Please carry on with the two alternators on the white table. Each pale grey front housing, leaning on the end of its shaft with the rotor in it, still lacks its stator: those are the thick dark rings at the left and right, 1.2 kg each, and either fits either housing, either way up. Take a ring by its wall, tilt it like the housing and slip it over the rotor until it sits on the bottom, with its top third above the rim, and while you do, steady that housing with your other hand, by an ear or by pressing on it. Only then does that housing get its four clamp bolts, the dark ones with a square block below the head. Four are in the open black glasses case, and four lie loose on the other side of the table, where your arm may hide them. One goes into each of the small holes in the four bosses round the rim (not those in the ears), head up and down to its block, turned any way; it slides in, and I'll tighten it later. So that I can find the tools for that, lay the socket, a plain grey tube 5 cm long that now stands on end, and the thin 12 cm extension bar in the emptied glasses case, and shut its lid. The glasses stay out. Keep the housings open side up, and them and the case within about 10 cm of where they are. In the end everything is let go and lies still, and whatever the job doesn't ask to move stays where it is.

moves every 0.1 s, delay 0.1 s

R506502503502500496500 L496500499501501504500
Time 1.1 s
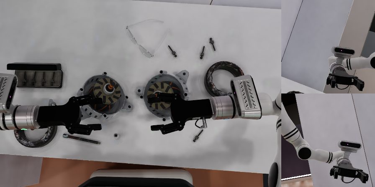C576 R508656276400501491492521597065e577633239 L480655276600501505505466406064e417631231

R512504506504500493500 L492501498501502508500
R522512511506501490487 L483508496501502511500
R527518513507501488487 L477514494501502513500
R526517513506501489492 L477514494501502512500
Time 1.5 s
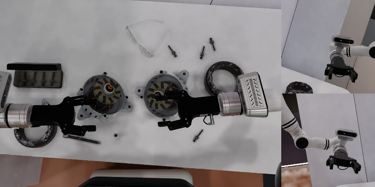C576 R514660279401512492494515599057e581632239 L475657275599512502506468405064e414630230

R523515512506501489485 L475515493502502512491
R523515512507501488485 L471518492502502514491e478486494
R520513510506501490491e515493499 L473516493501502513495e478486494
R517512508506501489485e513496495 L472516494501502513493
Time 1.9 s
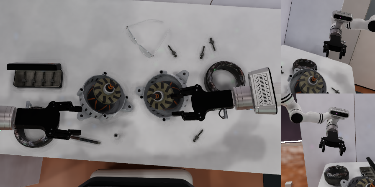C576 R523666283404529495497507600039e586629240 L464663273595530500509472404057e407626228

R517511509507501488487 L470518492502503514494
R513509506506500490492 L475516493501502512500
R512509506506501489500 L475516493501502513493
R513510507508501486500 L472519492502503516493
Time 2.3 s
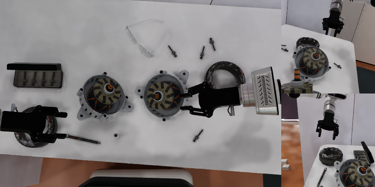C576 R529670286410544499498498600026e590628238 L454670270588547498510477403050e402622226

R510508505506501490500 L479514494501502512500
R512510506505501491500 L480513493501502512494e490491490
R516513509507500488500 L475517492502503516494e488490487
R518513510507500488500 L473517491502503519494
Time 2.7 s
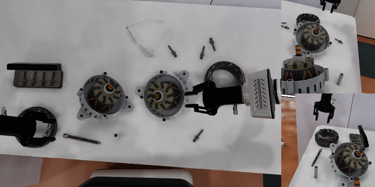C576 R534674289418558504498489599026e591629234 L444676268577564496510482402042e398619223

R516512509505501491500 L475517491502503519500
R514511508504501493500 L477516492502503519500
R513510507504500494500 L478516492502503519500
R511509506503500496500 L481514493502504518500
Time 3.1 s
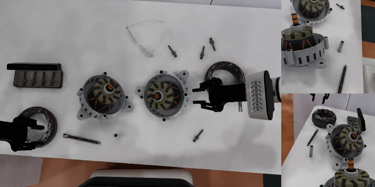C576 R540678292426567509497483598026e592628233 L434683265556582496510488401038e395617217

R510508505502500496500 L482513493502504519500
R508507504502501496500 L483512495503504519500
R507505504502500497500 L484512494502504518500
R504504502 L490508496501502511500
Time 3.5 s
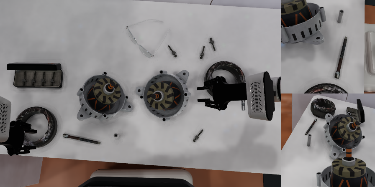C576 R544681294430570512496480598026e593628233 L427688263532595497507494400038e394616214

R503503502501500498500 L492507498501502509500
R503503503 L491508498501502511500
R503503502501500498500 L492507498502503511500
R502502501 L496504499501502506500
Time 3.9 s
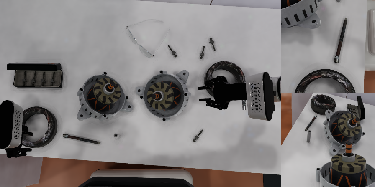C576 R545683295432572513495478598026e593628233 L422691262514599499504498400038e395617214

L497504498500501505500
R501502501 L496505498500501506500
R500502501 L498505500501502506500
L497505500501502506500
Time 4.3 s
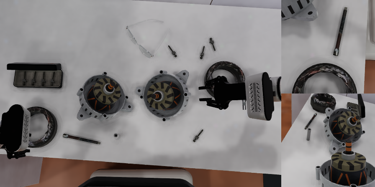C576 R545683295432572513495478598026e593628233 L420693261506600499503499400038e396618214

R499501500 L498505500501502505500
R498501500 L498505500501502505500
R499501500 L499503500500501503500
hold
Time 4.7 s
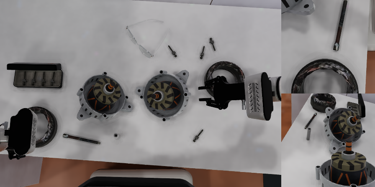C576 R545683295432572513495478597026e593628233 L420695261500600500501500400038e397619215

hold
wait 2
R495505501501500499500 L500508500
R490510502 L500516499
R484515502 L501524498
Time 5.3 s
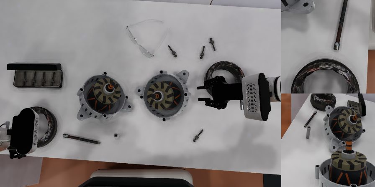C576 R543685296433573513495477597026e591629233 L419698261500600500501500400038e398620214

R482518503 L501529498
R485514503 L501523499
R490509502 L501516500
R495504501500500500474 L500508500500500500463
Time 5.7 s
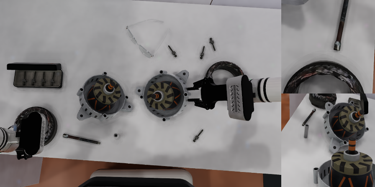C576 R538691297433573513495478597026e588631233 L420707261500600500501500400038e400622213

R498501500500500500474 L500502499500500500463
R500500501500500500487 L500500499500500500477
R500500500500500500488 L501500500501500499486
R500500500500500500488 L501500500500500499487
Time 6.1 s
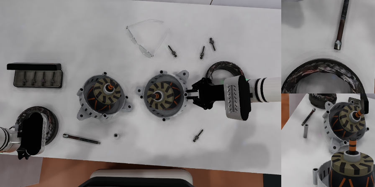C576 R537692297433573513495478597013e588631234 L419708261499600500501500400015e400623212

R500500500500500500488 L501500500500500500487
hold
hold
hold
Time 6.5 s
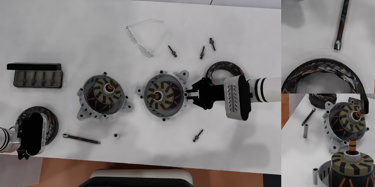C576 R537692297433573513495478597013e588631234 L419708261499600500501500400015e400623212

hold
L501493500
L501485500
L500482504502502499490
L498482508503505498490
L505476510503509496490
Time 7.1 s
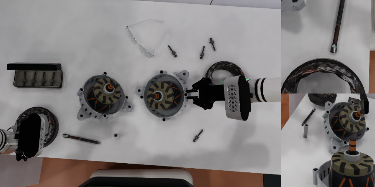C576 R537692297433573513495478597013e588631234 L421703260501600500498500400015e399621212

L510470511504512496490
L507479512504508497490
L509481512503507498490
L513476514504509497490
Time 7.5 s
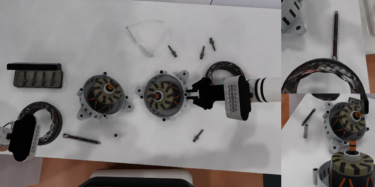C576 R537692297433573513495478597013e588631234 L424694262507600501484502401015e396618215

L519473519505510495490
L519475518505509496490
L521476518505509497490
L523477518505509496490
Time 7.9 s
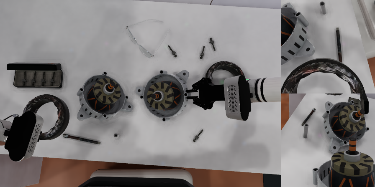C576 R537692297433573513495478597013e588631234 L433684267514599505471509405015e395615221

L524478518505509496490
L525479519506509496490
L527480519506509496490
L529482518506509496490
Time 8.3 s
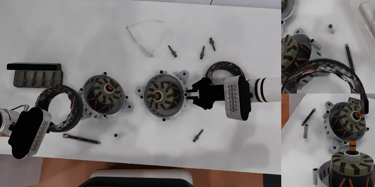C576 R537692297433573513495478597013e588631234 L442677272520598508460515409015e396615228

L532484518506509496490
L531485518506508495490
L532487516507509495490
L535489517507509495490
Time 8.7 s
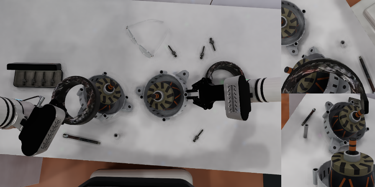C576 R537692297433573513495478597013e588631234 L455672277526596511449524417015e399615237

L536490517507509495490
L535493516508508496490
L536497515508509496490
L537497514507509495490
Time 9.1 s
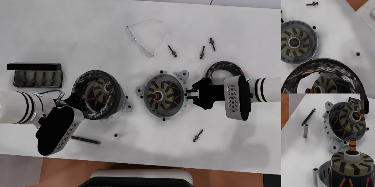C576 R537692297433573513495478597013e588631234 L469671281533593515440532427015e404617241

L537500513508508495490
L537503512509508496490
L536503510508508496490
L536507509508508495490
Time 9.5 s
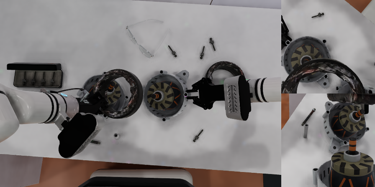C576 R537692297433573513495478597013e588631234 L480673283538591518434540437015e409621243

L535512508509508495490
L532512506508508496490
L527512506507507496490
L522512508507505496490e509512488
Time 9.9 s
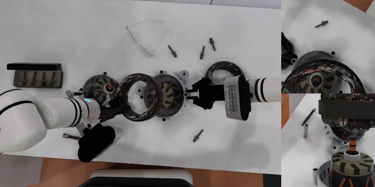C576 R537692297433573513495478597013e588631234 L492679284544587521428548450015e414625241

L518511506506504496490e508510489
L514503506504502497490
L512501507502501497490
L511502509502500498490
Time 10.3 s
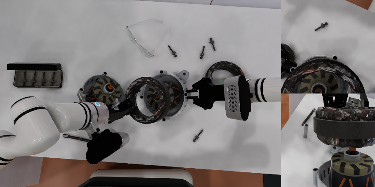C576 R537692297433573513495478597013e588631234 L497685285546586522426551456015e417628237

L511502507502500498490
L511500507503500497490
L510499507503500497490
L509499507
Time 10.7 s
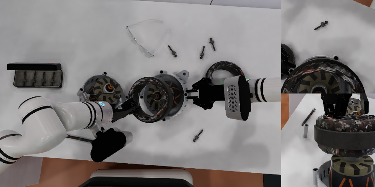C576 R537692297433573513495478597013e588631234 L498689286547586523426552457015e418629237

L509499506
L510498507
L509497507
L507495506e498497505
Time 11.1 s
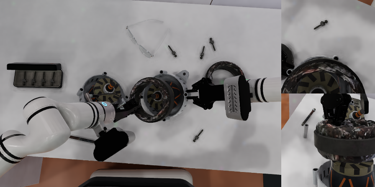C576 R537692297433573513495478597013e588631234 L499691286547586522426552456015e419630237

L507493506e498497505
L507493506
L507493506
L507493505
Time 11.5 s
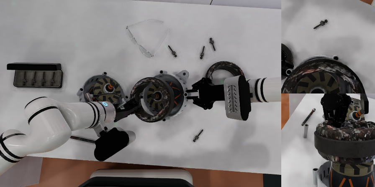C576 R537692297433573513495478597013e588631234 L500691286547585523426552457015e419629237

L505494504
L503496503
L502498502
hold
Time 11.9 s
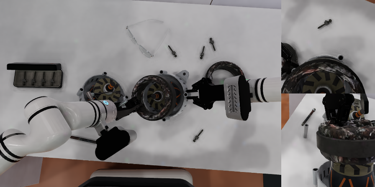C576 R537692297433573513495478597013e588631234 L501689287548584524427554457015e419629238

hold
hold
L502505503499500501490
L504510505498500501490
L506512506
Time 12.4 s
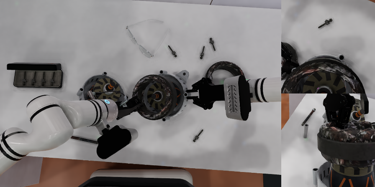C576 R537692297433573513495478597013e588631234 L502691288547585523427552457015e420630239

L507512504
L507512503
L505513502
L504511503e500497506
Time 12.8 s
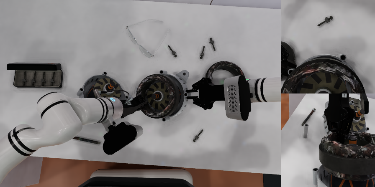C576 R537692297433573513495478597013e588631234 L504696290548585523427553456015e422630239

L504509502e499495508
L502506502
L500504501
hold
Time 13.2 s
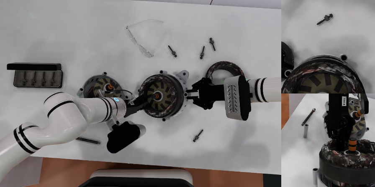C576 R537692297433573513495478597013e588631234 L506699290548585523427553456015e423629241

hold
L500500500500500500514
L500500500500500500512
L494490496500500501509e490493505
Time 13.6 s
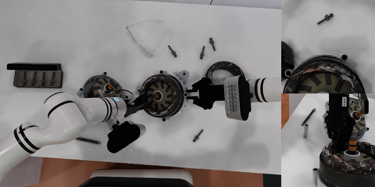C576 R537692297433573513495478597013e588631234 L508697291550583524428555457025e422629242

L481486490498500503500e483490504
R500500500500500500514 L478487492500505505500
R500500500500500500510 L478493494500507508500
R508491499500500500507 L473495493501511511508
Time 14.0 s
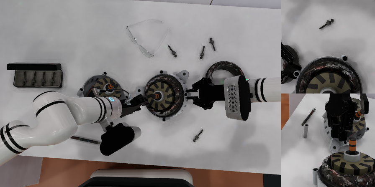C576 R537692297433573513495478597022e588631234 L502691288547586521424552462026e417624245

R516482497 L469494492501514512508
R522485499500500495500 L465496493501514512513
R523493500499499490500 L466496493501515512509
R529498503498497485510 L467498493501515512512
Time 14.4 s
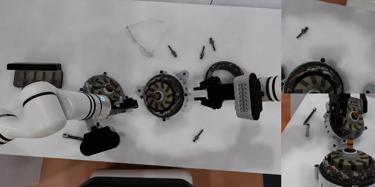C576 R543687296436576513494478597022e591629234 L494687286540590516412542480038e414618250

R536501505498497482510 L469498494501514512509
R524500504499498488507 L478501496500508509505
R521501503499498489509 L479501496501508509507
R527504503498497485508 L474501494501513511507
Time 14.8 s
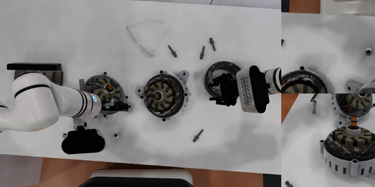C576 R554687297452587508487484598033e595624239 L485686284531594512405532498049e411612255

R529504504499497484507 L471501494501515512500
R526504503499498485500 L472502495501515512500
R522504503498498486500 L473502495501515513500
R518504503499497487500 L473502496501514513500
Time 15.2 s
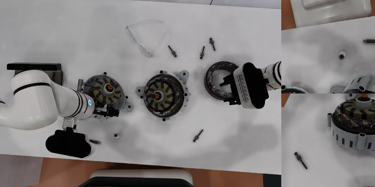C576 R566690298474597503480491598041e595621244 L476685282518598509404516523054e411606259

R515504503499498488500 L474502496502515512500
R514504502499498489500 L474503496502515512500
R512503502499498491500 L474503497502514512500
R509503501499499492500 L476503498501513512500
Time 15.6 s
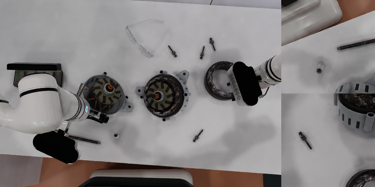C576 R571692299488599502476496597041e594619247 L470686281508599509410503543054e412602262

R505502501500499495500 L482502500501508508500
R502502500500499497500 L484502500501507507500
R503502500499499496500 L483503499501508508500
R502502500499499496500 L484502500501507508500
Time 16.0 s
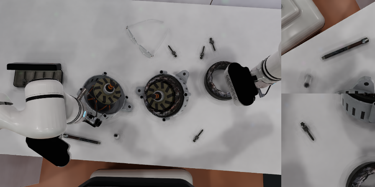C576 R574693299496600501475498597041e593618249 L465686280499599511417494556054e414600264

R502501500 L487502500501506506500
R502502500 L488503500501506506500
R501503500500500499500 L487504500501507507500
R500502500 L488504501501508508500
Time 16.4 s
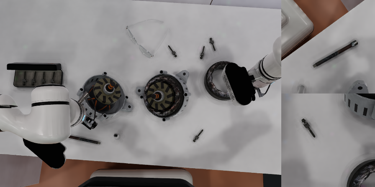C576 R575694299499600500474500597041e592618250 L462687280493599513426486565054e416600265

R499502500 L489504501501506507500
L491502501501502504500e502505499
L491501501
L492501500
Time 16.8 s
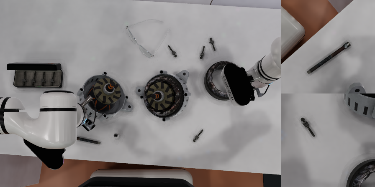C576 R575694299500600500474500597041e592619250 L461688280490598514430483570054e418600266

L493501501
L493500501
L492500501
L495501500
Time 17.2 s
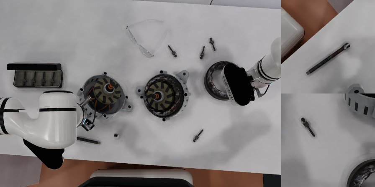C576 R575694299500600500474500597041e592619250 L460688280489598514430482569054e418601266

L496500501
L498500500
hold
hold
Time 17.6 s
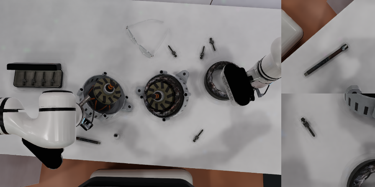C576 R575694299500600500474500597041e592619250 L459688280488598515430481569054e417601265

hold
R500508500 L499507500
R500516499500500499500 L498513501
R500524499 L498520502
R499528500 L498525503
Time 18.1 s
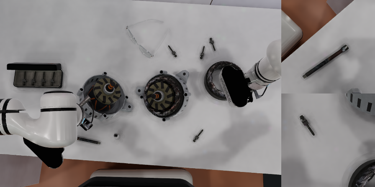C576 R575699299500600500474500597041e591620249 L458692281488598514430481569054e417602265

R499522500 L498520502
R499515500 L500513502
R499507501500500500460 L501507501500500500460
R500502500500500500460 L501502500500500500460
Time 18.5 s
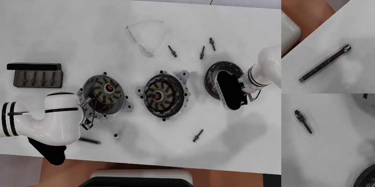C576 R575707299500600500474500597034e589622248 L457699281488598514430481569048e417605263

R499499501500500500473 L501500500500501500460
R499499500500500500485 L501500500500501500465
R499499500500499500486 L501500500500500500465
R499499500500499500486 L501500500500500500465
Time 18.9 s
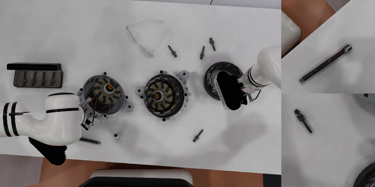C576 R575708299501600500474500597015e589622248 L457699281488598514430481569036e417606263

hold
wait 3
R499492501
R499485501
R498481504502500504490
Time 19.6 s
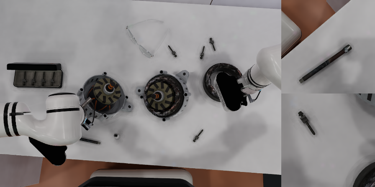C576 R574706297501600498473502596015e589622248 L457699281487598514430481569036e417606263

R497479507503500507490
R491476505503500509490
R484471504503500510490
R483474505503499509490
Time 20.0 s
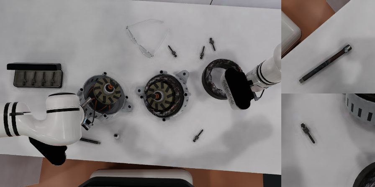C576 R570697298490600501472496596015e593620247 L457699281487598514430481569036e417606263

R482476505503499509490
R479474504502499509490
R476474505502498509490
R473476506502498508490
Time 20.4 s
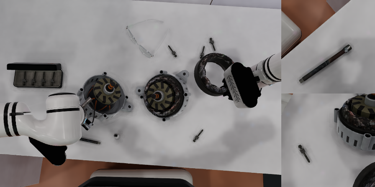C576 R562687298478597502471491595015e594619247 L457699281487598514430481569036e417606263

R471477505502498508490
R470478505503498509490
R467481503502497509490
R466482503501497508490
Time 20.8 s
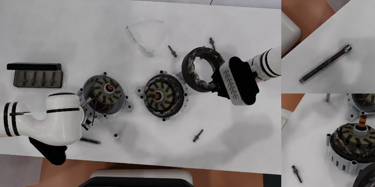C576 R550679299467594503469486594015e592619250 L457699281487598514430481569036e417606263

R465482502501497507490
R464484502501497507490
R463487501500497507490
R463488501499497507490
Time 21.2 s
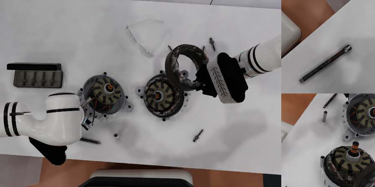C576 R539674299460592501466484593015e588619253 L457699281487598514430481569036e417606263

R463490500499497506490
R461492499499497505490
R462493499499496505490
R462495499499496504490
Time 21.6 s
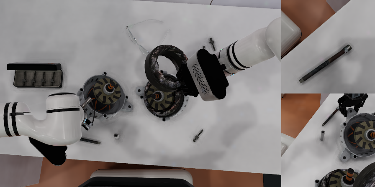C576 R523671297454589495462485591015e581619257 L457699281487598514430481569036e417606263

R460496498498497504490
R461497497498497504490
R462499497498496503490
R462501496497496502490
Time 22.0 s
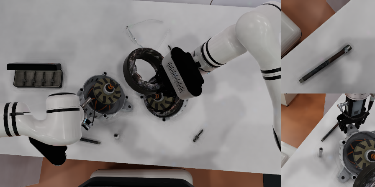C576 R511672296453588490459488590015e574618261 L457699281487598514430481569036e417606263

R462500495497497502490
R465504495497497502490
R471507495497497501490
R475506496498498501490
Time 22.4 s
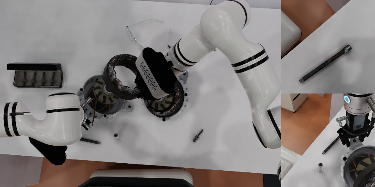C576 R498676292454587481454495589015e564616264 L457699281487598514430481569036e417606263

R480502498
R485504499
R489506500e500498501
R490506500e501497502
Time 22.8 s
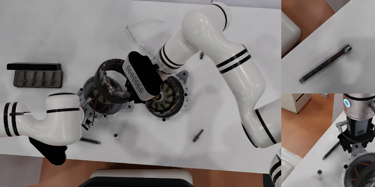C576 R493679291455587480452495588015e560616265 L457699281487598514430481569036e417606263

R491502501
R492501502
R493502500
R493502500
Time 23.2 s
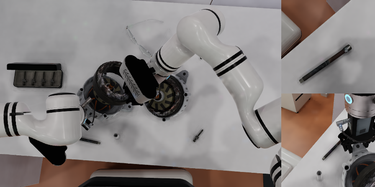C576 R492681291455587480453495588015e560616265 L457699281487598514430481569036e417606263

R493503500
R492501501
R494499501e502495503
R494497502e502495504
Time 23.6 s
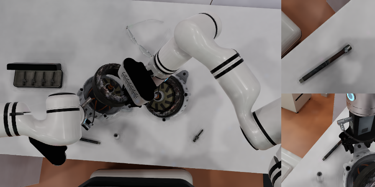C576 R491683290455587480453496588015e560616264 L457699281487598514430481569036e417606263

R495495504
R494495504
R495495503
R496497502
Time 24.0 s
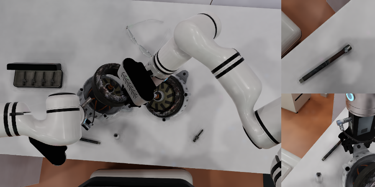C576 R491683290454587480453495588015e561616265 L457699281487598514430481569036e417606263

R497498501
hold
hold
hold
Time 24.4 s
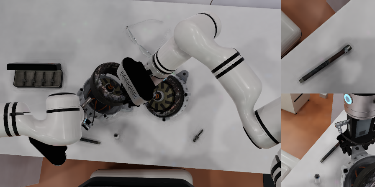C576 R490682290453586481453494588015e560615265 L457699281487598514430481569036e417606263

hold
R498505499498499499490
R496510497498498499490
R493512496
R492513495
R495513495
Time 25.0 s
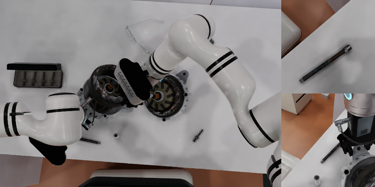C576 R488686290454586479452496588015e558615265 L457699281487598514430481569036e417606263

R495512495
R495511496e498498502
R497511496e499496503
R498505499
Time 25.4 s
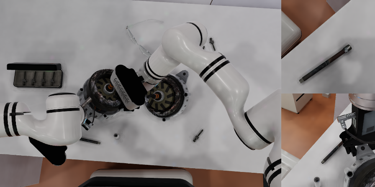C576 R486691288454586478452496587015e557616265 L457699281487598514430481569036e417606263

R499503500
hold
R500501498
R500501498499499499514
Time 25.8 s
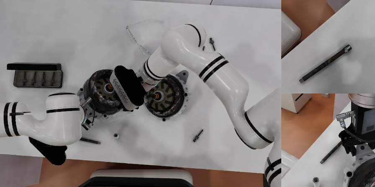C576 R485692289454586479452496588015e557615265 L457699281487598514430481569036e417606263

R501500499499499499512
R506489501500500500509
R518485505
R527489515497506496500 L499500501500500500514
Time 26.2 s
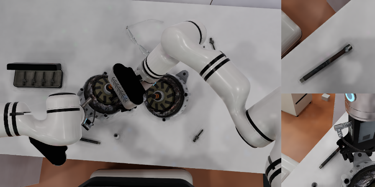C576 R484687289452585479451494587025e558614266 L458699281488598514430481569036e418606263

R530495521495511495500e513487509 L499500501500500500511
R531499525496512495500 L500492499500500500509
R532502528496513496500 L497484497
R532504527496513496500 L498481499
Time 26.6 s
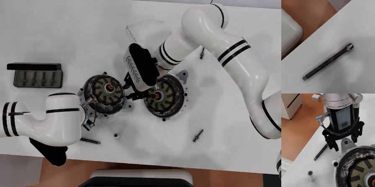C576 R494683297451585481464501593025e562610269 L459697281489598514430482569045e417605263

R532505526497513496500 L496487501499503501500
R531505525496514496500 L495493502498506501500
R526506519496512496500 L495496502499505501500
R525506518497513496500 L494497503498507501500
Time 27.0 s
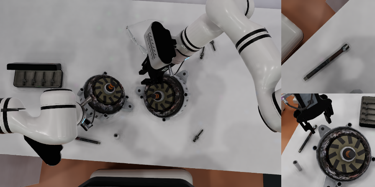C576 R504683308450585486483507598025e565606270 L459693281489599513434483574045e416602265

R528508520496517496500 L492497504497510501500
R532511520496519495495 L489496508497512501500
R530512517496519495495 L488496509496513501500
R528514514497518496500 L486497511497514501500
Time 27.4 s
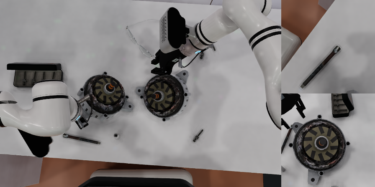C576 R513685316450586494508511599023e568605270 L457692282491599510449487585045e414598265

R527514512497518496500 L485497511497516500500
R525515510497519496500 L483497511497517500493
R524516509497519496500 L482498511497516500493
R524519507497518496500 L483499511498516500492
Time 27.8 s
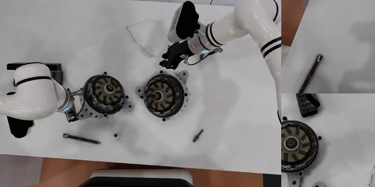C576 R521689323452587506539515591021e575609267 L452691287495600507477492597040e409593264

R523519507497518496500 L483499511498516501500
R521519506497518496500 L483499510499516501495
R520520504497518496500 L484499509499516500500
R518520503497517497500 L483501508499516500495
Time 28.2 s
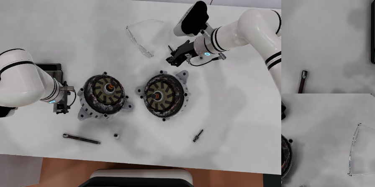C576 R527694328457589517563516576021e578614263 L447690292497600507504493600034e406590262

R517519503497517497500 L483501509500516500500
R515518502497515497500 L484502508501517500494
R514517501498513497500 L484502508501516501500
R513516501498512497500 L484503507501516501495
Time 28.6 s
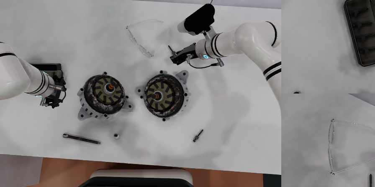C576 R530698330461589523577518561021e579617260 L443691296500600509528492596029e403588260

R511516501498511497500 L485503507502517501500e491502491
R510514500498510498500 L485503506502516501500
R510513499498509498500 L486503507503516501500
R510513500498509497500 L487503507504516501500
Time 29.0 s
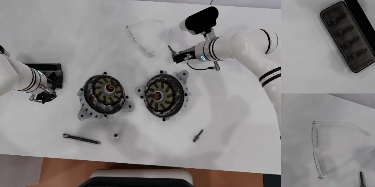C576 R532701332465589528586519547021e579619258 L439692300502599512553489584025e400588257

R509512500498508497500 L486505505504516502500
R507511499498508498500 L486505505504516503500
R507511499499509498500 L487505505504516503500
R506510498499505497500 L488505505505516503500
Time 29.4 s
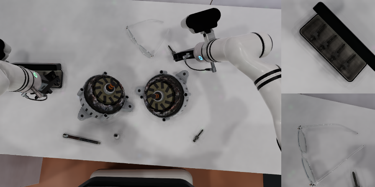C576 R533703334470590532592519533021e577620257 L436693303505598518575484564025e397588254

R506510498498501497500 L487506505505516504500
R506508498 L488506504506516504500
R505506497 L489506505506516505500
R506505496 L489507503506516506500
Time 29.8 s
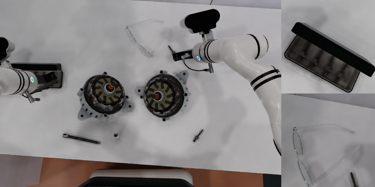C576 R533705334471590532593519532021e576621257 L433695306506597525588483544025e395588252

R506505497 L490507505507516506500
R507506496 L489508503507515506500
R505504497 L490508504507515507500
R502503498 L491508503506515508500
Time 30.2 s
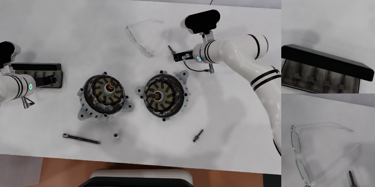C576 R534705334472591531593518532021e576621257 L431698309506594535597486520025e393590249

R502502499 L494508502506513507500
L495506501504508505500e498510493
L495506499503505505500
L495505501503505505500
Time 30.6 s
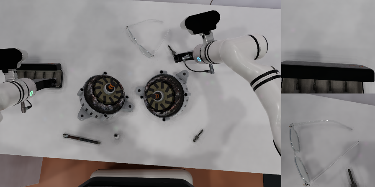C576 R535706333472591531593518532021e576621257 L430700311505591541600493503025e393593247

L495507500502506505500
L494507501503505504500
L495506500502504504500
L495504499500502503500
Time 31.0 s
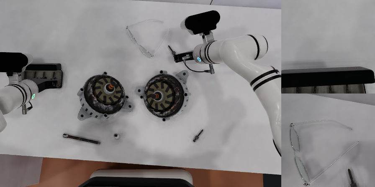C576 R535706333472591531593518532021e576621257 L430702312504589545600498494025e393596246

L495501499
L495500499
L496500499
L496501499
L496501499
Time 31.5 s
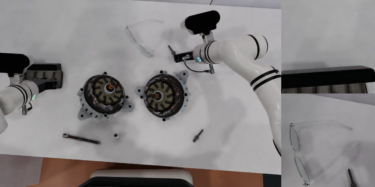C576 R535706333472591531593518532021e576621257 L429703311503589545600500493025e393596246

L497500500
hold
hold
hold
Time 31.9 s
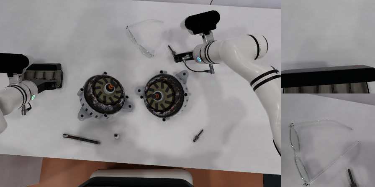C576 R535706333472591531593518532021e576621257 L428703311503589545600500493025e393597246

hold
R496505506505501502500 L499508502
R492510511510502504500 L498515503500501500500
R490515510506501503500 L502518503
R491515510 L503519504
R489507511 L503516503
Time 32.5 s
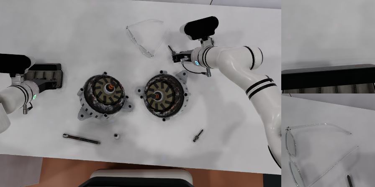C576 R534712338471588538593517532021e574623256 L427710313502589545600501493025e395600246

R489504508 L504511503
R493504505 L504507503
R494502504 L503505502
R495500502501501501479 L502502501501501500475
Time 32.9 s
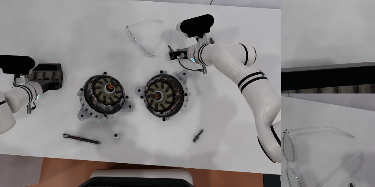C576 R532713340471587539593517532021e569622259 L427713314503589545600501493025e397603247

R497500500500500501479 L502500500501501500475
R499501499500500500489 L502501499500500499488
R499501499500501500491 L502501499500499499489
R499501499500500500491 L502501499500500499489
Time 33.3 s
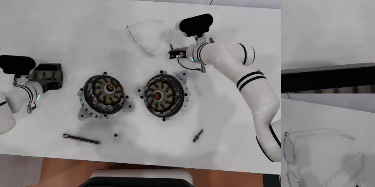C576 R531713341471587540593517532010e569621259 L428713314503589546600501492012e397603247

R498501499500500501491 L502501499500500500489
hold
hold
R500486499 L500491499
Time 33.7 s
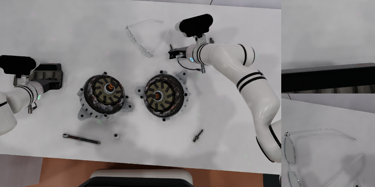C576 R531713341470587540593518532010e570622258 L428713314503589546600501492012e397603246

R500471499 L500481499
R504478503 L497481500
R506495501 L497486500
R503500500 L498491498
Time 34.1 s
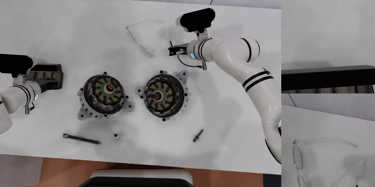C576 R530706340470587539593518532010e573622258 L429708313503589545600500492012e395600246

R501498502 L497493498
R501498502 L498493499
R501498502e503496503 L497493499
Re503496503 L497493500
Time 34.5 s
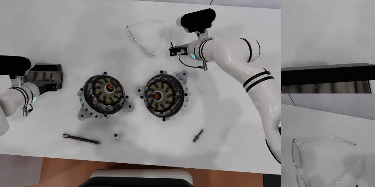C576 R530706340470587539593518532010e573622258 L429706311503589545600500492012e394598245

R500498503 L497494500
L498496501
L498497502
L498498503
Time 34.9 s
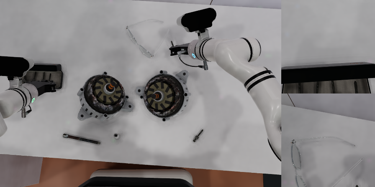C576 R531706341470587540593518532010e574621258 L428705310503589545600500492012e393597244

L498498503
L498498503
L499498503
L499498502
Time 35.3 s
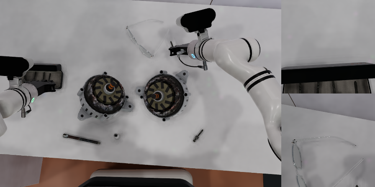C576 R530706340470587540593518532010e574621258 L428704310503589545600500492012e393597244

hold
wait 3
L501497499498497498490
L502494497497493496490
L504493496497490495490
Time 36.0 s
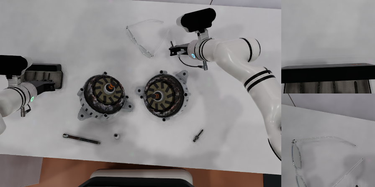C576 R531706340470587540593518532010e574621258 L428703310503590544600499496012e393596245

L507494494496488495490
L510493492495486494490
L514491490494485493490
L516491489494484493490
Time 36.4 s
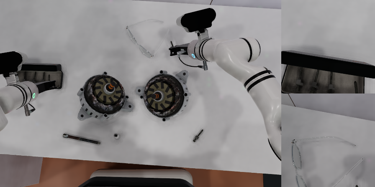C576 R531706340470587540593518532010e574621258 L431700307502592539598491516012e393595246

L516490489494484492490
L517490488494485492490
L516489488494484493490
L516489489494484492490
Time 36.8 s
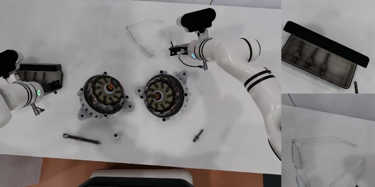C576 R531706340470587540593518532010e574621258 L437696302504595531590483540012e394595247

L517490489494484492490
L516489489494484492490
L518489489494485492490
L516489489494484492490
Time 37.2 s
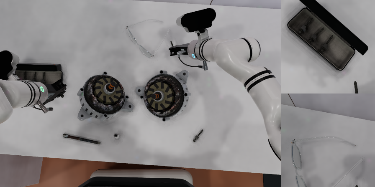C576 R531706340470587540593518532010e574621258 L443691298508597524575478563012e394595248

L516489490494484492490
L517490490494485492490
L517490490494485492490
L517490490494484491490
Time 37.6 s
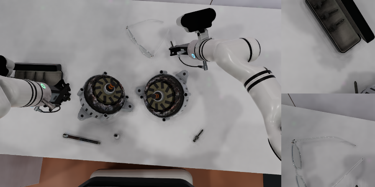C576 R531706340470587540593518532010e574621258 L450687294514597518554477581012e395594249

L517490491494484491490
L517492491493484491490
L518492491493485491490
L518494492494485491490
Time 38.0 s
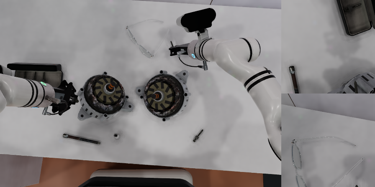C576 R531706340470587540593518532010e574621258 L457682290522596514530479593012e395595248

L519494492494484491490
L521495492493484491490
L522497493493485491490
L524499493493485491490
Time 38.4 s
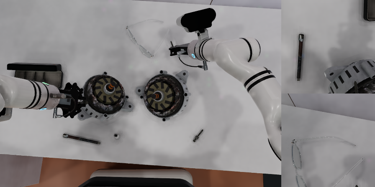C576 R531706340470587540593518532010e574621258 L465680287532594511501488599012e395599247

L527500494493485491490
L526502495494488492490e508519498
L522504497495490493490e508518497
L516505497496492495490
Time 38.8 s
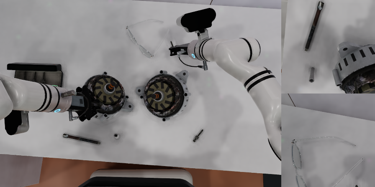C576 R531706340470587540593518532010e574621258 L474680286540591510483497598012e397603247

L513503498497494496490
L510504497497495496490
L507505498497495497490
L506506498497496497490
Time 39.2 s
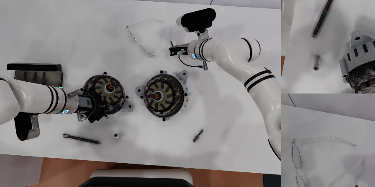C576 R531706340470587540593518532010e574621258 L479681285544589510473503596012e399608246

L506505498498497497490
L506505497498496498490
L506505497498496498490
L506504497498497497490
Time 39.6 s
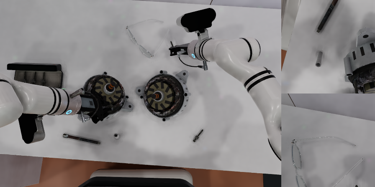C576 R531706340470587540593518532010e574621258 L481683285546588510468506594012e400610245

L503503498
L502501498
L502500498
L501500498
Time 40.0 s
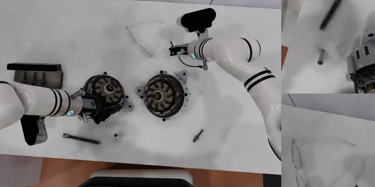C576 R531706340470587540593518532010e574621258 L482684284547588510466508594012e400611244

L501501499
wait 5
L498502498
L497505497
L496506497
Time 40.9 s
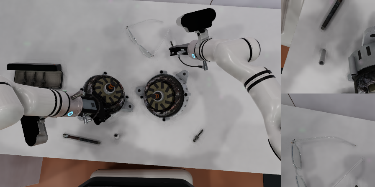C576 R531706340470587540593518532009e574621258 L482685283548587509466508594012e400611243

L496506499
L497505500
L497505500
L497505500
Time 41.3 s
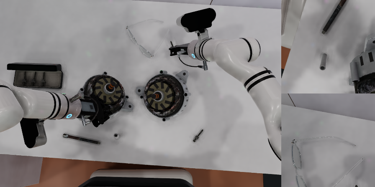C576 R531706340470587540593518532009e574621258 L481686283548587509466508594012e399612242

L497504499
L498502500
hold
hold
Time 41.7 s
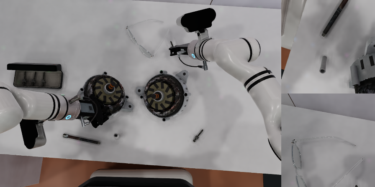C576 R531706340470587540593518532009e574621258 L480688283548587509466508594012e399612241

hold
R500492498498503503491 L498502500
R499485496496506506491 L497504499
R500480489494509509491 L498504499
R499478482493511511491 L499503500
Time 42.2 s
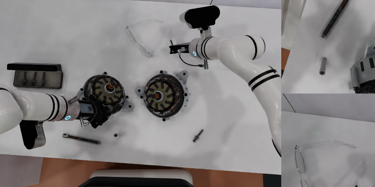C576 R530701339466586538593525525009e577621257 L479689282548587509466508594012e399612240

R500479477493512511491 L499501500500500501514
R499481474492512511491 L499500500500500501508
R499483471491512511491 L500500500500501500505
R498482470492513511491
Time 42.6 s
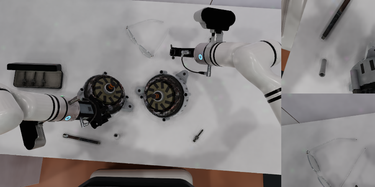C576 R528692330458583536590543505009e583624250 L479689282547588509466508594021e399612240

R500491481495508506491
R500494481495507505491 L504493502
R495487474493512509491 L508486504
R494487468492513510491 L509483506
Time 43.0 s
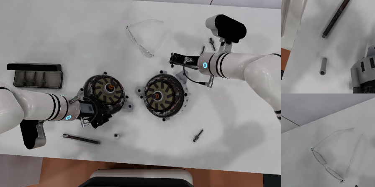C576 R526686321453581536583554487009e587627242 L480687283547588509466509594020e400612241

R496489468492513510491 L507484505
R495491469491514510491e494515469 L514497506500500500480
R495493469491514509491e491515469 L521511507500500500480
R493494469492514509491 L513512502500501500492
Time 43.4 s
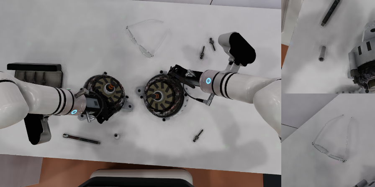C576 R524681308449578537569563464009e586633230 L485684285547588509466508594005e402611246

R494495471492515509491 L501508499
R494498471492515509491 L493506498
R494498473492514509491e497504467 L491505496
R494500474492515509491e499501467 L491504495
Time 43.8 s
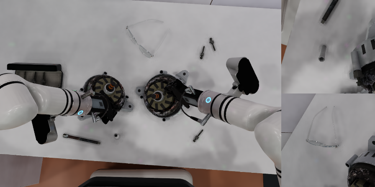C576 R520678294446574540547566441010e581637215 L485687285547588509466508594000e403613245

R496501477493515508491 L491503495
R496504479492516509491 L495502497
R495504480493516509491 L498501499
R495506482493516508491e492494464 L502494501501502500500
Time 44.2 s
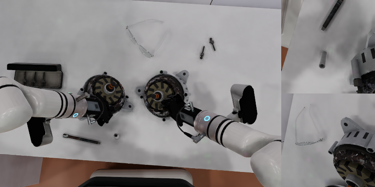C576 R518679286446572544527564428010e577637203 L483688284547588509466508594000e402613244

R496507484493517508491e495491467 L505487503501504500500
R500510486494515507491 L496487506503508501500
R499511488494515507491 L485492507506512502500
R498510492495514507491 L472495508506513503514
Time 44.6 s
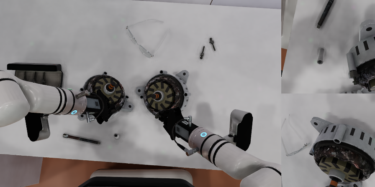C576 R516683279449571549502558419010e572635189 L483684285547588508476504597000e401610246

R498508494496513506491e496491482 L467494510506514502507
R500506497497509503491e508494492 L475497508504508502500
R502507497498506502491 L475498506504507502500
R501507498498507503491 L470498507507513503500
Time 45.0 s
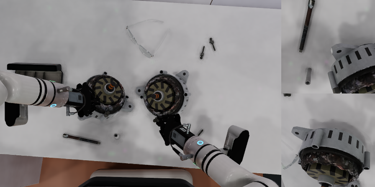C576 R515686277451569553485553417010e569632182 L472682289546588507494495600006e397605245

R500506497497506503491 L471499508505509503500
R500504499498507503491e502497496 L474499507505509502509
R500506500498508503491e502496495 L468500508507512503509
R501506498499504501491 L474501506504507503506
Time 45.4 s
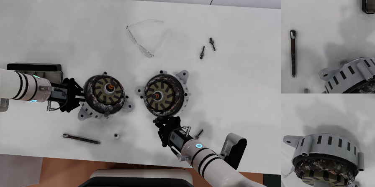C576 R515689276454569556473549417010e567630178 L459682293544590509515483597013e393601242

R501504500498506503491 L476502506505508503506
R501505501497508504491 L470502509508514504505
R500504500498505502491 L477502507505507503500
R500502501500503501491 L481503506505507503506e499502495
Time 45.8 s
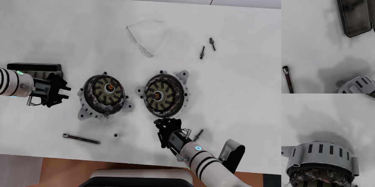C576 R516691276456569557465545418010e565629177 L450683296541591510528477593018e391599240

R501502502500504502491e504499500 L475505508509513505505
R502503501499503501491e508500502 L470507509510514507508
R502503501 L472507509509513507505
R501502501 L475508510510513508505
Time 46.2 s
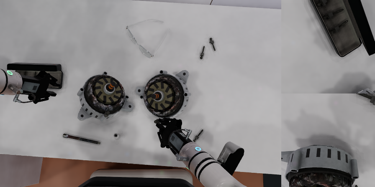C576 R516692276457569558461544419010e566629176 L440685299536592514548468582025e390599238

L477509509510513508500
L480510507510513508500
L480511506510513509500
L483511505509513510500
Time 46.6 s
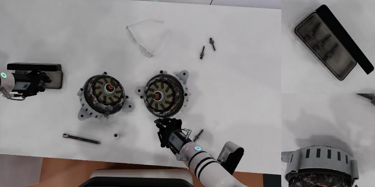C576 R516692276457569558461544419010e567629177 L432688303529593522567463565028e389600235

L485511505509512510500
Re506500502 L488511505510513510500
Re507500502 L490512504509513511500
L491511503508512512500
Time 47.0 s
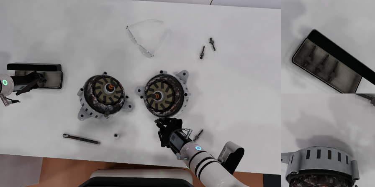C576 R516692277457569558461544419010e567629177 L426693306520593531583467545028e389601232

L492510503508513512500
L493510503508513512500
L494510503508512513500
L496510502507512513500
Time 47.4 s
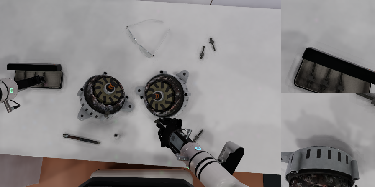C576 R516692277457569558461544419010e568629177 L423696308511591540594478525028e389603230

L496509502506511513500
L497506501504507508500
L499506500502504505500
L498506501501504505500
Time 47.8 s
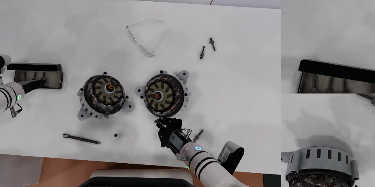C576 R516692277457569558461544419010e568629177 L422699310503588547599491511028e390607229

L499507500501504505500
L497507501501504505500
L498507501501504505500
L498506501501503504500
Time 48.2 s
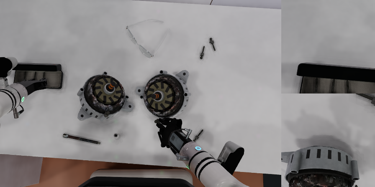C576 R516692277457569558461544419010e568629177 L421701310500587549600497505028e392609229

L500503500
L499502499
hold
hold
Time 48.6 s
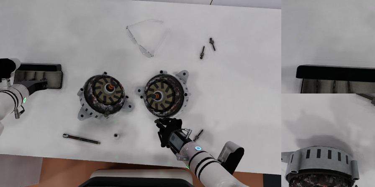C576 R516692277457569558461544419010e568629177 L421702311499587550600500504028e392610229

hold
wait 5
R501502500 L500503502505500501500
R502504501 L499507503510500501500
R504506502 L500510502512500500500
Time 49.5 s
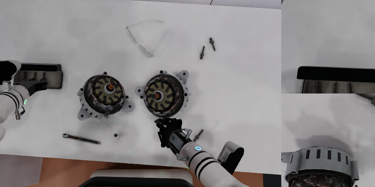C576 R516693277457569558461544419010e569629178 L421703311498584554600500503028e394613226

R505507503 L499510503512500500500
R504507502 L500513504507499500500
R504506502 L500517506e518519494
R503504501 L501513507e516515498
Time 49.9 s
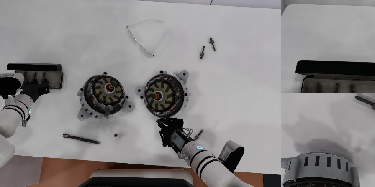C576 R518695277457569558461544419010e570630179 L420709313497577564600501503028e399621216

R503502500 L502510504
R502501500 L501506503
R502501500 L501503503
R502501500 L501500503501501500472e507506497
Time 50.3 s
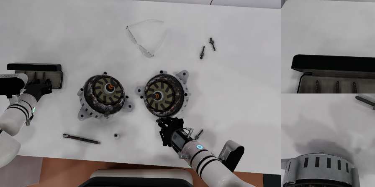C576 R518696278457569558461544419010e571630179 L420713314497577564600500504028e403625216

R502501500e504500501 L500499503500500500472e506505497
R502501500e504500501 L500500500500498499485
L500500500500500500489
L499500500500500500489
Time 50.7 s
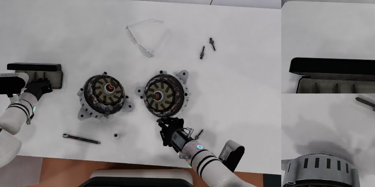C576 R518696278457569558461544419010e572630179 L421713315498576565600500503012e405626215

L499500500500500500489
hold
hold
L499492500
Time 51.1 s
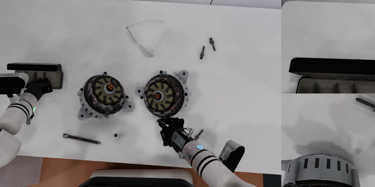C576 R518696277457569558461544419010e572630179 L421713315498576565600500503012e404626215

L499485500
L500485500
L499490497
L500492495e504503490
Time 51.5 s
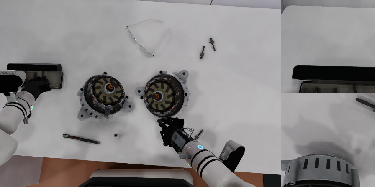C576 R518696277457569558461544419010e572630179 L421708314498576564600501503012e403625214

L500492495e506505489
L501494495
L501495496
L500495497
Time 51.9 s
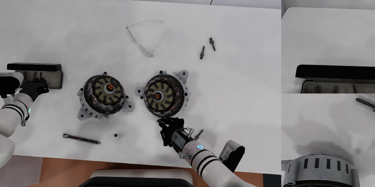C576 R518696277457569558461544419010e572630179 L421705312498576564600501503012e404625211

L500494497
L500494497e506504493
L499497499e506505494
hold
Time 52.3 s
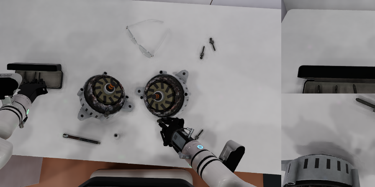C576 R518696277457569558461544419010e572630179 L420704311497576564600501503012e404626209

hold
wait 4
R501504501 L502495498498498497490
R502508502 L502491496496495494490
R503508503 L502491497494494492490
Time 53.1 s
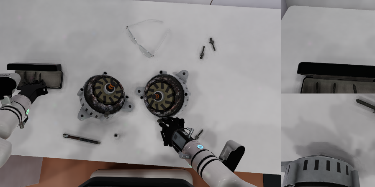C576 R519697278457569558461544419010e573630180 L421703310499578563600497506012e404625209

R503508502 L504493496493493491490
R501505501 L507492497492492490490
R500502500 L510492497490492490490
R500501500500499501514 L514490498490491490490
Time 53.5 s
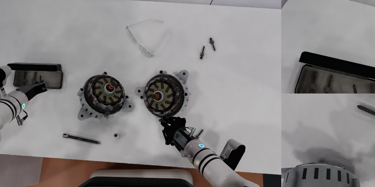C576 R520700279457569559461544419010e574630181 L424699308504586551596483520012e401623216

R499501500500499501508 L517488499490490489490
R499491495500499500505 L521487500489490490490
R500481491 L521485502489489491490
R506491489496496497500 L526484503489489491490
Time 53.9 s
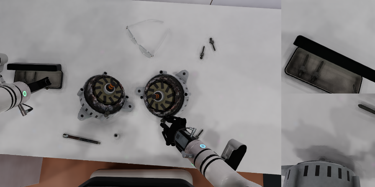C576 R520696277456568559462545419018e578630182 L432694307510592538588474540012e402621227

R513504489493492495500 L528484503488489492490
R519507490493488493500 L531482504488490493490
R522509487492486491500 L532481505488489493490
R520508489493486489505 L533482505489489494490
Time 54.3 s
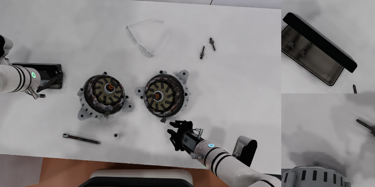C576 R526698273456577546476539411018e585629186 L442689307514596524578474557012e406619240

R517507491494487489505e515502528 L533482505489489495490
R509503495496492494500e506502516 L522488503493494497490
R506502495497492494500 L523489503494493498490
R508504494496489490500 L528489502490488497490
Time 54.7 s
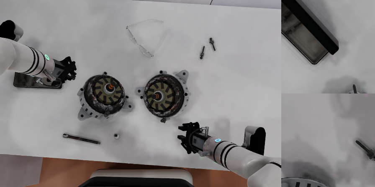C576 R533701269461587531497533406022e592630198 L454683308518598512564479574012e415615254

R506502497497492492500 L524489504494494497490
R504501498497492492500 L523491503494493498490
R505502496496490489500 L529491502491487499490
R501500498498492493500 L525492503494492499490
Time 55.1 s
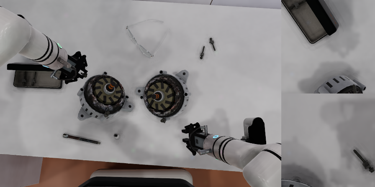C576 R537702267471593521514526405022e593631208 L466678309520598503551487585012e423612261

R500501498498492492500 L523495501494492499490e517489514
R503502495497490488500 L529496500491486500490e524486516
R499499499498493493500 L524496501495493500490
R499500498498493492500 L523499500496493500490
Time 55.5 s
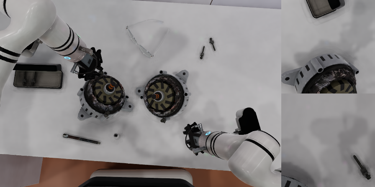C576 R538703266480597516526521406022e591632219 L475677309521598497539494592012e432608267

R502502496497490487500 L527503498493486500490
R498500497497488486500 L534507497493484500490
R499500498497489485500 L531511496493484502490
R499500497497490485500 L528516494494484502490
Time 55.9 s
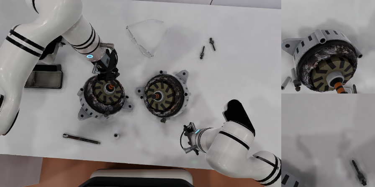C576 R540703265497599510542510410022e585633230 L486679307521597492519504598012e441606269

R499500497497490486500 L526519493495484502490
R498500498498494492500e487493524 L513513494497491502490
R498500498499495493500e489491523 L509512495499493502490
R503501499498494490500 L508516496499490503490
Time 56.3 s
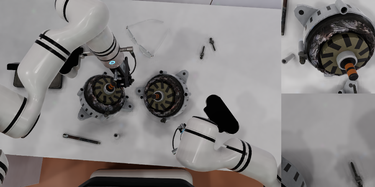C576 R541704265515599507552498415022e575632242 L495686305520597490497510599012e449608268

R500501498498494491500 L508518493498491502490
R498501497498495495500 L505512496499494502490
R499501498499496495500e492491516 L501510497499494502490e497501499
R500502498499497495500e492489519 L499510497500494502490e495501500
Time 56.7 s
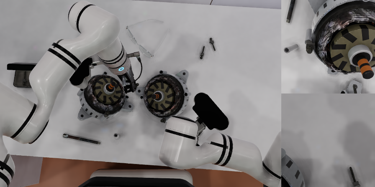C576 R541704264524597506556491418022e570631247 L497692302519598490487513598012e451610267

R500501500499496496500 L498508498500496501490
R501501499499497496500 L498507498500497501490
R500501498499498497500 L499506498500496501490
R499501498499498497500e494491513 L499506498500496501490
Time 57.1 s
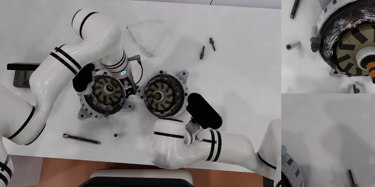C576 R542705265530595506558486420022e567627252 L497695301519598491479513597012e450611266

R500502498498498497500e493489515 L499507499500497501490
R500501500499497497500 L499506499500497501490
L498504499
R499500498 L498502500e497496503
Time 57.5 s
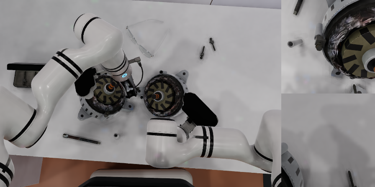C576 R542705264534594506559483421022e565625255 L497697301519598492475513596012e450612266

R500500498 Le497496503
L498499502
L499499502
hold
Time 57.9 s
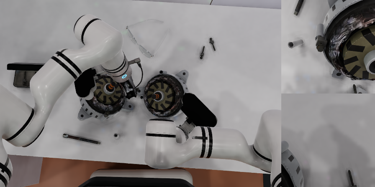C576 R542705264534594506560483422022e565625255 L497697300518598492475513596012e449612266

hold
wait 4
R502503502503499497500 L499502498
R505505503506498493500 L497504497
R505506504507498491500 L495507496
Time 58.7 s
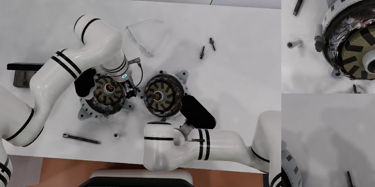C576 R544706264539592510560483422022e562626255 L497698300518598492475512596012e449612266

R505506504508498490500e476497502 L494508497
R506510505505498495500e488495505 L495508497
R506514506 L496508497e495499501
R510512506 L498505498e496497502
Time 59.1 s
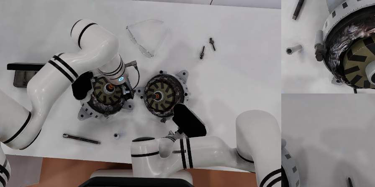C576 R546710265546587516560483422022e557626255 L495700299518598492475512596012e447613265

R507509505
R505506504
R504504503
R502502503500500500478
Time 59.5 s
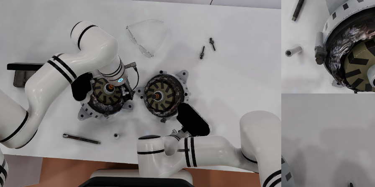C576 R548713266546587516560483422022e559626255 L494701299518598492475512596012e446613265

R501500502500500500478
R501500502501500500489
R501500502501500500489
R501500501500500500489
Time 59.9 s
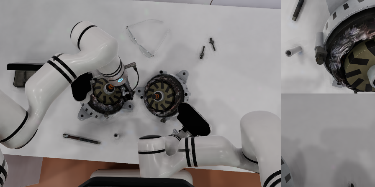C576 R548714267546587517560483422012e559626255 L494701299518598492475512596012e446613265

hold
hold
R499494501
R499489501
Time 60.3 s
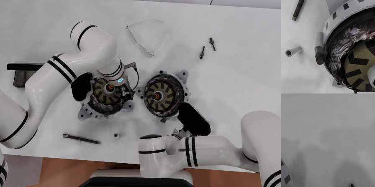C576 R549713267546587516560483422012e560626255 L494701299518598492475512596012e446613265

R501488501
R502491500 Le499494504
R501493500 Le499494504
R501493501e497493507
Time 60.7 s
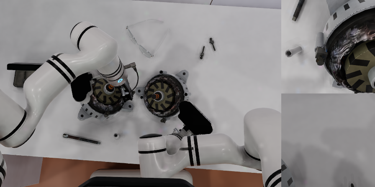C576 R548709267546587516560483422012e560624257 L494701299518598492475513596012e445612266

R500493501e497492509
R501493502
R501494500
R501496501
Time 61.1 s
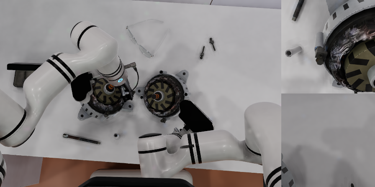C576 R548707267546587516560483422012e560623259 L494701299518598492475512596012e445612266

hold
hold
hold
hold
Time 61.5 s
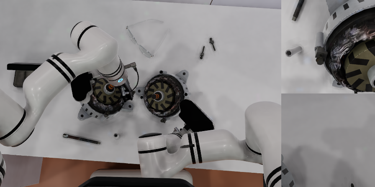C576 R548706267546587516560483422012e561622259 L494701299518598492475512596012e445612266

R499494501498502503490 L499501499
R497488502497504506490 L499503498
R495483507495506509490 L498503498
R491481510493507512490 L499503499
R490481513493508514490e528480511 L499502499499500500514
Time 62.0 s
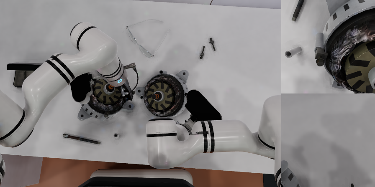C576 R546700268536593508557485419012e567619262 L494702299518598492475512596012e445612266

R489482512493508515490e528482508 L500501499499500500507
R489482514493508515490 L501500499500500500505
R489483513492508515490
R490484514492509515490 L501495501e500492505
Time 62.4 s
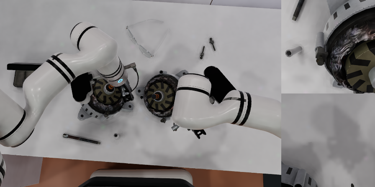C576 R540693274515599495551488415012e577612264 L494702299518598492475513596020e445611266

R490485514492509515490 L505489503e502488508
R491487515492508514490 L509484507
R491487515493508514490 L508484506
R492488515494507513490 L516498507500500500481
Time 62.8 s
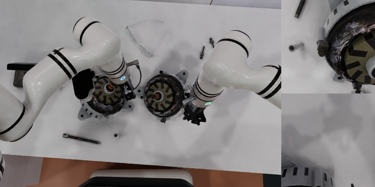C576 R536686281489598482543489410011e585608263 L497697300518598491475513596020e448608268

R494490514494506511490 L524512509500500500481
R494491513495506510490 L518511502500501499492
R494491512496505509490 L505506498
R495493511496504507490 L494505497
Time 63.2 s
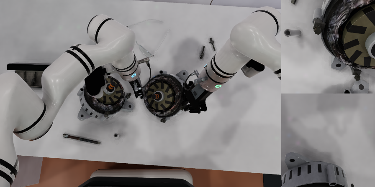C576 R534682286474594477538488408011e586607263 L502700301518598491476513596000e455606269

R495494510497503506490 L491504497
R495494509497502506490 L490503497
R496495508497502506490 L489503497
R496495507498503505490 L493502498
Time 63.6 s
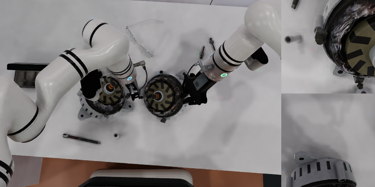C576 R532680290463589474535487407011e585605265 L499702300518598491476513596000e451608268

R497496506498502504490 L496501500e495496503
R498497505498502504490 L503491503501501501500e501489506
R497497505497502505490 L508482507502503501500
R498500503498501504490 L505476505503509503500
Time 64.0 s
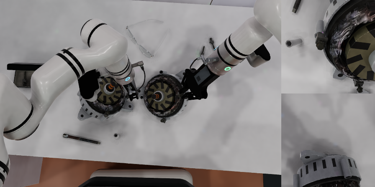C576 R532678293458586473533487406011e584604266 L499700300517598492477512596000e449606269

R498501501498501503490 L497474503504513505500
R499502500 L490472502504516505514
R500503500 L484472502505517506508
R499502500 L480476502505516506508
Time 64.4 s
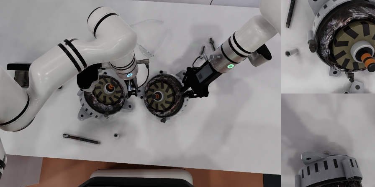C576 R532679293454584472532486406011e583604267 L498689300510599494496506600006e449601272

L477479501505517506500
L473483501505516506507
L472487500504516506506
L469491501504516506509
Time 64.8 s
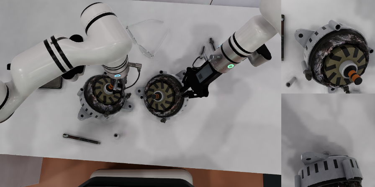C576 R532679293454584471532486406011e583604267 L487681300500600500524500597015e441597273

L468494501505516506506
L465498501505516506508
L464501501504516506506
L463504501504515506507
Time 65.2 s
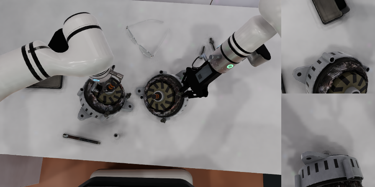C576 R532679293454584471532486406011e583604267 L476679301494600507546496589023e433595273

L463506501505515505500
L477504501503509503500
L477505502502508503500
L471508503503513504500
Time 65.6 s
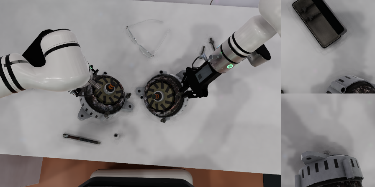C576 R532679293454584471532486406011e583604267 L464681301490599514562495578028e423595270

L472507501503509504500
L475508501503509503500
L471511503503512504500
L471510502503509504500
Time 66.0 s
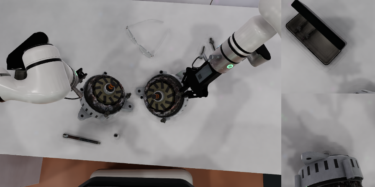C576 R532679293454584471532486406011e583604267 L453684302488597520575496566028e415595266

L473509502503509503500
L469512503503511504500
L468511502503510504500
L470511502503510503500
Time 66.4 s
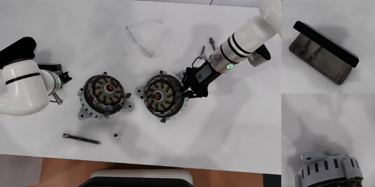C576 R532679293454584471532486406011e583604267 L439689304486595527585498552028e405595260

L468513503503511503500
L468513502502510504500
L468512503503510504500
L468512505503511504500
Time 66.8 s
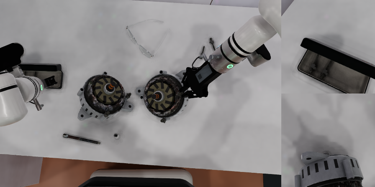C576 R532679293454584471532486406011e583604267 L429694305486594533592500539028e398594253

L468512503502510503500
L472510503503510503500
L473509503503509503500
L478509502502507503500
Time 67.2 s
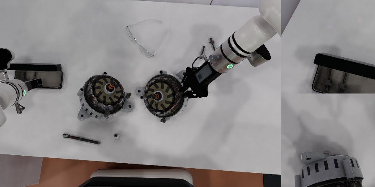C576 R532679293454584471532486406011e583604267 L415699308488591539598504521028e392593247

L482506502502506502500
L490504501501504501500
L490504501501504502500
L493504502501506501500
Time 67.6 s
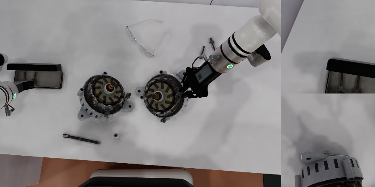C576 R532679293454584471532486406011e583604267 L410701309488590542599506515028e391592244

L492504501501504501500
L493503502501503501500
L494504501501504501500
L494503501501503501500
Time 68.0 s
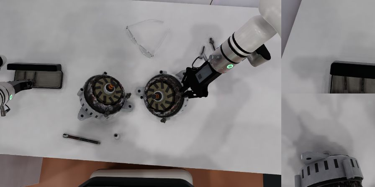C576 R532679293454584471532486406011e583604267 L408703310490589544599507509028e390592243

L494503500501503502500
L495502501501503501500
L498502499
hold
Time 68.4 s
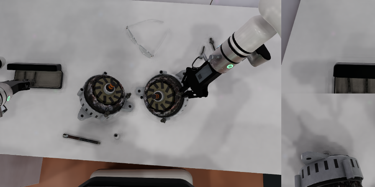C576 R532679293454584471532486406011e583604267 L406704310490588546600509505028e390593242

hold
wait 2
R501502500502499500490 L498507503
R502504500503498501490 L496513506
R504506501 L499516507
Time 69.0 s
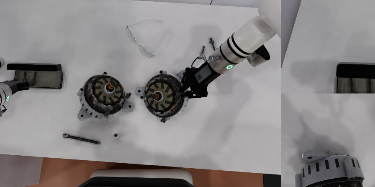C576 R532680293454584472534488407011e583605266 L405705311490588546599509505028e390594242

R505507503 L502517509
R504507502 L502514508
R503506501 L502510506
R502504501 L502506505
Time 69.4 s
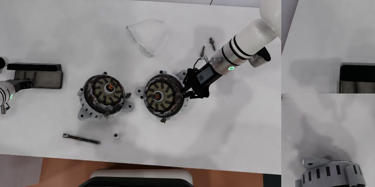C576 R534683294454584473534488407011e583605266 L404712314490588545599509505028e393598244

L502505503
L502502502500501500472
L502501501499501500472
L502500501500500500485
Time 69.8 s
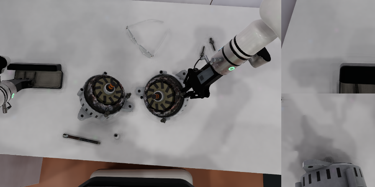C576 R534683294454585473534488407011e583605266 L404713314490589545600509504012e394599245

L501499501500500500489e500504497
L501500500500500500489
L501501500500499499489
hold
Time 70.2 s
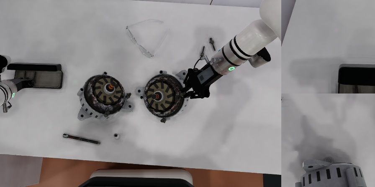C576 R534683294454585473534488407011e583605266 L404713315490589545600509504012e394600245

hold
L500491501
L500484501
L498485501
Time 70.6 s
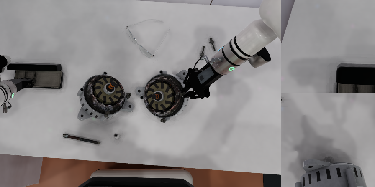C576 R534683294454585473534488407011e583605266 L405710314491589545600508504012e393598244

L499488499
L500491496
L499492495
L498494495
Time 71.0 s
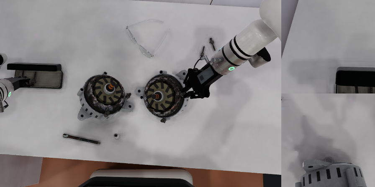C576 R534683294454585473534488407011e583605266 L405707314491589545600508504012e391595244

L499494497
L499495497
L499495497
L498495496
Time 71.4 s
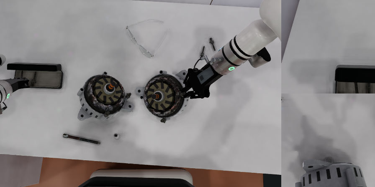C576 R534683294454585473534488407011e583605266 L406705312491589545600508504012e390593243

L498497498
L498499500
hold
hold
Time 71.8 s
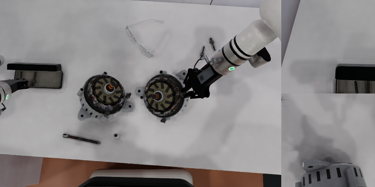C576 R534683294454585473534488407011e583605266 L405704311491589545600508504012e390593242

hold
hold
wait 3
R502504501 L500498498499497499490
R504508502501499501490 L502496497498494497490
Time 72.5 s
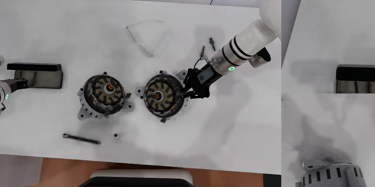C576 R534683294454585473534489407011e583605266 L405704311490589545600508505012e390592242

R505509502 L505495499497491495490
R505509502 L507495500496490494490
R502506502 L509495500496489494490
R501502501 L510494499496488494490
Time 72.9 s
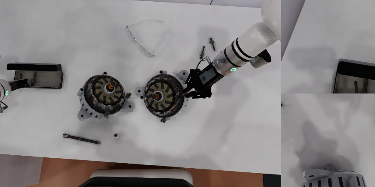C576 R536687295453584473535490407011e582606266 L407702310491592538598502518012e390590244

R500500500500500500514 L513493498495487492490
R500500500500500500508 L513493498494486491490
R500490500500500499505 L514492499494485492490
R501480501 L515491498495485492490
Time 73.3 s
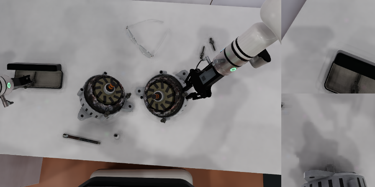C576 R535686295454585473535489407019e581605267 L412700307495596527591493541012e392587248

R504486504504496498500 L517491498495485491490
R506496507506493496500 L515491497494485491490
R508503510507491494500 L516490499494485492490
R509503514509489494500 L516490498494485492490
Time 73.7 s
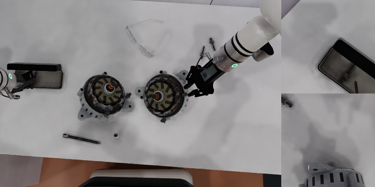C576 R537683297460588475541493409019e583603267 L418697306501598519580487559012e393586250

R508503514510488494500 L518490498494485491490
R509504514511488493500 L518490498493485491490
R508504514511487492505 L519489499493485491490
R508503512511487492505 L520489499494485492490
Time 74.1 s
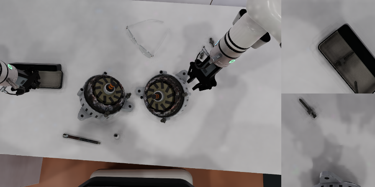C576 R541685303475595483559501419020e582602268 L425692304511599510560486579012e395586253

R506503511511486493505 L521490498494485492490
R507504511510487493500 L522490499494485491490
R508504511510487493500 L522489499494485491490
R507503511511487494500 L523489499494486492490
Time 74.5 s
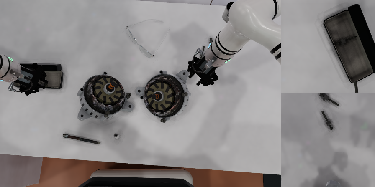C576 R543686308488599494574505433024e582602268 L433688303521598504538488592012e396586254

R508504512511487494500 L525489500493486492490
R509505513511487493500 L527489500493485492490
R508506515511487493500 L528490500494485492490
R509507516511487494500 L529490500494486492490
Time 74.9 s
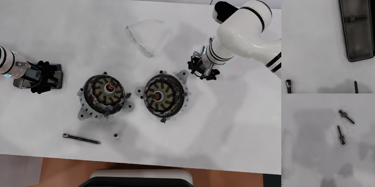C576 R546688312496600507585507448024e584603267 L442684303530595501517494598012e398586256

R511508519511487494500 L531490501494486492490
R512508520510487494500 L532491502494486492490e504509502
R507504512506493497500 L520495501497492495490e503508501
R507504511505494497500 L516498499497494496490
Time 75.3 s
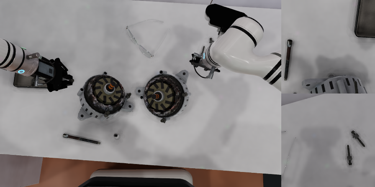C576 R549691319502598521594505466024e586604265 L454680303541591500497502600012e399588257

R509506514506492496500 L516497500496491496490
R509506514506493497500e503508494 L519496501497492495490
R506504510505496498500e503508494 L515497501498495497490
R503505506504497499500 L510499500498496497490
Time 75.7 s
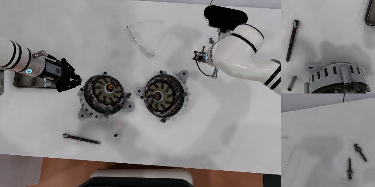C576 R553693325505596529597503476024e587606264 L460679303545589500485508599012e400589257

R502505506503496499500 L508500500498496497490
R504505505503496498500 L506501500498495498490
R502504505503497498500 L505502500499496498490
R501504503502497499500 L504502499499497498490
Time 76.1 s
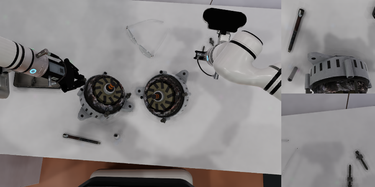C576 R554695328505594535598501482024e588607263 L463679303548588501479511597012e400590257

R502503504502497499500 L504501499498497498490
R504504504502497499500 L506500500498497498490
R503503503502498499500 L504501500
R502501501 L502501500
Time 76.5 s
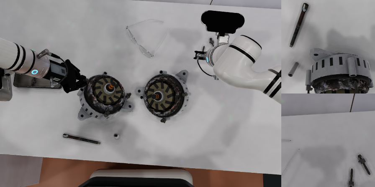C576 R554696329505593537599500486024e588608262 L464679302550587500476514596012e400591256

L501500500
hold
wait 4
R501507504504500500500 L498503499
R501513508509500499500 L497505498500499500490
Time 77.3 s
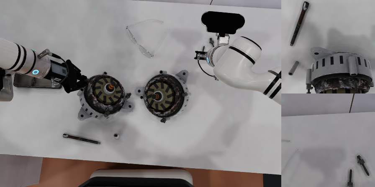C576 R555697330505592539599500486024e588609261 L464679302550586500476514596012e400591256

R502519507511500498500 L496507497
R500520509512499499500 L495508497
R501521509512499499500 L495508497
R502521509512499498500 L496508498
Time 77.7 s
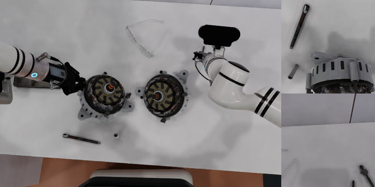C576 R556703334507584554599500486024e587616256 L463682302551586501475514596012e399593255

R500520508507499499500 L498505499
R500519506 L498503499
R500514506 L498502499
R498510505e492495509 L498502499
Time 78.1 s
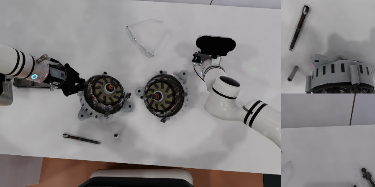C576 R557712338509579561599500486024e583621253 L462683301551586501475514596012e399593255

R498506503e495493511 L498501499
R501502505 L498501499
R503502502500500499476 L498501500
R501501500500500500476
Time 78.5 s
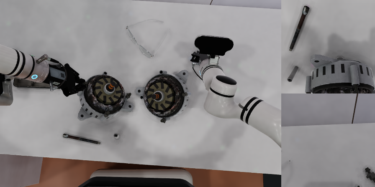C576 R556714339508579561599500487013e582620255 L462683301551586501475514596012e399593255

R500501500500500500487
R501500500500500500490
R501500499500500500490
R501501499499501500490
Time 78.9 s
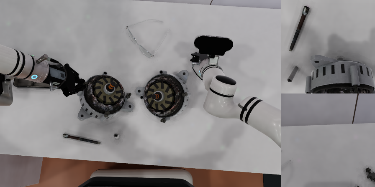C576 R556714339508579561599500487011e582620255 L462683301551586501475514596012e399593255

R503501500
R502500500
R500494499
R500490499
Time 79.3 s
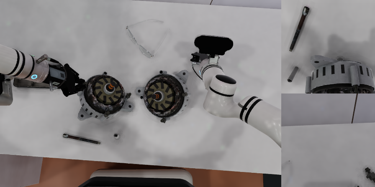C576 R556713339508579560599500486011e582620256 L462683301551586501475514596012e399593255

R502488502
R503490502
R501492502e504489508
R500492502e504488509
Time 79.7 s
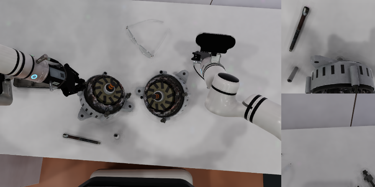C576 R556710338508579560599500486011e584618256 L462683301551586501475514596012e399593255

R500491503
R500492502
R500494501
R500496502
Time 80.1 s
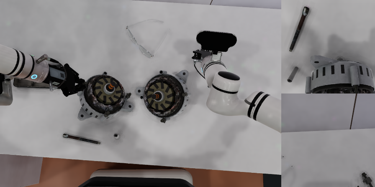C576 R556707339508579560599500486011e585615258 L462683301551586501475514596012e399593255

R500497502e501495504
R500498501
R499498502
hold
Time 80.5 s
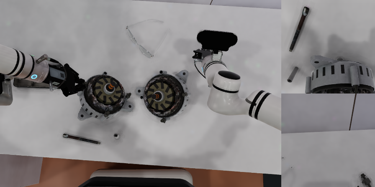C576 R557706339509579560599500486011e585614259 L462683301551586501475514596012e399593255

hold
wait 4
R497493498498502502490 L498504498
R495486497495505505490 L496508497
R489479495492509507490 L495511496
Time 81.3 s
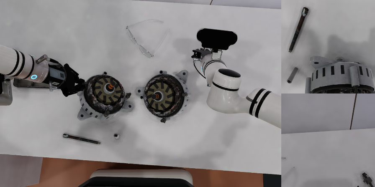C576 R555705338508581558599502484011e585612260 L461684301550586501475514596012e399594254

R484477490490511508490 L496510497
R476478487490511509490 L498507498
R477480486490512509490 L499504499
R476482484489512510490 L501502499500500500514
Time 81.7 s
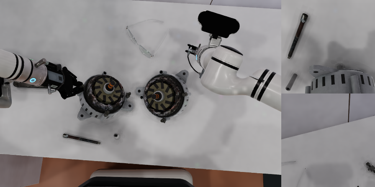C576 R547696334505589545594511467011e584606265 L460687300550587501475514596012e399595254

R476483484489512510490 L501501499500500500507
R478485484490512509490 L502490501
R477486483490512509490e489499504 L505478502
R476489482489512509490e489501503 L494486505503505501500
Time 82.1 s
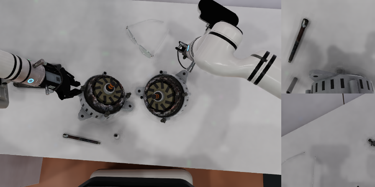C576 R537689328498595531584519449011e580603269 L458686300548588500475513596020e398594253

R477491482489512509490 L482500504506510504500
R480492485491510508490 L474508503506511505500
R484494488493508507490 L472510502505510504500
R488496490494506505490 L477508502504508503500
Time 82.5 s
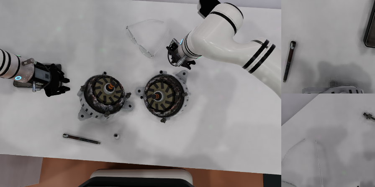C576 R528685322489598519572521434010e576602270 L448686302542591501489504599020e397592253

R488497490494507505490 L479508502505510504504
R486496489493508507490 L477509503507512505500
R486497489493508507490 L477510503508513506505
R488498490493508506490 L479509503508513506500
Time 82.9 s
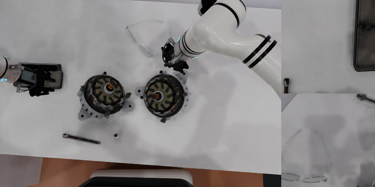C576 R523683318482598512562521424010e575603270 L435691303534594503507495600023e396593252

R488499490494507505490 L485507503508514505500e496506492
R489498492495507505490 L487506502508514505500e496506491
R490499492495506505490 L493506502508514505500
R493500493494506505490 L494505503508514505500
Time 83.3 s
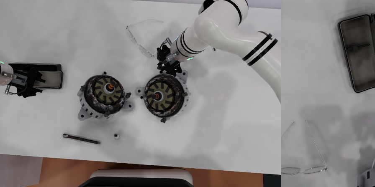C576 R518682315475596507552520417010e574603270 L426694304525597508530485594025e394594249

R493500493494506505490 L495504502508514505500
R493501494495505504490 L496504502509514505500
R494501494495506505490 L497503502509514505500
R494501495494507506490 L498503501508514506500
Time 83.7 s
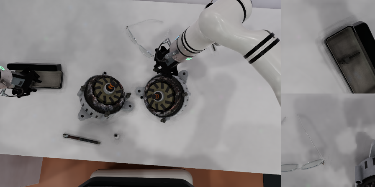C576 R514682313467594502542517411010e574604270 L422696305517597516554477581025e392593245

R498503498496505504490 L499503502508514506500
R499503499498503502490 L500503502508515505500
R500503499 L499503501508514505500
R501504500 L500503501509514505500
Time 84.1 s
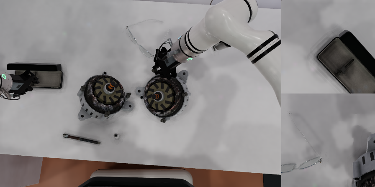C576 R514683312464593500537515408010e575606269 L419698306511596525573475564025e390592242

R501503500 L500503502509515505500
L500503502508514505500
L500503502508514505500
L500503501508514504500
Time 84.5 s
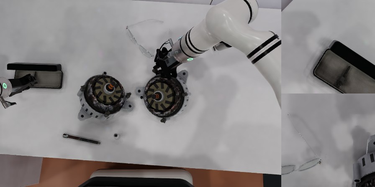C576 R515684313464593500537515408011e575606269 L416699307508593535588476542025e387593237

L499504501509514504500
L498504501509514505500
L499505501508514505500
L500504502508514504500
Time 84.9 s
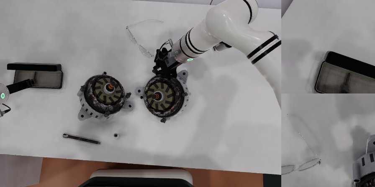C576 R514684312464593500537515408011e575606269 L413700308508590543596481522025e386594233

L502503501505507501500
L501503500504505501500
L502502502505508502500
L501503501505509502500
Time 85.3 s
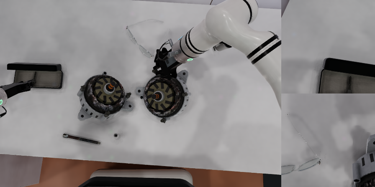C576 R514684312464593500537515408010e575606269 L411702309510586550599486504025e385595229

L502503502506509502500
L502504503507509503500
L504504502505508502500
L506502502503503499500
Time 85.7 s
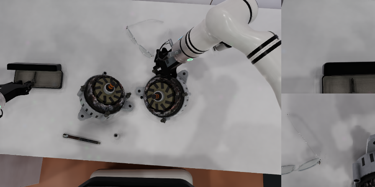C576 R514684312463593500537515408010e575606269 L410703309511583555599492491025e385596227

L506499502
L506499501
L506499501
L506499501
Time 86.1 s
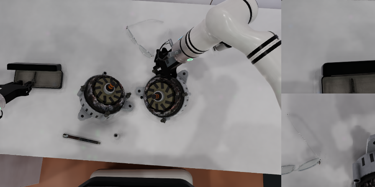C576 R514684312463593500537515408010e575606269 L410704309512582556599493489025e385597227

L506499501
L504499501
L502499501
hold
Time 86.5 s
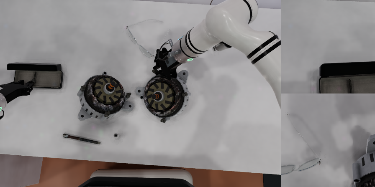C576 R514684312463593500537515408010e574606269 L411703310513581556599491489025e386598226

hold
hold
R500502500499500500490 L501507504505500500500
R501504500 L501513508510500500500
R502505501 L502519505505499499500
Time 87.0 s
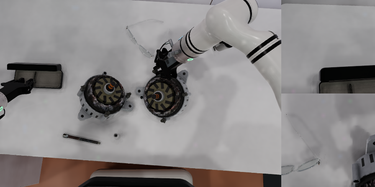C576 R515685312463593499537514408010e574606269 L411706312513577562599492488025e387602225

R503507502 L503518507
R505508502 L505512510
R504507502 L505510506
R503504501 L503507504
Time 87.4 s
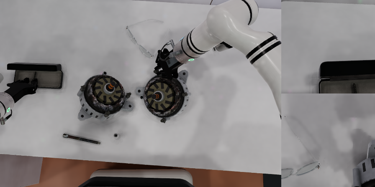C576 R516687313463593500537514408010e574607269 L412712314513577563599492489025e390608226

R501502500 L502504503
L502502502500500499476
L501501500500500500476
L501500500500500500488
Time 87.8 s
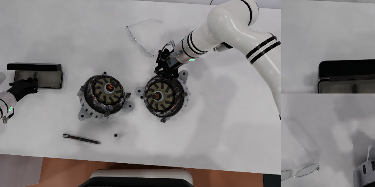C576 R516688313463593500536514408010e574607268 L412713315513577563599492489013e391609227

L501500499500500500489
L500501499500500500489
L500501500500500500489
hold
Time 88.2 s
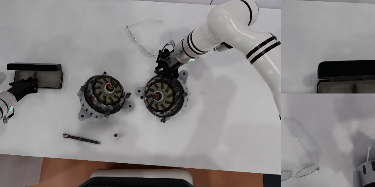C576 R516688313463593500536514408010e574607268 L412713315513577563599492489013e391609227

hold
L501491500
L501484500
L496485501
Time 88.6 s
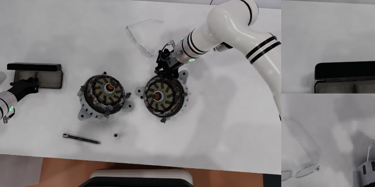C576 R516688313463593500536514408010e574607268 L414711315514577563599491488013e391608226

L494491496
L496492494
L496493494
L496494496
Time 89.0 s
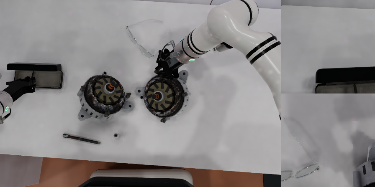C576 R516688313463593500536514408010e574607268 L413706314514577563599491489013e388605224

L496495496
L496495496
L497495496
L497495497
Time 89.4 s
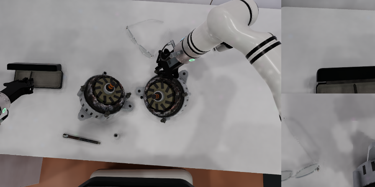C576 R516688313463593499536514408010e574607268 L412704312514577563599491489013e387604222

L497498498
L497499499
L497500500
L498500500
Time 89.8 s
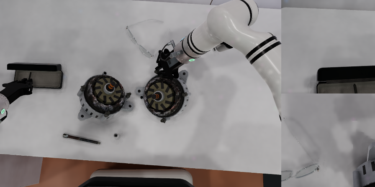C576 R516688313463593499536514408010e573607269 L412703312514577563599491489013e387603221

L498500500
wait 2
R502504501499501500490
R505509502
R503506502
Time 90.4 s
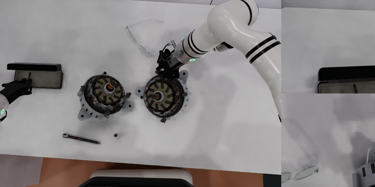C576 R518690314464593499536513408010e573607269 L412703312514577563599492489013e387603221

R500502501
R499500501500500501514
R499500500500500501508
R499500500500501500505
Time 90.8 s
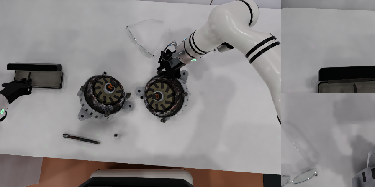C576 R518690314464593499536513408015e573607268 L412703312514577563599492489013e387603221

hold
hold
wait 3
R496493498
R493486497
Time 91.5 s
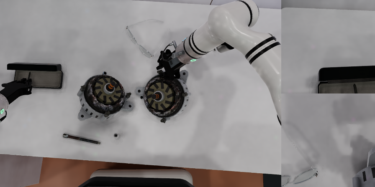C576 R517690314463593499535513407018e573607268 L412703312514577563599492489013e387603221

R493483497
R493483496
R487496495500500500482
R482509494500500500482
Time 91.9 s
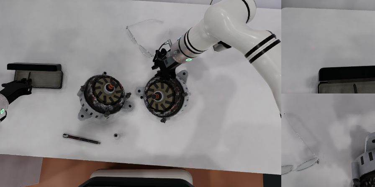C576 R513684312464593499535513407013e573606269 L412703312514577563599492489013e387603221

R489512495499500500493
R500509500
R507505504
R508502504
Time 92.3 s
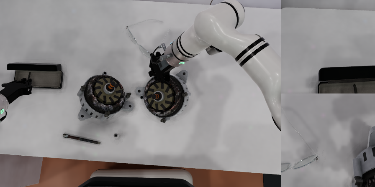C576 R511689311464593498536512407000e571607269 L412703312514577563599492489013e387603221

R505500503
R503499502
R497493499501498501500
R495486497501496501500
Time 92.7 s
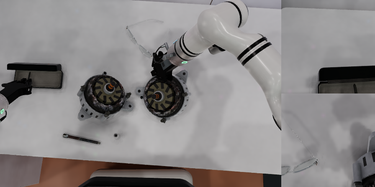C576 R512688311463593498537513408000e571607269 L412703312514577563599492489013e387603221

R500489499502493501500
R506493503503490502500
R512495504504488502514
R516494505504486501506
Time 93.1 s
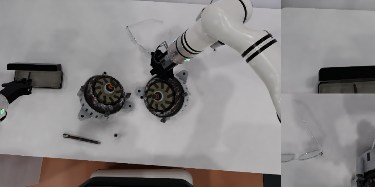C576 R512685311462592497548518414001e572606269 L412703312514577563599492489013e387603221

R518494505504484500505
R518494506505484499500
R518495505505483499506
R518496505505483498506
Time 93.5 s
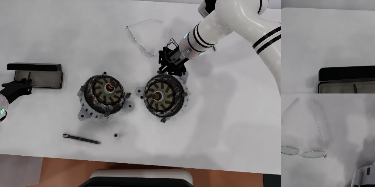C576 R520683313463593494571524434007e574602271 L412703312514577563599492489013e387603221

R517496505505483497507
R516497505505482497500
R516498505504483497506
R515499505504483496505
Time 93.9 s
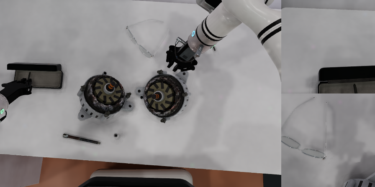C576 R527682315469595492587524457014e572599273 L412703312514577563599492489013e387603221

R514499505505483496506
R513500505504483495500
R514501504504483495505
R510501503504483495500
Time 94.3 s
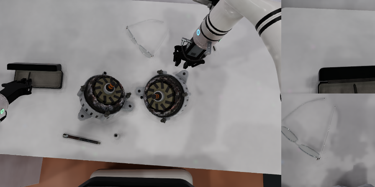C576 R533682317478597491597520483021e569596274 L412703312514577563599492489013e387603221

R507501502502490497500
R505500502502492497500
R506501502502489496500
R506502502502489497500
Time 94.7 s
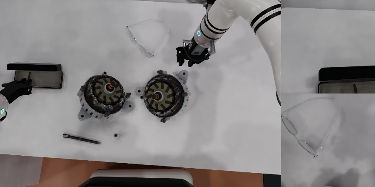C576 R536683318485599492599515501022e566594275 L412703312514577563599492489013e387603221

R503501501501494498500
R504501502501494498507
R504501502502491497507
R505502502502491497500
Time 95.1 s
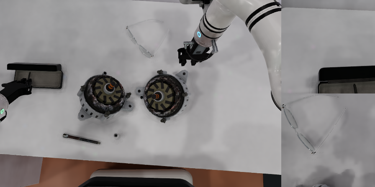C576 R538684319490599492599511512028e564594275 L412703312514577563599492489013e387603221

R504502502501492497500
R503501502501496498500
hold
hold
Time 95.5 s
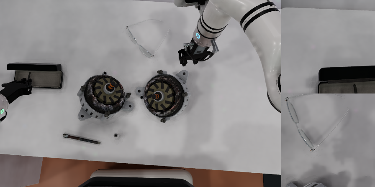C576 R538684319492599493597509520029e563593275 L412703312514577563599492489013e387603221

R502499501
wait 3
R504502502501493498500
R508503504502485495500
R507504504503482494500 L510494491498504499490
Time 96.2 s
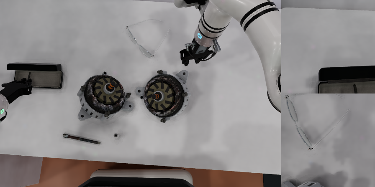C576 R541685320496600493596506527029e562593275 L412703312514577563599492489012e387602221

R506505504503482494500 L520488482495508497490
R506505503502485495500 L525483481495509497490
R504504503502488496500 L524481484496510499490
R503503504502488496500 L526483482496510499490
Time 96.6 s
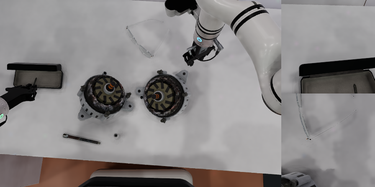C576 R544686322506600498586496551029e560594275 L421698303524580555597487477012e384592225

R502503501501492498500 L516488490497506499490
R502503501501492498500 L517486491497506500490
R505504503501490497500 L522481488497509501490
R505504504501489496500 L527478487497511500490
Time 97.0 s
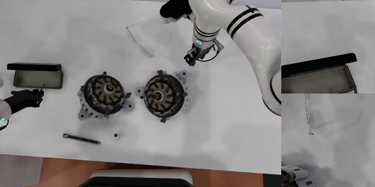C576 R545687323510600500579492561029e560594275 L428692299529582549594486469012e383584228

R501503502501493497500 L515486491498507501490
R500502502501492498500 L516483494499507502490
R503503503501489497500 L521480490498509503490
R505504503501489496500 L526476490499511502490
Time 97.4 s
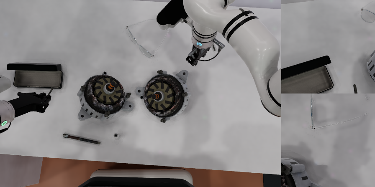C576 R547688324514599503569488571029e560595275 L436685294533584543590486458013e383575232

R502503502501493497500 L516485493499507502490
R501504501501492498500 L516485495499507503490
R503504503501489497500 L522480493498510505490
R505504504501488496500 L528476493499513505490
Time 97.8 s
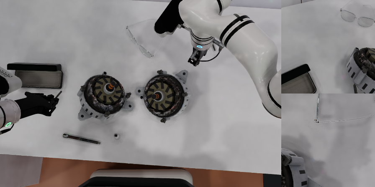C576 R549690325519598507557483581029e560596275 L446676290535587536583489446012e386566237

R502502502501493497500 L515486497500507503490
R502504501500492497500 L516488497500507505490
R504505504501487496500 L523484495499512508490
R503505503501489497500 L526482498500512505490
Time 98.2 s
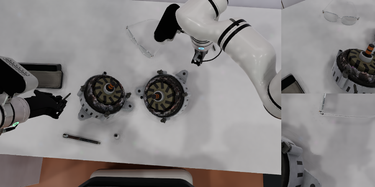C576 R550691327522597511545480587029e561597274 L453671288532589531577494436012e390561243

R505505504501487496500 L524487498499511508490e512501521
R507505507501483494500 L528489497499514511490e519505530
R506506506501482494500 L536491498499516511490
R505506506501482494500 L532496500499515513490
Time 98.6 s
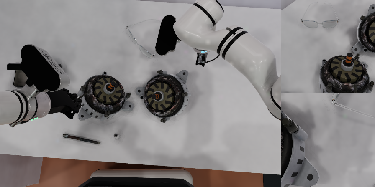C576 R552693329527595519519476595029e563598274 L465665287524594524562504422012e401559255

R506506507501482494500 L532502503500515514490
R507505508501482495500 L531508503500515514490
R506506507501482495500 L529516502499514515490
R507506507501483494500 L528520503499513515490
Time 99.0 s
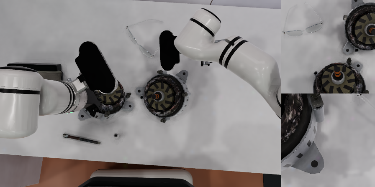C576 R555695331528592526494474596029e566600273 L476667289511597522546514412012e418562269

R505505506500484495500 L526524503499512514490e557527521
R505504507500485495500 L523526503498511514490e554532514
R505503506501489496500e508506497 L518521501498508510490
R503504504501490497500e508506496 L517522500499507509490
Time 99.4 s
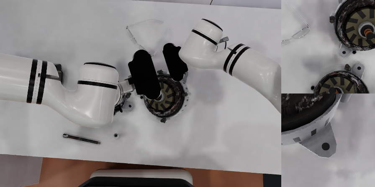C576 R557697334528590533470475592029e569601272 L486676291495598520528521406012e442571276

R503505503500488497500 L516527504499507511490
R503504504499487497500 L519529503499508511490
R505503505500489497500 L517530503499507510490e543535489
R503503505500489497500 L516531503498506510490e541538484
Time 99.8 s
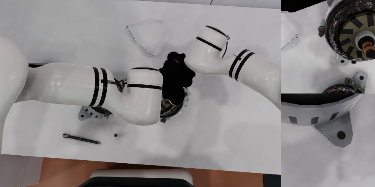C576 R558698336526589538453477586029e572602271 L493687294483596521515524404012e459581275

R503503505500489497500 L515530502498504508490
R502502504500493498500 L512521500499503505490
R504503504500489497500 L507510497500502502490
R504504507500483495500 L503502498
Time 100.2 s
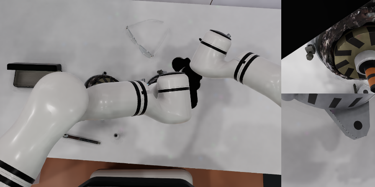C576 R559700338523587542438480576029e575602270 L498697295475595521508523403012e472592268

R507505507500482495500
R505505508500482495500
R506505507499482495500
R505504507499482495500
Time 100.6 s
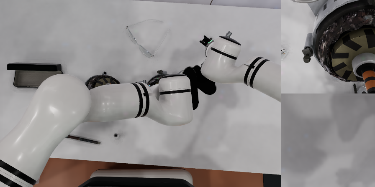C576 R561702341519586547420486558029e579602269 L498697295475595521507523403012e473592268

R506504507499483496500
R504504506499484496500
R503502504500491498500
R502502503499490498500
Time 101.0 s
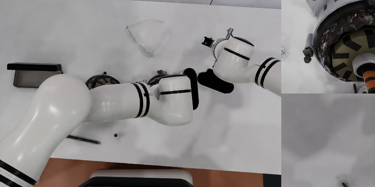C576 R563703343513586550407492537029e582601269 L498697296475595521507524403012e473592268

R502503504499486496500
R503501504500490498500e506504496
R501503502499490498500e506505496
R502505502498488497500
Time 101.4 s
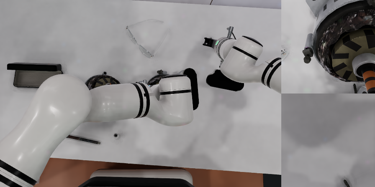C576 R564704345508586550402497520029e584601268 L498697295475594521507524403012e473592268

R500504502499491498500
R499501501500496500500
hold
hold
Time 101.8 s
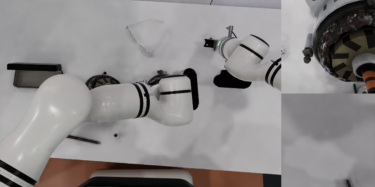C576 R564705345505586550400500509029e584601267 L498697295475594521507524403012e473592268

hold
hold
R500506504 L500502500
R500512508 L500504500499500501490
R497516508 L502506501
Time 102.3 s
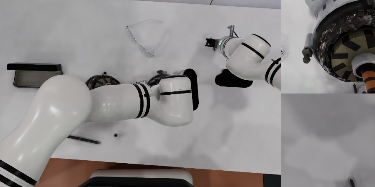C576 R566706347505586550400501509029e583603267 L498697296475594521506524403012e474593267

R493517508 L505507500
R494514506 L507507500
R493511504 L507507500
R495508503 L505505499
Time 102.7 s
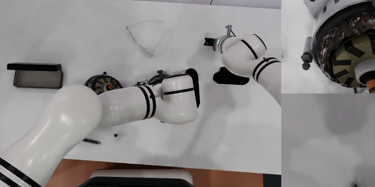C576 R566712350505586550400501509029e575608267 L499700296473594521506523403012e476595265

R495505501 L505503499
R495502500500500501471 L503501500
R497501501500500500471 L502501500
R498500500500500500484 L502501500
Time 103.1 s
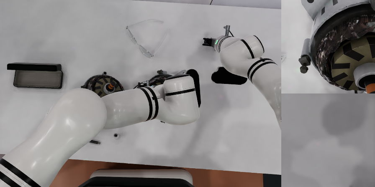C576 R566714351505586550400500509015e572610267 L499701296473594521506523403012e477596264

R497500499500500501487 L502501500
R500500500500500500487 L502500500
R502500500500500500487 L502500500
R498501500
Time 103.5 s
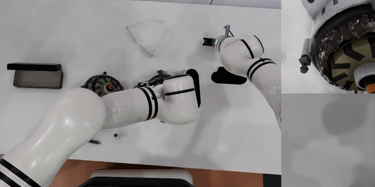C576 R565714351505586550400500509014e572610267 L499701296474594521506523403012e477596264

hold
R500493499500502500490
R499486499500504500490
R507487502501507499490
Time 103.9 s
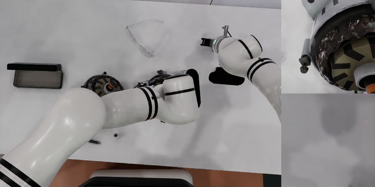C576 R564713350504587550401498512014e573609268 L499701296474594521506523403012e477596264

R509492501501510499490
R507496497500511499490
R507495496500512500490
R508496492500514500490
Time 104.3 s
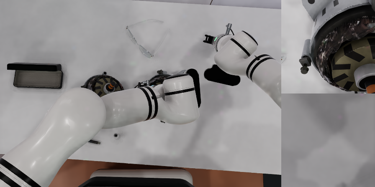C576 R567710349513586549404498528014e574606269 L500701296474594521506523403012e477596264

R512495491500515500490
R514495490500516500490
R515495489501518500490
R513495486500518500490
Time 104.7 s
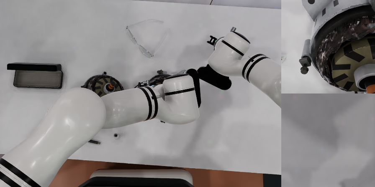C576 R571708344525586544417496555014e573605270 L500701296474594521507523403012e477596264

R513496485500517500490
R512496485500518500490e498504498
R512497484499518500490e497505498
R511500480499518501490
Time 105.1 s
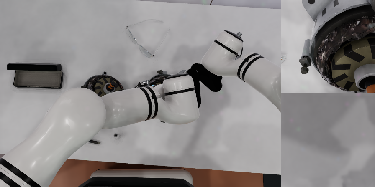C576 R576706338534586537432495573014e572605270 L500701296474594521507523403012e477596264

R510499480499518501490
R509499480499518501490
R508499480499518501490
R506500478499518501490
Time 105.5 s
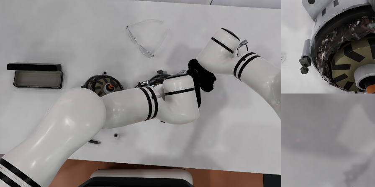C576 R580706330542587526455495589014e571606270 L500701296474594521507523403012e477596264

R506500478499518501490
R504501477499518501490
R504501476499518501490
R502501475498518502490
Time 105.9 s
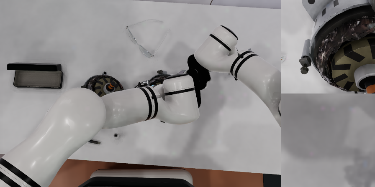C576 R583706319547588512485494599014e569606270 L500701296474594521507523403012e477596264

R503501475498519502490
R501502475499518501490
R499502474498518501490
R499503472498518502490
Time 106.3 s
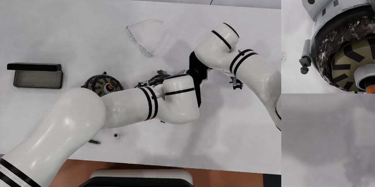C576 R584706311547588500510495599014e568607270 L500701296474594521507523403012e477596264

R498502472499518502490
R498503470498518501490
R499502471497519501490
R495503469497519502490
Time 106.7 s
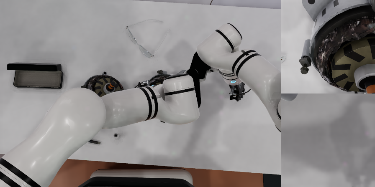C576 R583706299544589486537496593014e569608269 L500701296474594521507523403012e477596264

R494503468498518501490
R494502467498518501490
R494502467498518501490
R493502467497518501490
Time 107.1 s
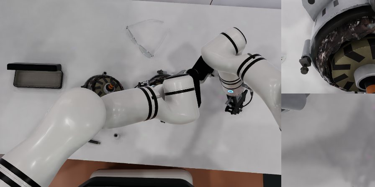C576 R580707286537589473562498579014e573609267 L500701296474594521507523403012e477596264

R492502467497518501490
R495501479498511501490
R496500483498508501490
R494500482499510500490
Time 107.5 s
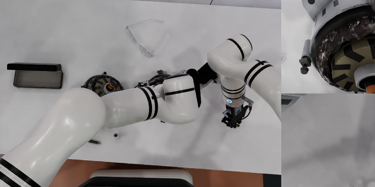C576 R577708275530588463578499562014e578612264 L500701296474594521507523403012e477596264

R495500481498509500490e507508492
R496500485498507501490e506508492
R496502487498507500490
R497502489499506500490
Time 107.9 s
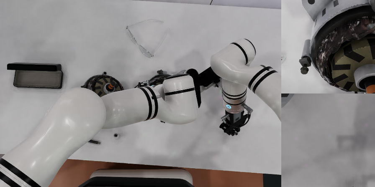C576 R576708269526587459585500553014e580614262 L500701296474594521507523403012e477596264

R497502491499505500490
R498501492499505501490
R498501493499504501490
R499501493499504500490
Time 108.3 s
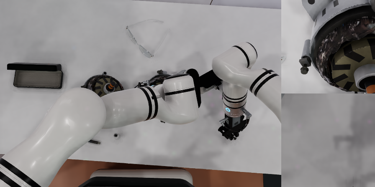C576 R575709266524587457588499547014e581615261 L500701296474594521507523403012e477596264

R498501493499504500490
R498501495
R498501498
R498500499
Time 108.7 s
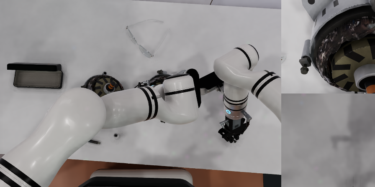C576 R575709264523587455590499543014e581615260 L500701296474594521507523403012e477596264

R498500499
R498500499
R498500499
hold
hold
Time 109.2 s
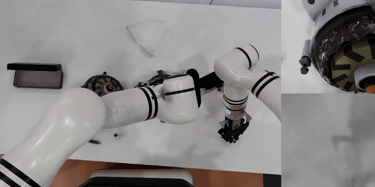C576 R574709264522587455590499543014e581616260 L500701296474594521507523403012e478596264

hold
R501504498 L501502501
R502509496 L503504501
R503511494 L503504500
R503511494 L502503500
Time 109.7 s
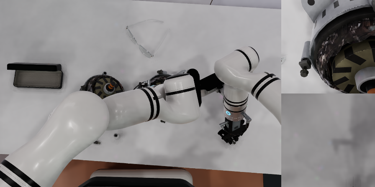C576 R575711263522587455590500543014e581616259 L500702297474594521506523403012e478597263

R502508496 L501501500500500499514
R501504498 L501500500500500500507
R500502500500500500514 L497500500
R501501500500500500509 L497500500
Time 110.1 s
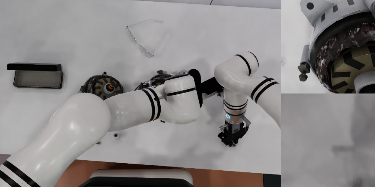C576 R575714261521586455591500542015e582617258 L501702297475595521506523403020e479597263

R500501500500500500506 L497500500
L497500501
L498500501
L498500501
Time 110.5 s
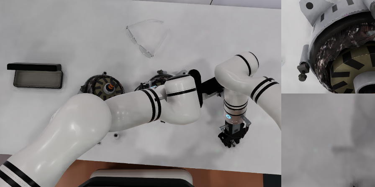C576 R575714261521586454591500542023e581617258 L501702297475594521506523403020e478597263

R498491505 L495494497
R495482510 L493487496
R497486509504500501500 L490484499
R500494504508500503500 L490484499
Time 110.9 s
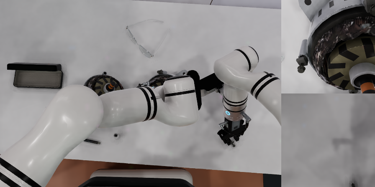C576 R573709265521588457590500543023e584616258 L499698295474594521506523403020e475594266

R505498498509500503500 L483497500500499500481
R507500497510500503500 L475510502501499500481
R506501495511500504500 L486512503501500500492
R508501494511501505500 L502509504
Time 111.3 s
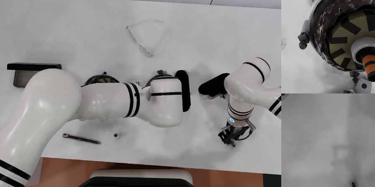C576 R573709264516594471590499544023e595616249 L492700295474594521507523403000e470594269

R509500492512500506500 L511507504e509512492
R509500492514500506500 L513505503e512511491
R509501490515501506500 L507503501
R510501488516501507500 L503500500
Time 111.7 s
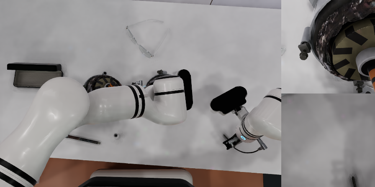C576 R575709261508599489589498545023e606614235 L495702296474594521506524403000e471596267

R511500487516501508500 L498491496498500499500
R511500487515501507500 L493482493496500499500
R510499489514501507500e507485435 L489475489492500497514
R508499490513500507500e501484440 L490473483489501494506
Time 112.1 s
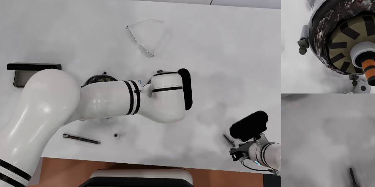C576 R577708257494599515589498545023e614609207 L494696293477596515505517402003e466592271

R507500492508502504500 L493481488492500495500
R505499493507502504500 L489484488492500495500
R503498497510500505500 L485481480490502493507
R506500494508501504500 L484482485492500494507
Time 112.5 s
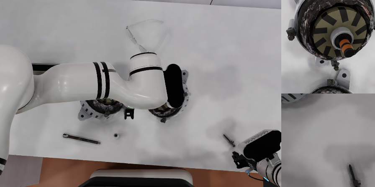C576 R578708255488595528590498544023e613604192 L490689287484599504504504400005e455587275

R504499494509501505500 L480488487493501493513
R503498495511500506500 L474491485492502490510
R504499494509501505500 L473493487493500491506
R503498497509501506500 L473499490496501491505
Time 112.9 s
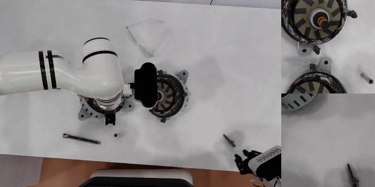C576 R579707253481589541590498544023e612597183 L481684280495600493500493400018e435585275

R502498499510501507500 L471504490497503490500
R504498499510501505500 L467505491497501491500
R501498501509500505500 L470509492499501491500
R500499501508500505500 L470514492501502491500e456513469
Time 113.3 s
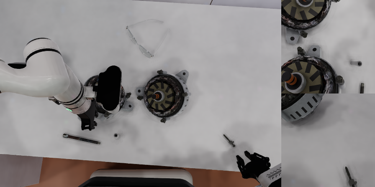C576 R579707252474580555591501543023e613594183 L467686276510599488493488401022e413586267

R501498503507500504500 L470515493501503492500e461514467
R499500503504500502500 L473518492502503492500
R498501503 L476520491504503491500
R498501502 L478520490503502492500
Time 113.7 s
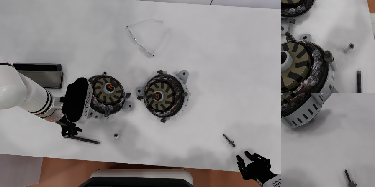C576 R579707253471575560590501543023e613595184 L456693272522597490484493402022e399591255

L485513495502500496500
L492511496502500497500
L495513496502502497500
L494514494501500498500
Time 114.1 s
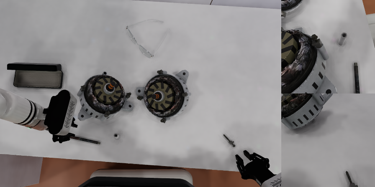C576 R579707254471575560590501543023e613596184 L452698270526596492481496402022e393593248

L497511496502500498500
L497509496
L498507497501501499500
L498506498
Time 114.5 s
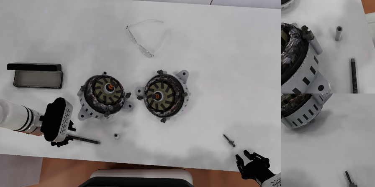C576 R579707254471575560590500543023e613596184 L450703268529596493480499402022e392596244

L498506498
L498506498501500499500
L498506498
L498505499
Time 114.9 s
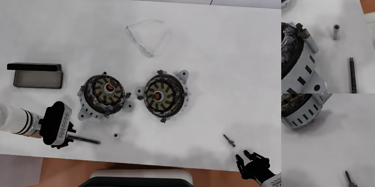C576 R579707254472575560590500543023e613596184 L450704267530595494480500402022e391597242

L499502501
hold
hold
hold
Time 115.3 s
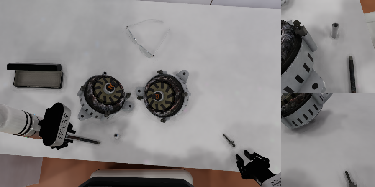C576 R579707254472575560590500543023e613596184 L449705267530595494480500402022e391598242

R502497499501499500500 L501508499
R504494497501498500500 L503516498
R506495497500494500500 L506521497
R508497499500491500500 L508523498
R507498502501488500500 L507517498
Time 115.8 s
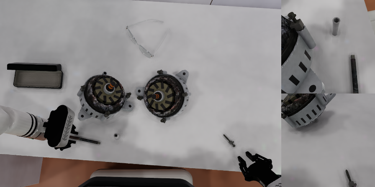C576 R581706253468575558588501548023e615594187 L451712266530595494480500402022e393601242

R504499502501486500500 L505511498
R501500504500489500500 L502505500500500499479
R499501505500493500500 L501503500500501500479
R498502503500495500500 L500501498499500500491
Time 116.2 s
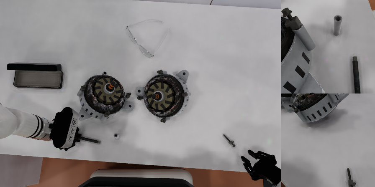C576 R582706254459574552579500562023e620592198 L452715266530595494480501402011e395605242

R498502502 L500501498499500500491
R497502502 L496493500501500500491
R497503501 L494484501502500500491
R498502500 L481485510506500501491
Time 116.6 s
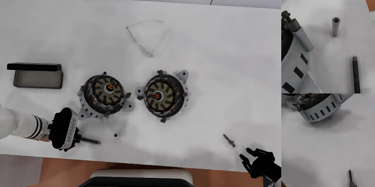C576 R581707255457574551577500564023e620593200 L452713266531595495480501402011e394603241

L471490517509499500491
L471494515508499500491
L474493516508497500491
L473491520509497499491
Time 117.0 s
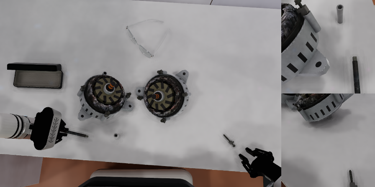C576 R581707255457575551577500564023e620593200 L442709272531595505480512403011e388598235

L472491519509498499491
L473491520510496499491
L474491522511496499491
L475491522510496499491
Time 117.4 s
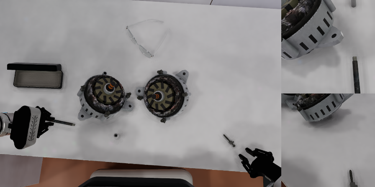C576 R581707255457575551577500564023e620593200 L430705282533592522483529406011e385595226

L476492523509495498491
L476492525510495498491e501511481
L478493524509495498491
L480495523508496498491
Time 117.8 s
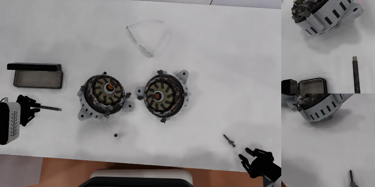C576 R581707255457575551577500564023e620593200 L422702291533588535488541410011e384597220

L480496524508496498491
L483496522507496498491
L490498514504497498491
L493499512504498498491
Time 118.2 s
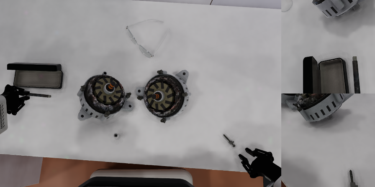C576 R581707255457575551577500564023e620593200 L413700301533582546493551414011e386602217

L493500512504498499491
L494501512503498499491
L496500511503499499491
L497499510503499499491
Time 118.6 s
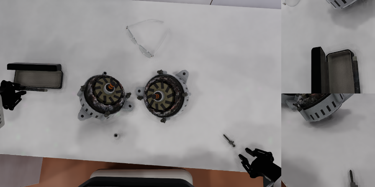C576 R581707255457575551577500564023e620593200 L410701304533580550495555417011e388605217

L498499508502499499491
L499499507502499499491
L499499507
L498500506502499499491
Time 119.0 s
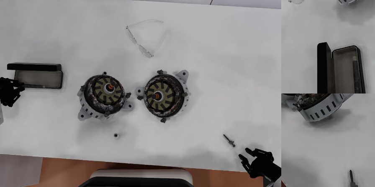C576 R581707255457575551577500564023e620593200 L409701307532578553496557418011e389608218

L498499507e504508500
L500499504
hold
hold
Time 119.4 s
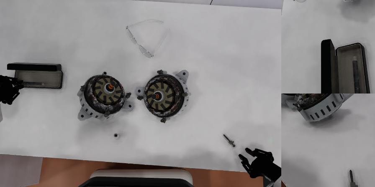C576 R581707255457575551577500564023e620594200 L408701309533577555497559419011e390610218

hold
R498501503503499503500 L504508505501500499491
R496503506507499506500 L506516510501500498491
R493503508509499508500 L510517513
R490503508510499510500 L511514515
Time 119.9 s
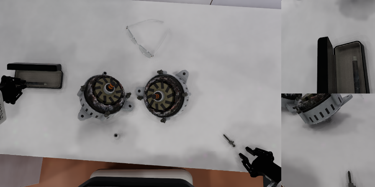C576 R581709256453568557577500564023e618600200 L409706311533577555498559419011e393614221

R488506511506499506500 L508508510
R483509512502499502500 L505503506
R489508511 L501500503500500499514
R494507508 L502499502500500499507
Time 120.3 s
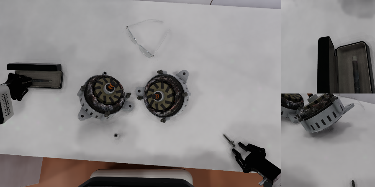C576 R576712260449562559576501565023e614608202 L411709313534576555498559419012e395615224

R497504507 L497489496
R498503505 L493481489
R500502503501500500477 L488480482
R500501502500500500477 L490480480
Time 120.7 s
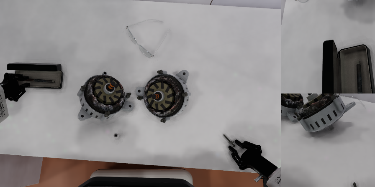C576 R575713261449562560576501565017e614610203 L410703311535576555499559419018e393613221

R500500501500500500489 L506488480497499498500
R500499501500499500493 L521497480494498495500
R501499501500499500493 L526500481494500494500
R501490501501500500493 L523500481495499495507e501501489
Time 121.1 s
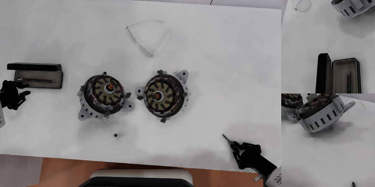C576 R575713262449562560576501565008e614609203 L415699303538577552504555416018e389608214

R501481500 L526500479495498494507e502502486
R503477499 L530501478495499494505
R505486500 L517502486496500496500
R505496500 L515501485496500496506
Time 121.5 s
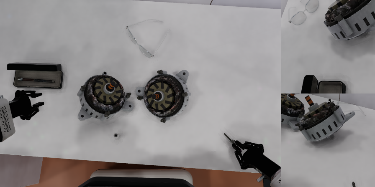C576 R575706262449561560576501565008e616604201 L426699294544577546510547412024e389608209

R502500500 L523500481495498494506
L529502476494499493500
L515502485496499496500
L516501485496499496505
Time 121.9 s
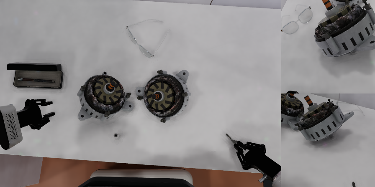C576 R575706262449561560576501564008e617603201 L435699288549576542515540410029e389608207

L523501479495499493505
L527503474494499492500e506507488
L517502484495499495500
L518501485495500495500
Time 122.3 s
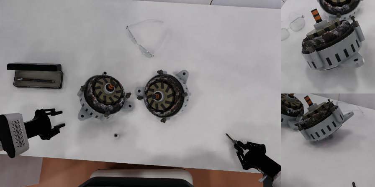C576 R575706262449561560576501564008e617603201 L443700280555575537520532407033e390609204

L524502481494499492500
L531502475493499490500
L518502485495499494500
L520502488495499493500
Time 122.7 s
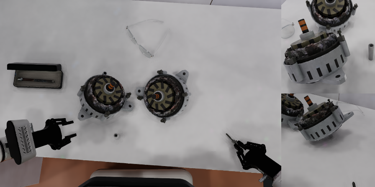C576 R575706262449561560576501564008e617603201 L453701271562572531524521405033e392612202

L528504486494499491500e511515498
L532504484493500490500
L519503490495500494500
L517502496497500496500
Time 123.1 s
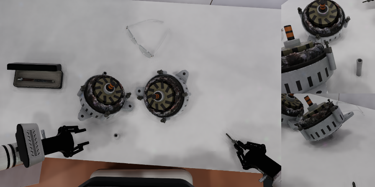C576 R575706262449561560576501564008e617603201 L462702266570567526527510404033e396616202

L519503499497500496500
L518503500497500496500
L514502500498501496500
L512502499498501497500
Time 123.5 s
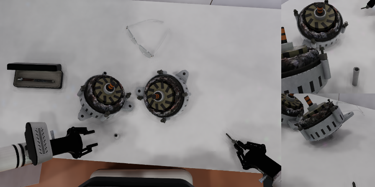C576 R575706262449561560576501564008e617603201 L469704265573564523527504404033e397619203

L510501500498500498500
L508501500
L507502500499500498500e506506500
L507502500e506507501
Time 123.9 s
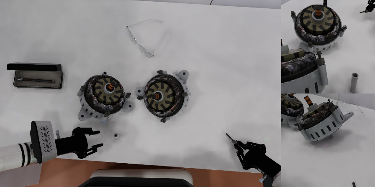C576 R575706262449561560576501564008e617603201 L472704265574563522527502404033e399620205

L507501500
L506501500499500499500
L504500500
hold
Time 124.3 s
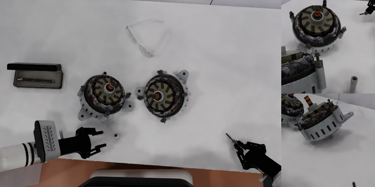C576 R575706262449561560576501564008e617603201 L474705265575562522528500404033e400622205

hold
hold
R496491504503496498493 L508502502
R493483508506493496493 L515506503
R488480512506492495493 L517507505
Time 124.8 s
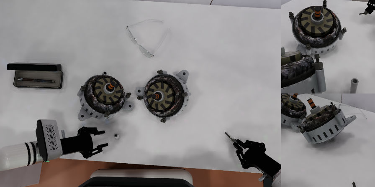C576 R574703263448560560574497567008e617601201 L476705265576562521527500404033e401623206

R483480513506492494493 L516507505
R481480515507492494493 L515506505
R480483514506492494493 L510505503
R478484514506492493493 L506503503
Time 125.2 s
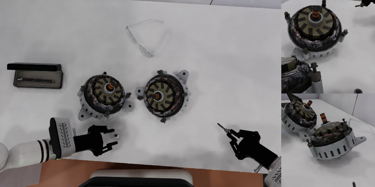C576 R565693271445558560563483576008e620596202 L483708267576562521527500404033e404626208

R477483516506492493493 L504503502
R488491508503495496493 L503502501
R487493508504495495493 L501502500500500500467
R478490512505493492493 L500501501500500500467
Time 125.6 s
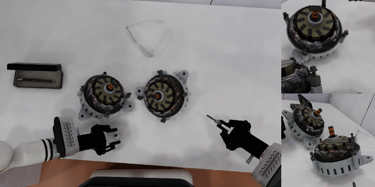C576 R557688276444559559553472580008e620594203 L484708267576562521527500404020e405626209

R472485515506492493493e501501508 L500500501500500500480
R474489514506492492493 L500500501500500500490
R473490514505492492493 L499500500500500500490
R474491513505492493493 L500500500500500500490
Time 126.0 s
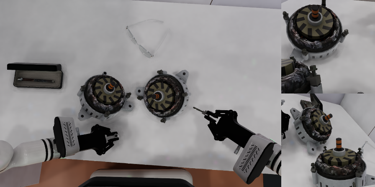C576 R547682282444560557541460582008e620595206 L484709267576562521527500404012e404626209

R474492513505492493493 L498489501500501502490
R471492514506491491493 L496479502500501504490
R474493512505492493493 L495481501502502504490
R477495511504493494493 L487482503502503507490e483483504
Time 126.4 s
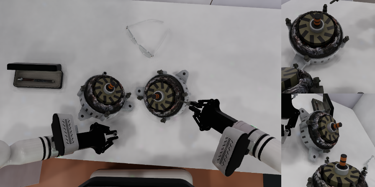C576 R536678287444562555526450583008e619601212 L484703268574563521527500404012e400622210

R477497511505493492493 L479477506501504511490
R474495512506492492493e488521519 L475474510503506513490
R484497507503495495493 L484485506503504509490
R481498507502495495493 L482487507503504510490
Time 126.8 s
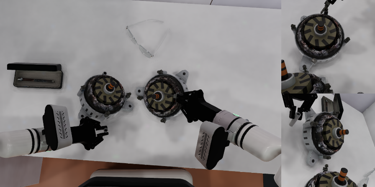C576 R527677292446565553511442581008e616607220 L477693271566572519522505403012e392613215

R475499511504492491493 L476483510503505513490
R474496510505491493493 L477484513504505512490
R474498511505490492493e481513529 L477489512505506514490
R471502514505489489493e474514537 L473490514505506517490
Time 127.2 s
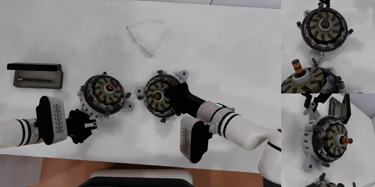C576 R519676297447568551495437578008e611611231 L469687274555581518516511402012e388605221

R476499509503494494493 L481492513504505511490
R477500509504492493493 L481496513505505511490
R473504513505489489493 L476499515506505516490e502495516
R478500509503492493493 L484499511504504511490
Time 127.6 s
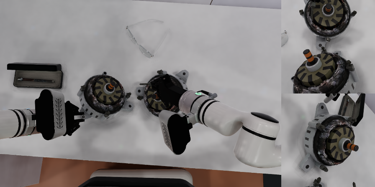C576 R509677302450572549477435572008e602613244 L460685280540589521506520402012e387600228

R479502507503492493493 L485501512504504510490
R476508513505490488493 L477504515506505515490
R469506514505487488493 L473506519508506518490
R469506513505486488493 L474508519508506518490
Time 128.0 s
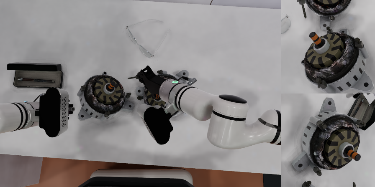C576 R500679307455576547458436564008e591611258 L451686286523594526495528404012e389599234

R472507514505487487493 L473510519508505518490
R472508512504487488493 L473511519508505517490
R483505506502492493493e476496509 L483507512504503510490
R485506505502492493493e478498506 L483508511504503510490
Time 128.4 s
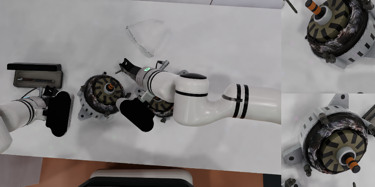C576 R490681314460581544436441550008e575605269 L441690294503593536481536409012e392602239

R484511509503490490493 L475511516507504514490
R485506506503493493493 L481509511505503510490
R486506502502493494493 L482508511505502510490
R489510505502490491493 L475511514506503514490
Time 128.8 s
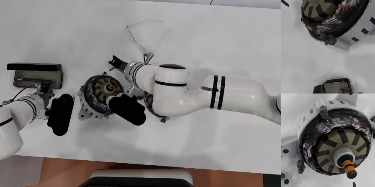C576 R485685318465584542423449539008e565603272 L431694300489589545471540413012e395606240

R490507504502493494493 L480510511505503511490
R491505500501495495493 L484507510505502509490e505502506
R495507500501494494493 L483508509505502509490e505502508
R495505500501495495493 L485506510504503509490
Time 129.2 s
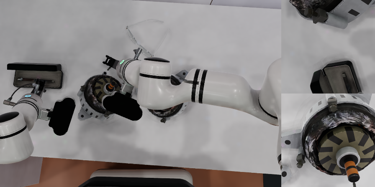C576 R482687319469585541416455530008e558601273 L424697304478583551463541417012e397608241

R496505499501496496493 L489505508504502507490
R497503499500497498493 L494503504502501504490
R499503498 L494504502502501504490e504497510
R499503499 L493504504502501506490e506497513
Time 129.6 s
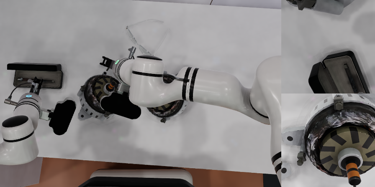C576 R480688319470586540413458525008e555600273 L420699307473579555458542419012e399610243

R499503499 L494501506502502506490
R499503499501499499493 L496501505503501504490
R499503499 L495503503502501504490
R499503498 L495503503502501504490e507496513
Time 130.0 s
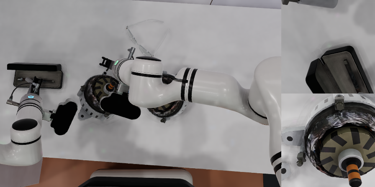C576 R480689319470586541412458524008e554600273 L417701309467575558454541421012e402610247

R500503499 L496502504502501504490
R500503499 L497500504501502504490
R500502499 L499500502
hold
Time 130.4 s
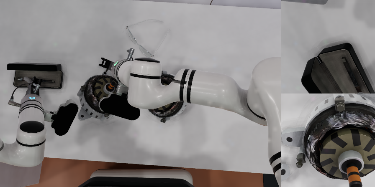C576 R480689319470586541412458524008e554601273 L416701310465572560452541423012e404609250

hold
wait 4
R500502500 L496508506
R499504500 L491516511
R496506499 L491518513
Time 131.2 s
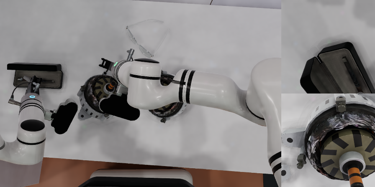C576 R480690319471586541412459525008e553601273 L414703311465572560451541423012e404609250

R495507498 L494517513
R495507497 L497511508
R495506497 L500505503
R497504498 L501501501500500500514
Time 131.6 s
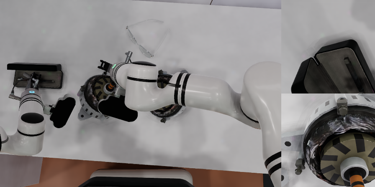C576 R478693319471586541412459525008e552602272 L412709316465572560451541423012e406611251

R498501499 L501500500500500500507
hold
hold
hold
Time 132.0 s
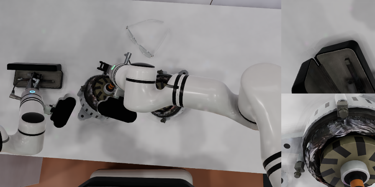C576 R478694318471587541412459525008e551603271 L412709316465572560451541423019e406611251

hold
L504492493
L509483485
L509479482
L507478483498499501500
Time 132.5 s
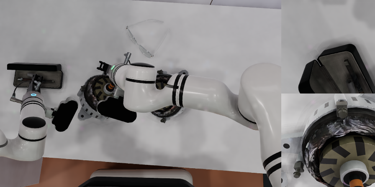C576 R478694318471586541412459524008e551603272 L416703311466572560451541423019e406608252

L505477499492497501493
Re498494502 L506474517487497501493
Re497494502 L505479519492498500495
L502487520492497497493
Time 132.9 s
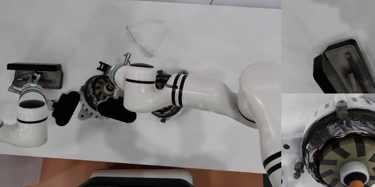C576 R477694318471587541412459524008e550602272 L418695313463578550452530418013e406601258

L498490525488497495493e506477515
L500486531492497494500
L500495524492497491496
L499501521491498488500
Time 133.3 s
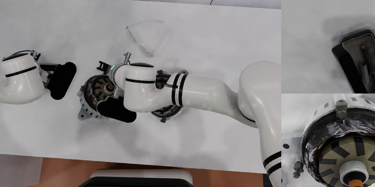C576 R477694318471586541412459524008e550602272 L418692322466587537455520413001e409594263

L498500518494497490500
L500504512496497489500
L503508509496499488500
L500509507497499490500
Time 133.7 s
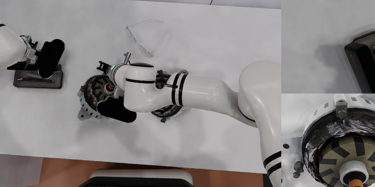C576 R477693318471586541412459524008e550601272 L417693329480594527459517410000e410592265

L501508504498499492500
Re497495502 L502507501498499492500
Re497494502 L501507499498499492500
L501507498498499493500
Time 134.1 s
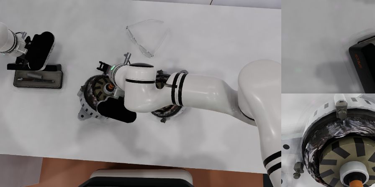C576 R478693318471586541412459524008e550600272 L417696330492597523461518410000e410594264

L501507498499500493500
L502507499499500492500
L500505499499499495500
L501502499
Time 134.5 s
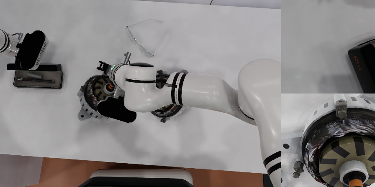C576 R477693318471586541412459524008e550600273 L417698330500598522462520410000e410596263

L502501499
hold
hold
R499503499 L500500492
R498506498 L498499485
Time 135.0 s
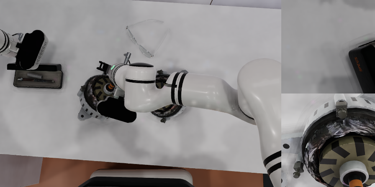C576 R477694318471586541412459524008e550600272 L419698329501598521463520409000e409596262

R497507497 L494499483
R497507497 L494500483
R497506498 L496503483
R498504498 L495505483
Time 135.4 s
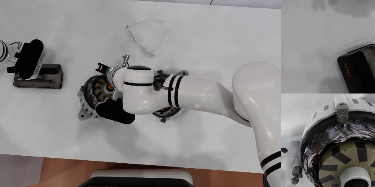C576 R476696318471586541412458525008e548601272 L418698322501598521463520409000e403595258

R499502499500500499514 L496508485
R500501499500500499508 L497509486
R505491498 L497511487
R510481498 L497513488
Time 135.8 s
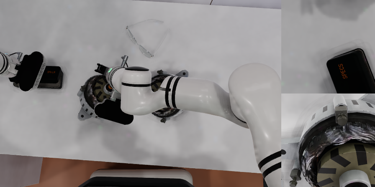C576 R476696317471587541412459524016e548601272 L417701316501598521463520409000e400596254

R513475504500501500515 L498513490
R513473505500501499515 L500512492
R508476502500501499522 L499508496
R503479499501500500515 L499506498
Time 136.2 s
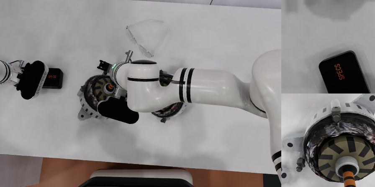C576 R479685316471587540412459525035e554595275 L416706313501598521463520409000e398597252

R502484499501500500508 L499493499
R504488503 L499483499
R504493503 L498483500
R502496501 L499485502500500500540
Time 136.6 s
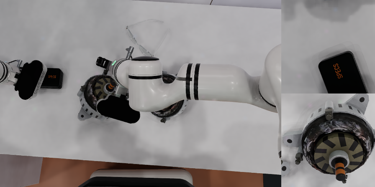C576 R480680316470586541412458524043e555591276 L416702312501598521463520409000e397596252

R502497500 L500485501500500500540
R502497500 L500485502500500500534
R502498501 L499488501500500500515
R501499501 L500490502
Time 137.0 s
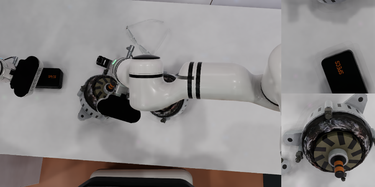C576 R480678316470586541412459524043e556590276 L416697312501598520463519409042e396592251

R502499501 L500492501
R502499501 L500493501
R502499500 L500493501
R501499500 L500492502
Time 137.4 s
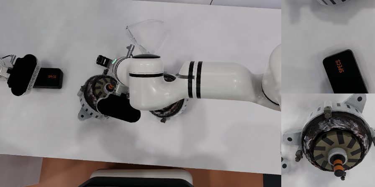C576 R480678316471586541412459524043e556590276 L416694312501598521463519409044e395590251

R501499501 L500493502
R502499501 L500496501
R502499501 L500498501
hold
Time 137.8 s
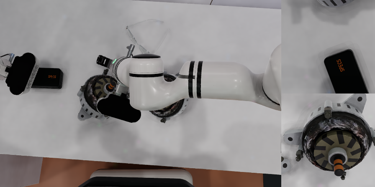C576 R480677316471586541412459524043e556590276 L416692312501598521463520409044e395589251

hold
hold
hold
hold
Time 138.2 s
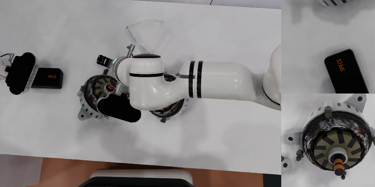C576 R480677316471586541412459524043e556590276 L416692312501598521463520409044e395589251

hold
hold
hold
hold
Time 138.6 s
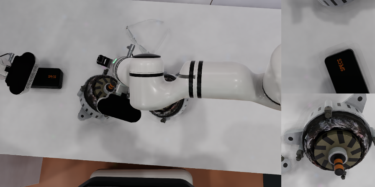C576 R480677316471586541412459524043e556590276 L416692313501598521463520409044e395589251

hold
hold
hold
hold
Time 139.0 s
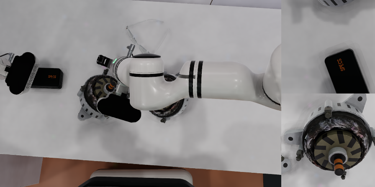C576 R480677316471586541412459524043e556590276 L416692313501598521463520409044e395589251

done
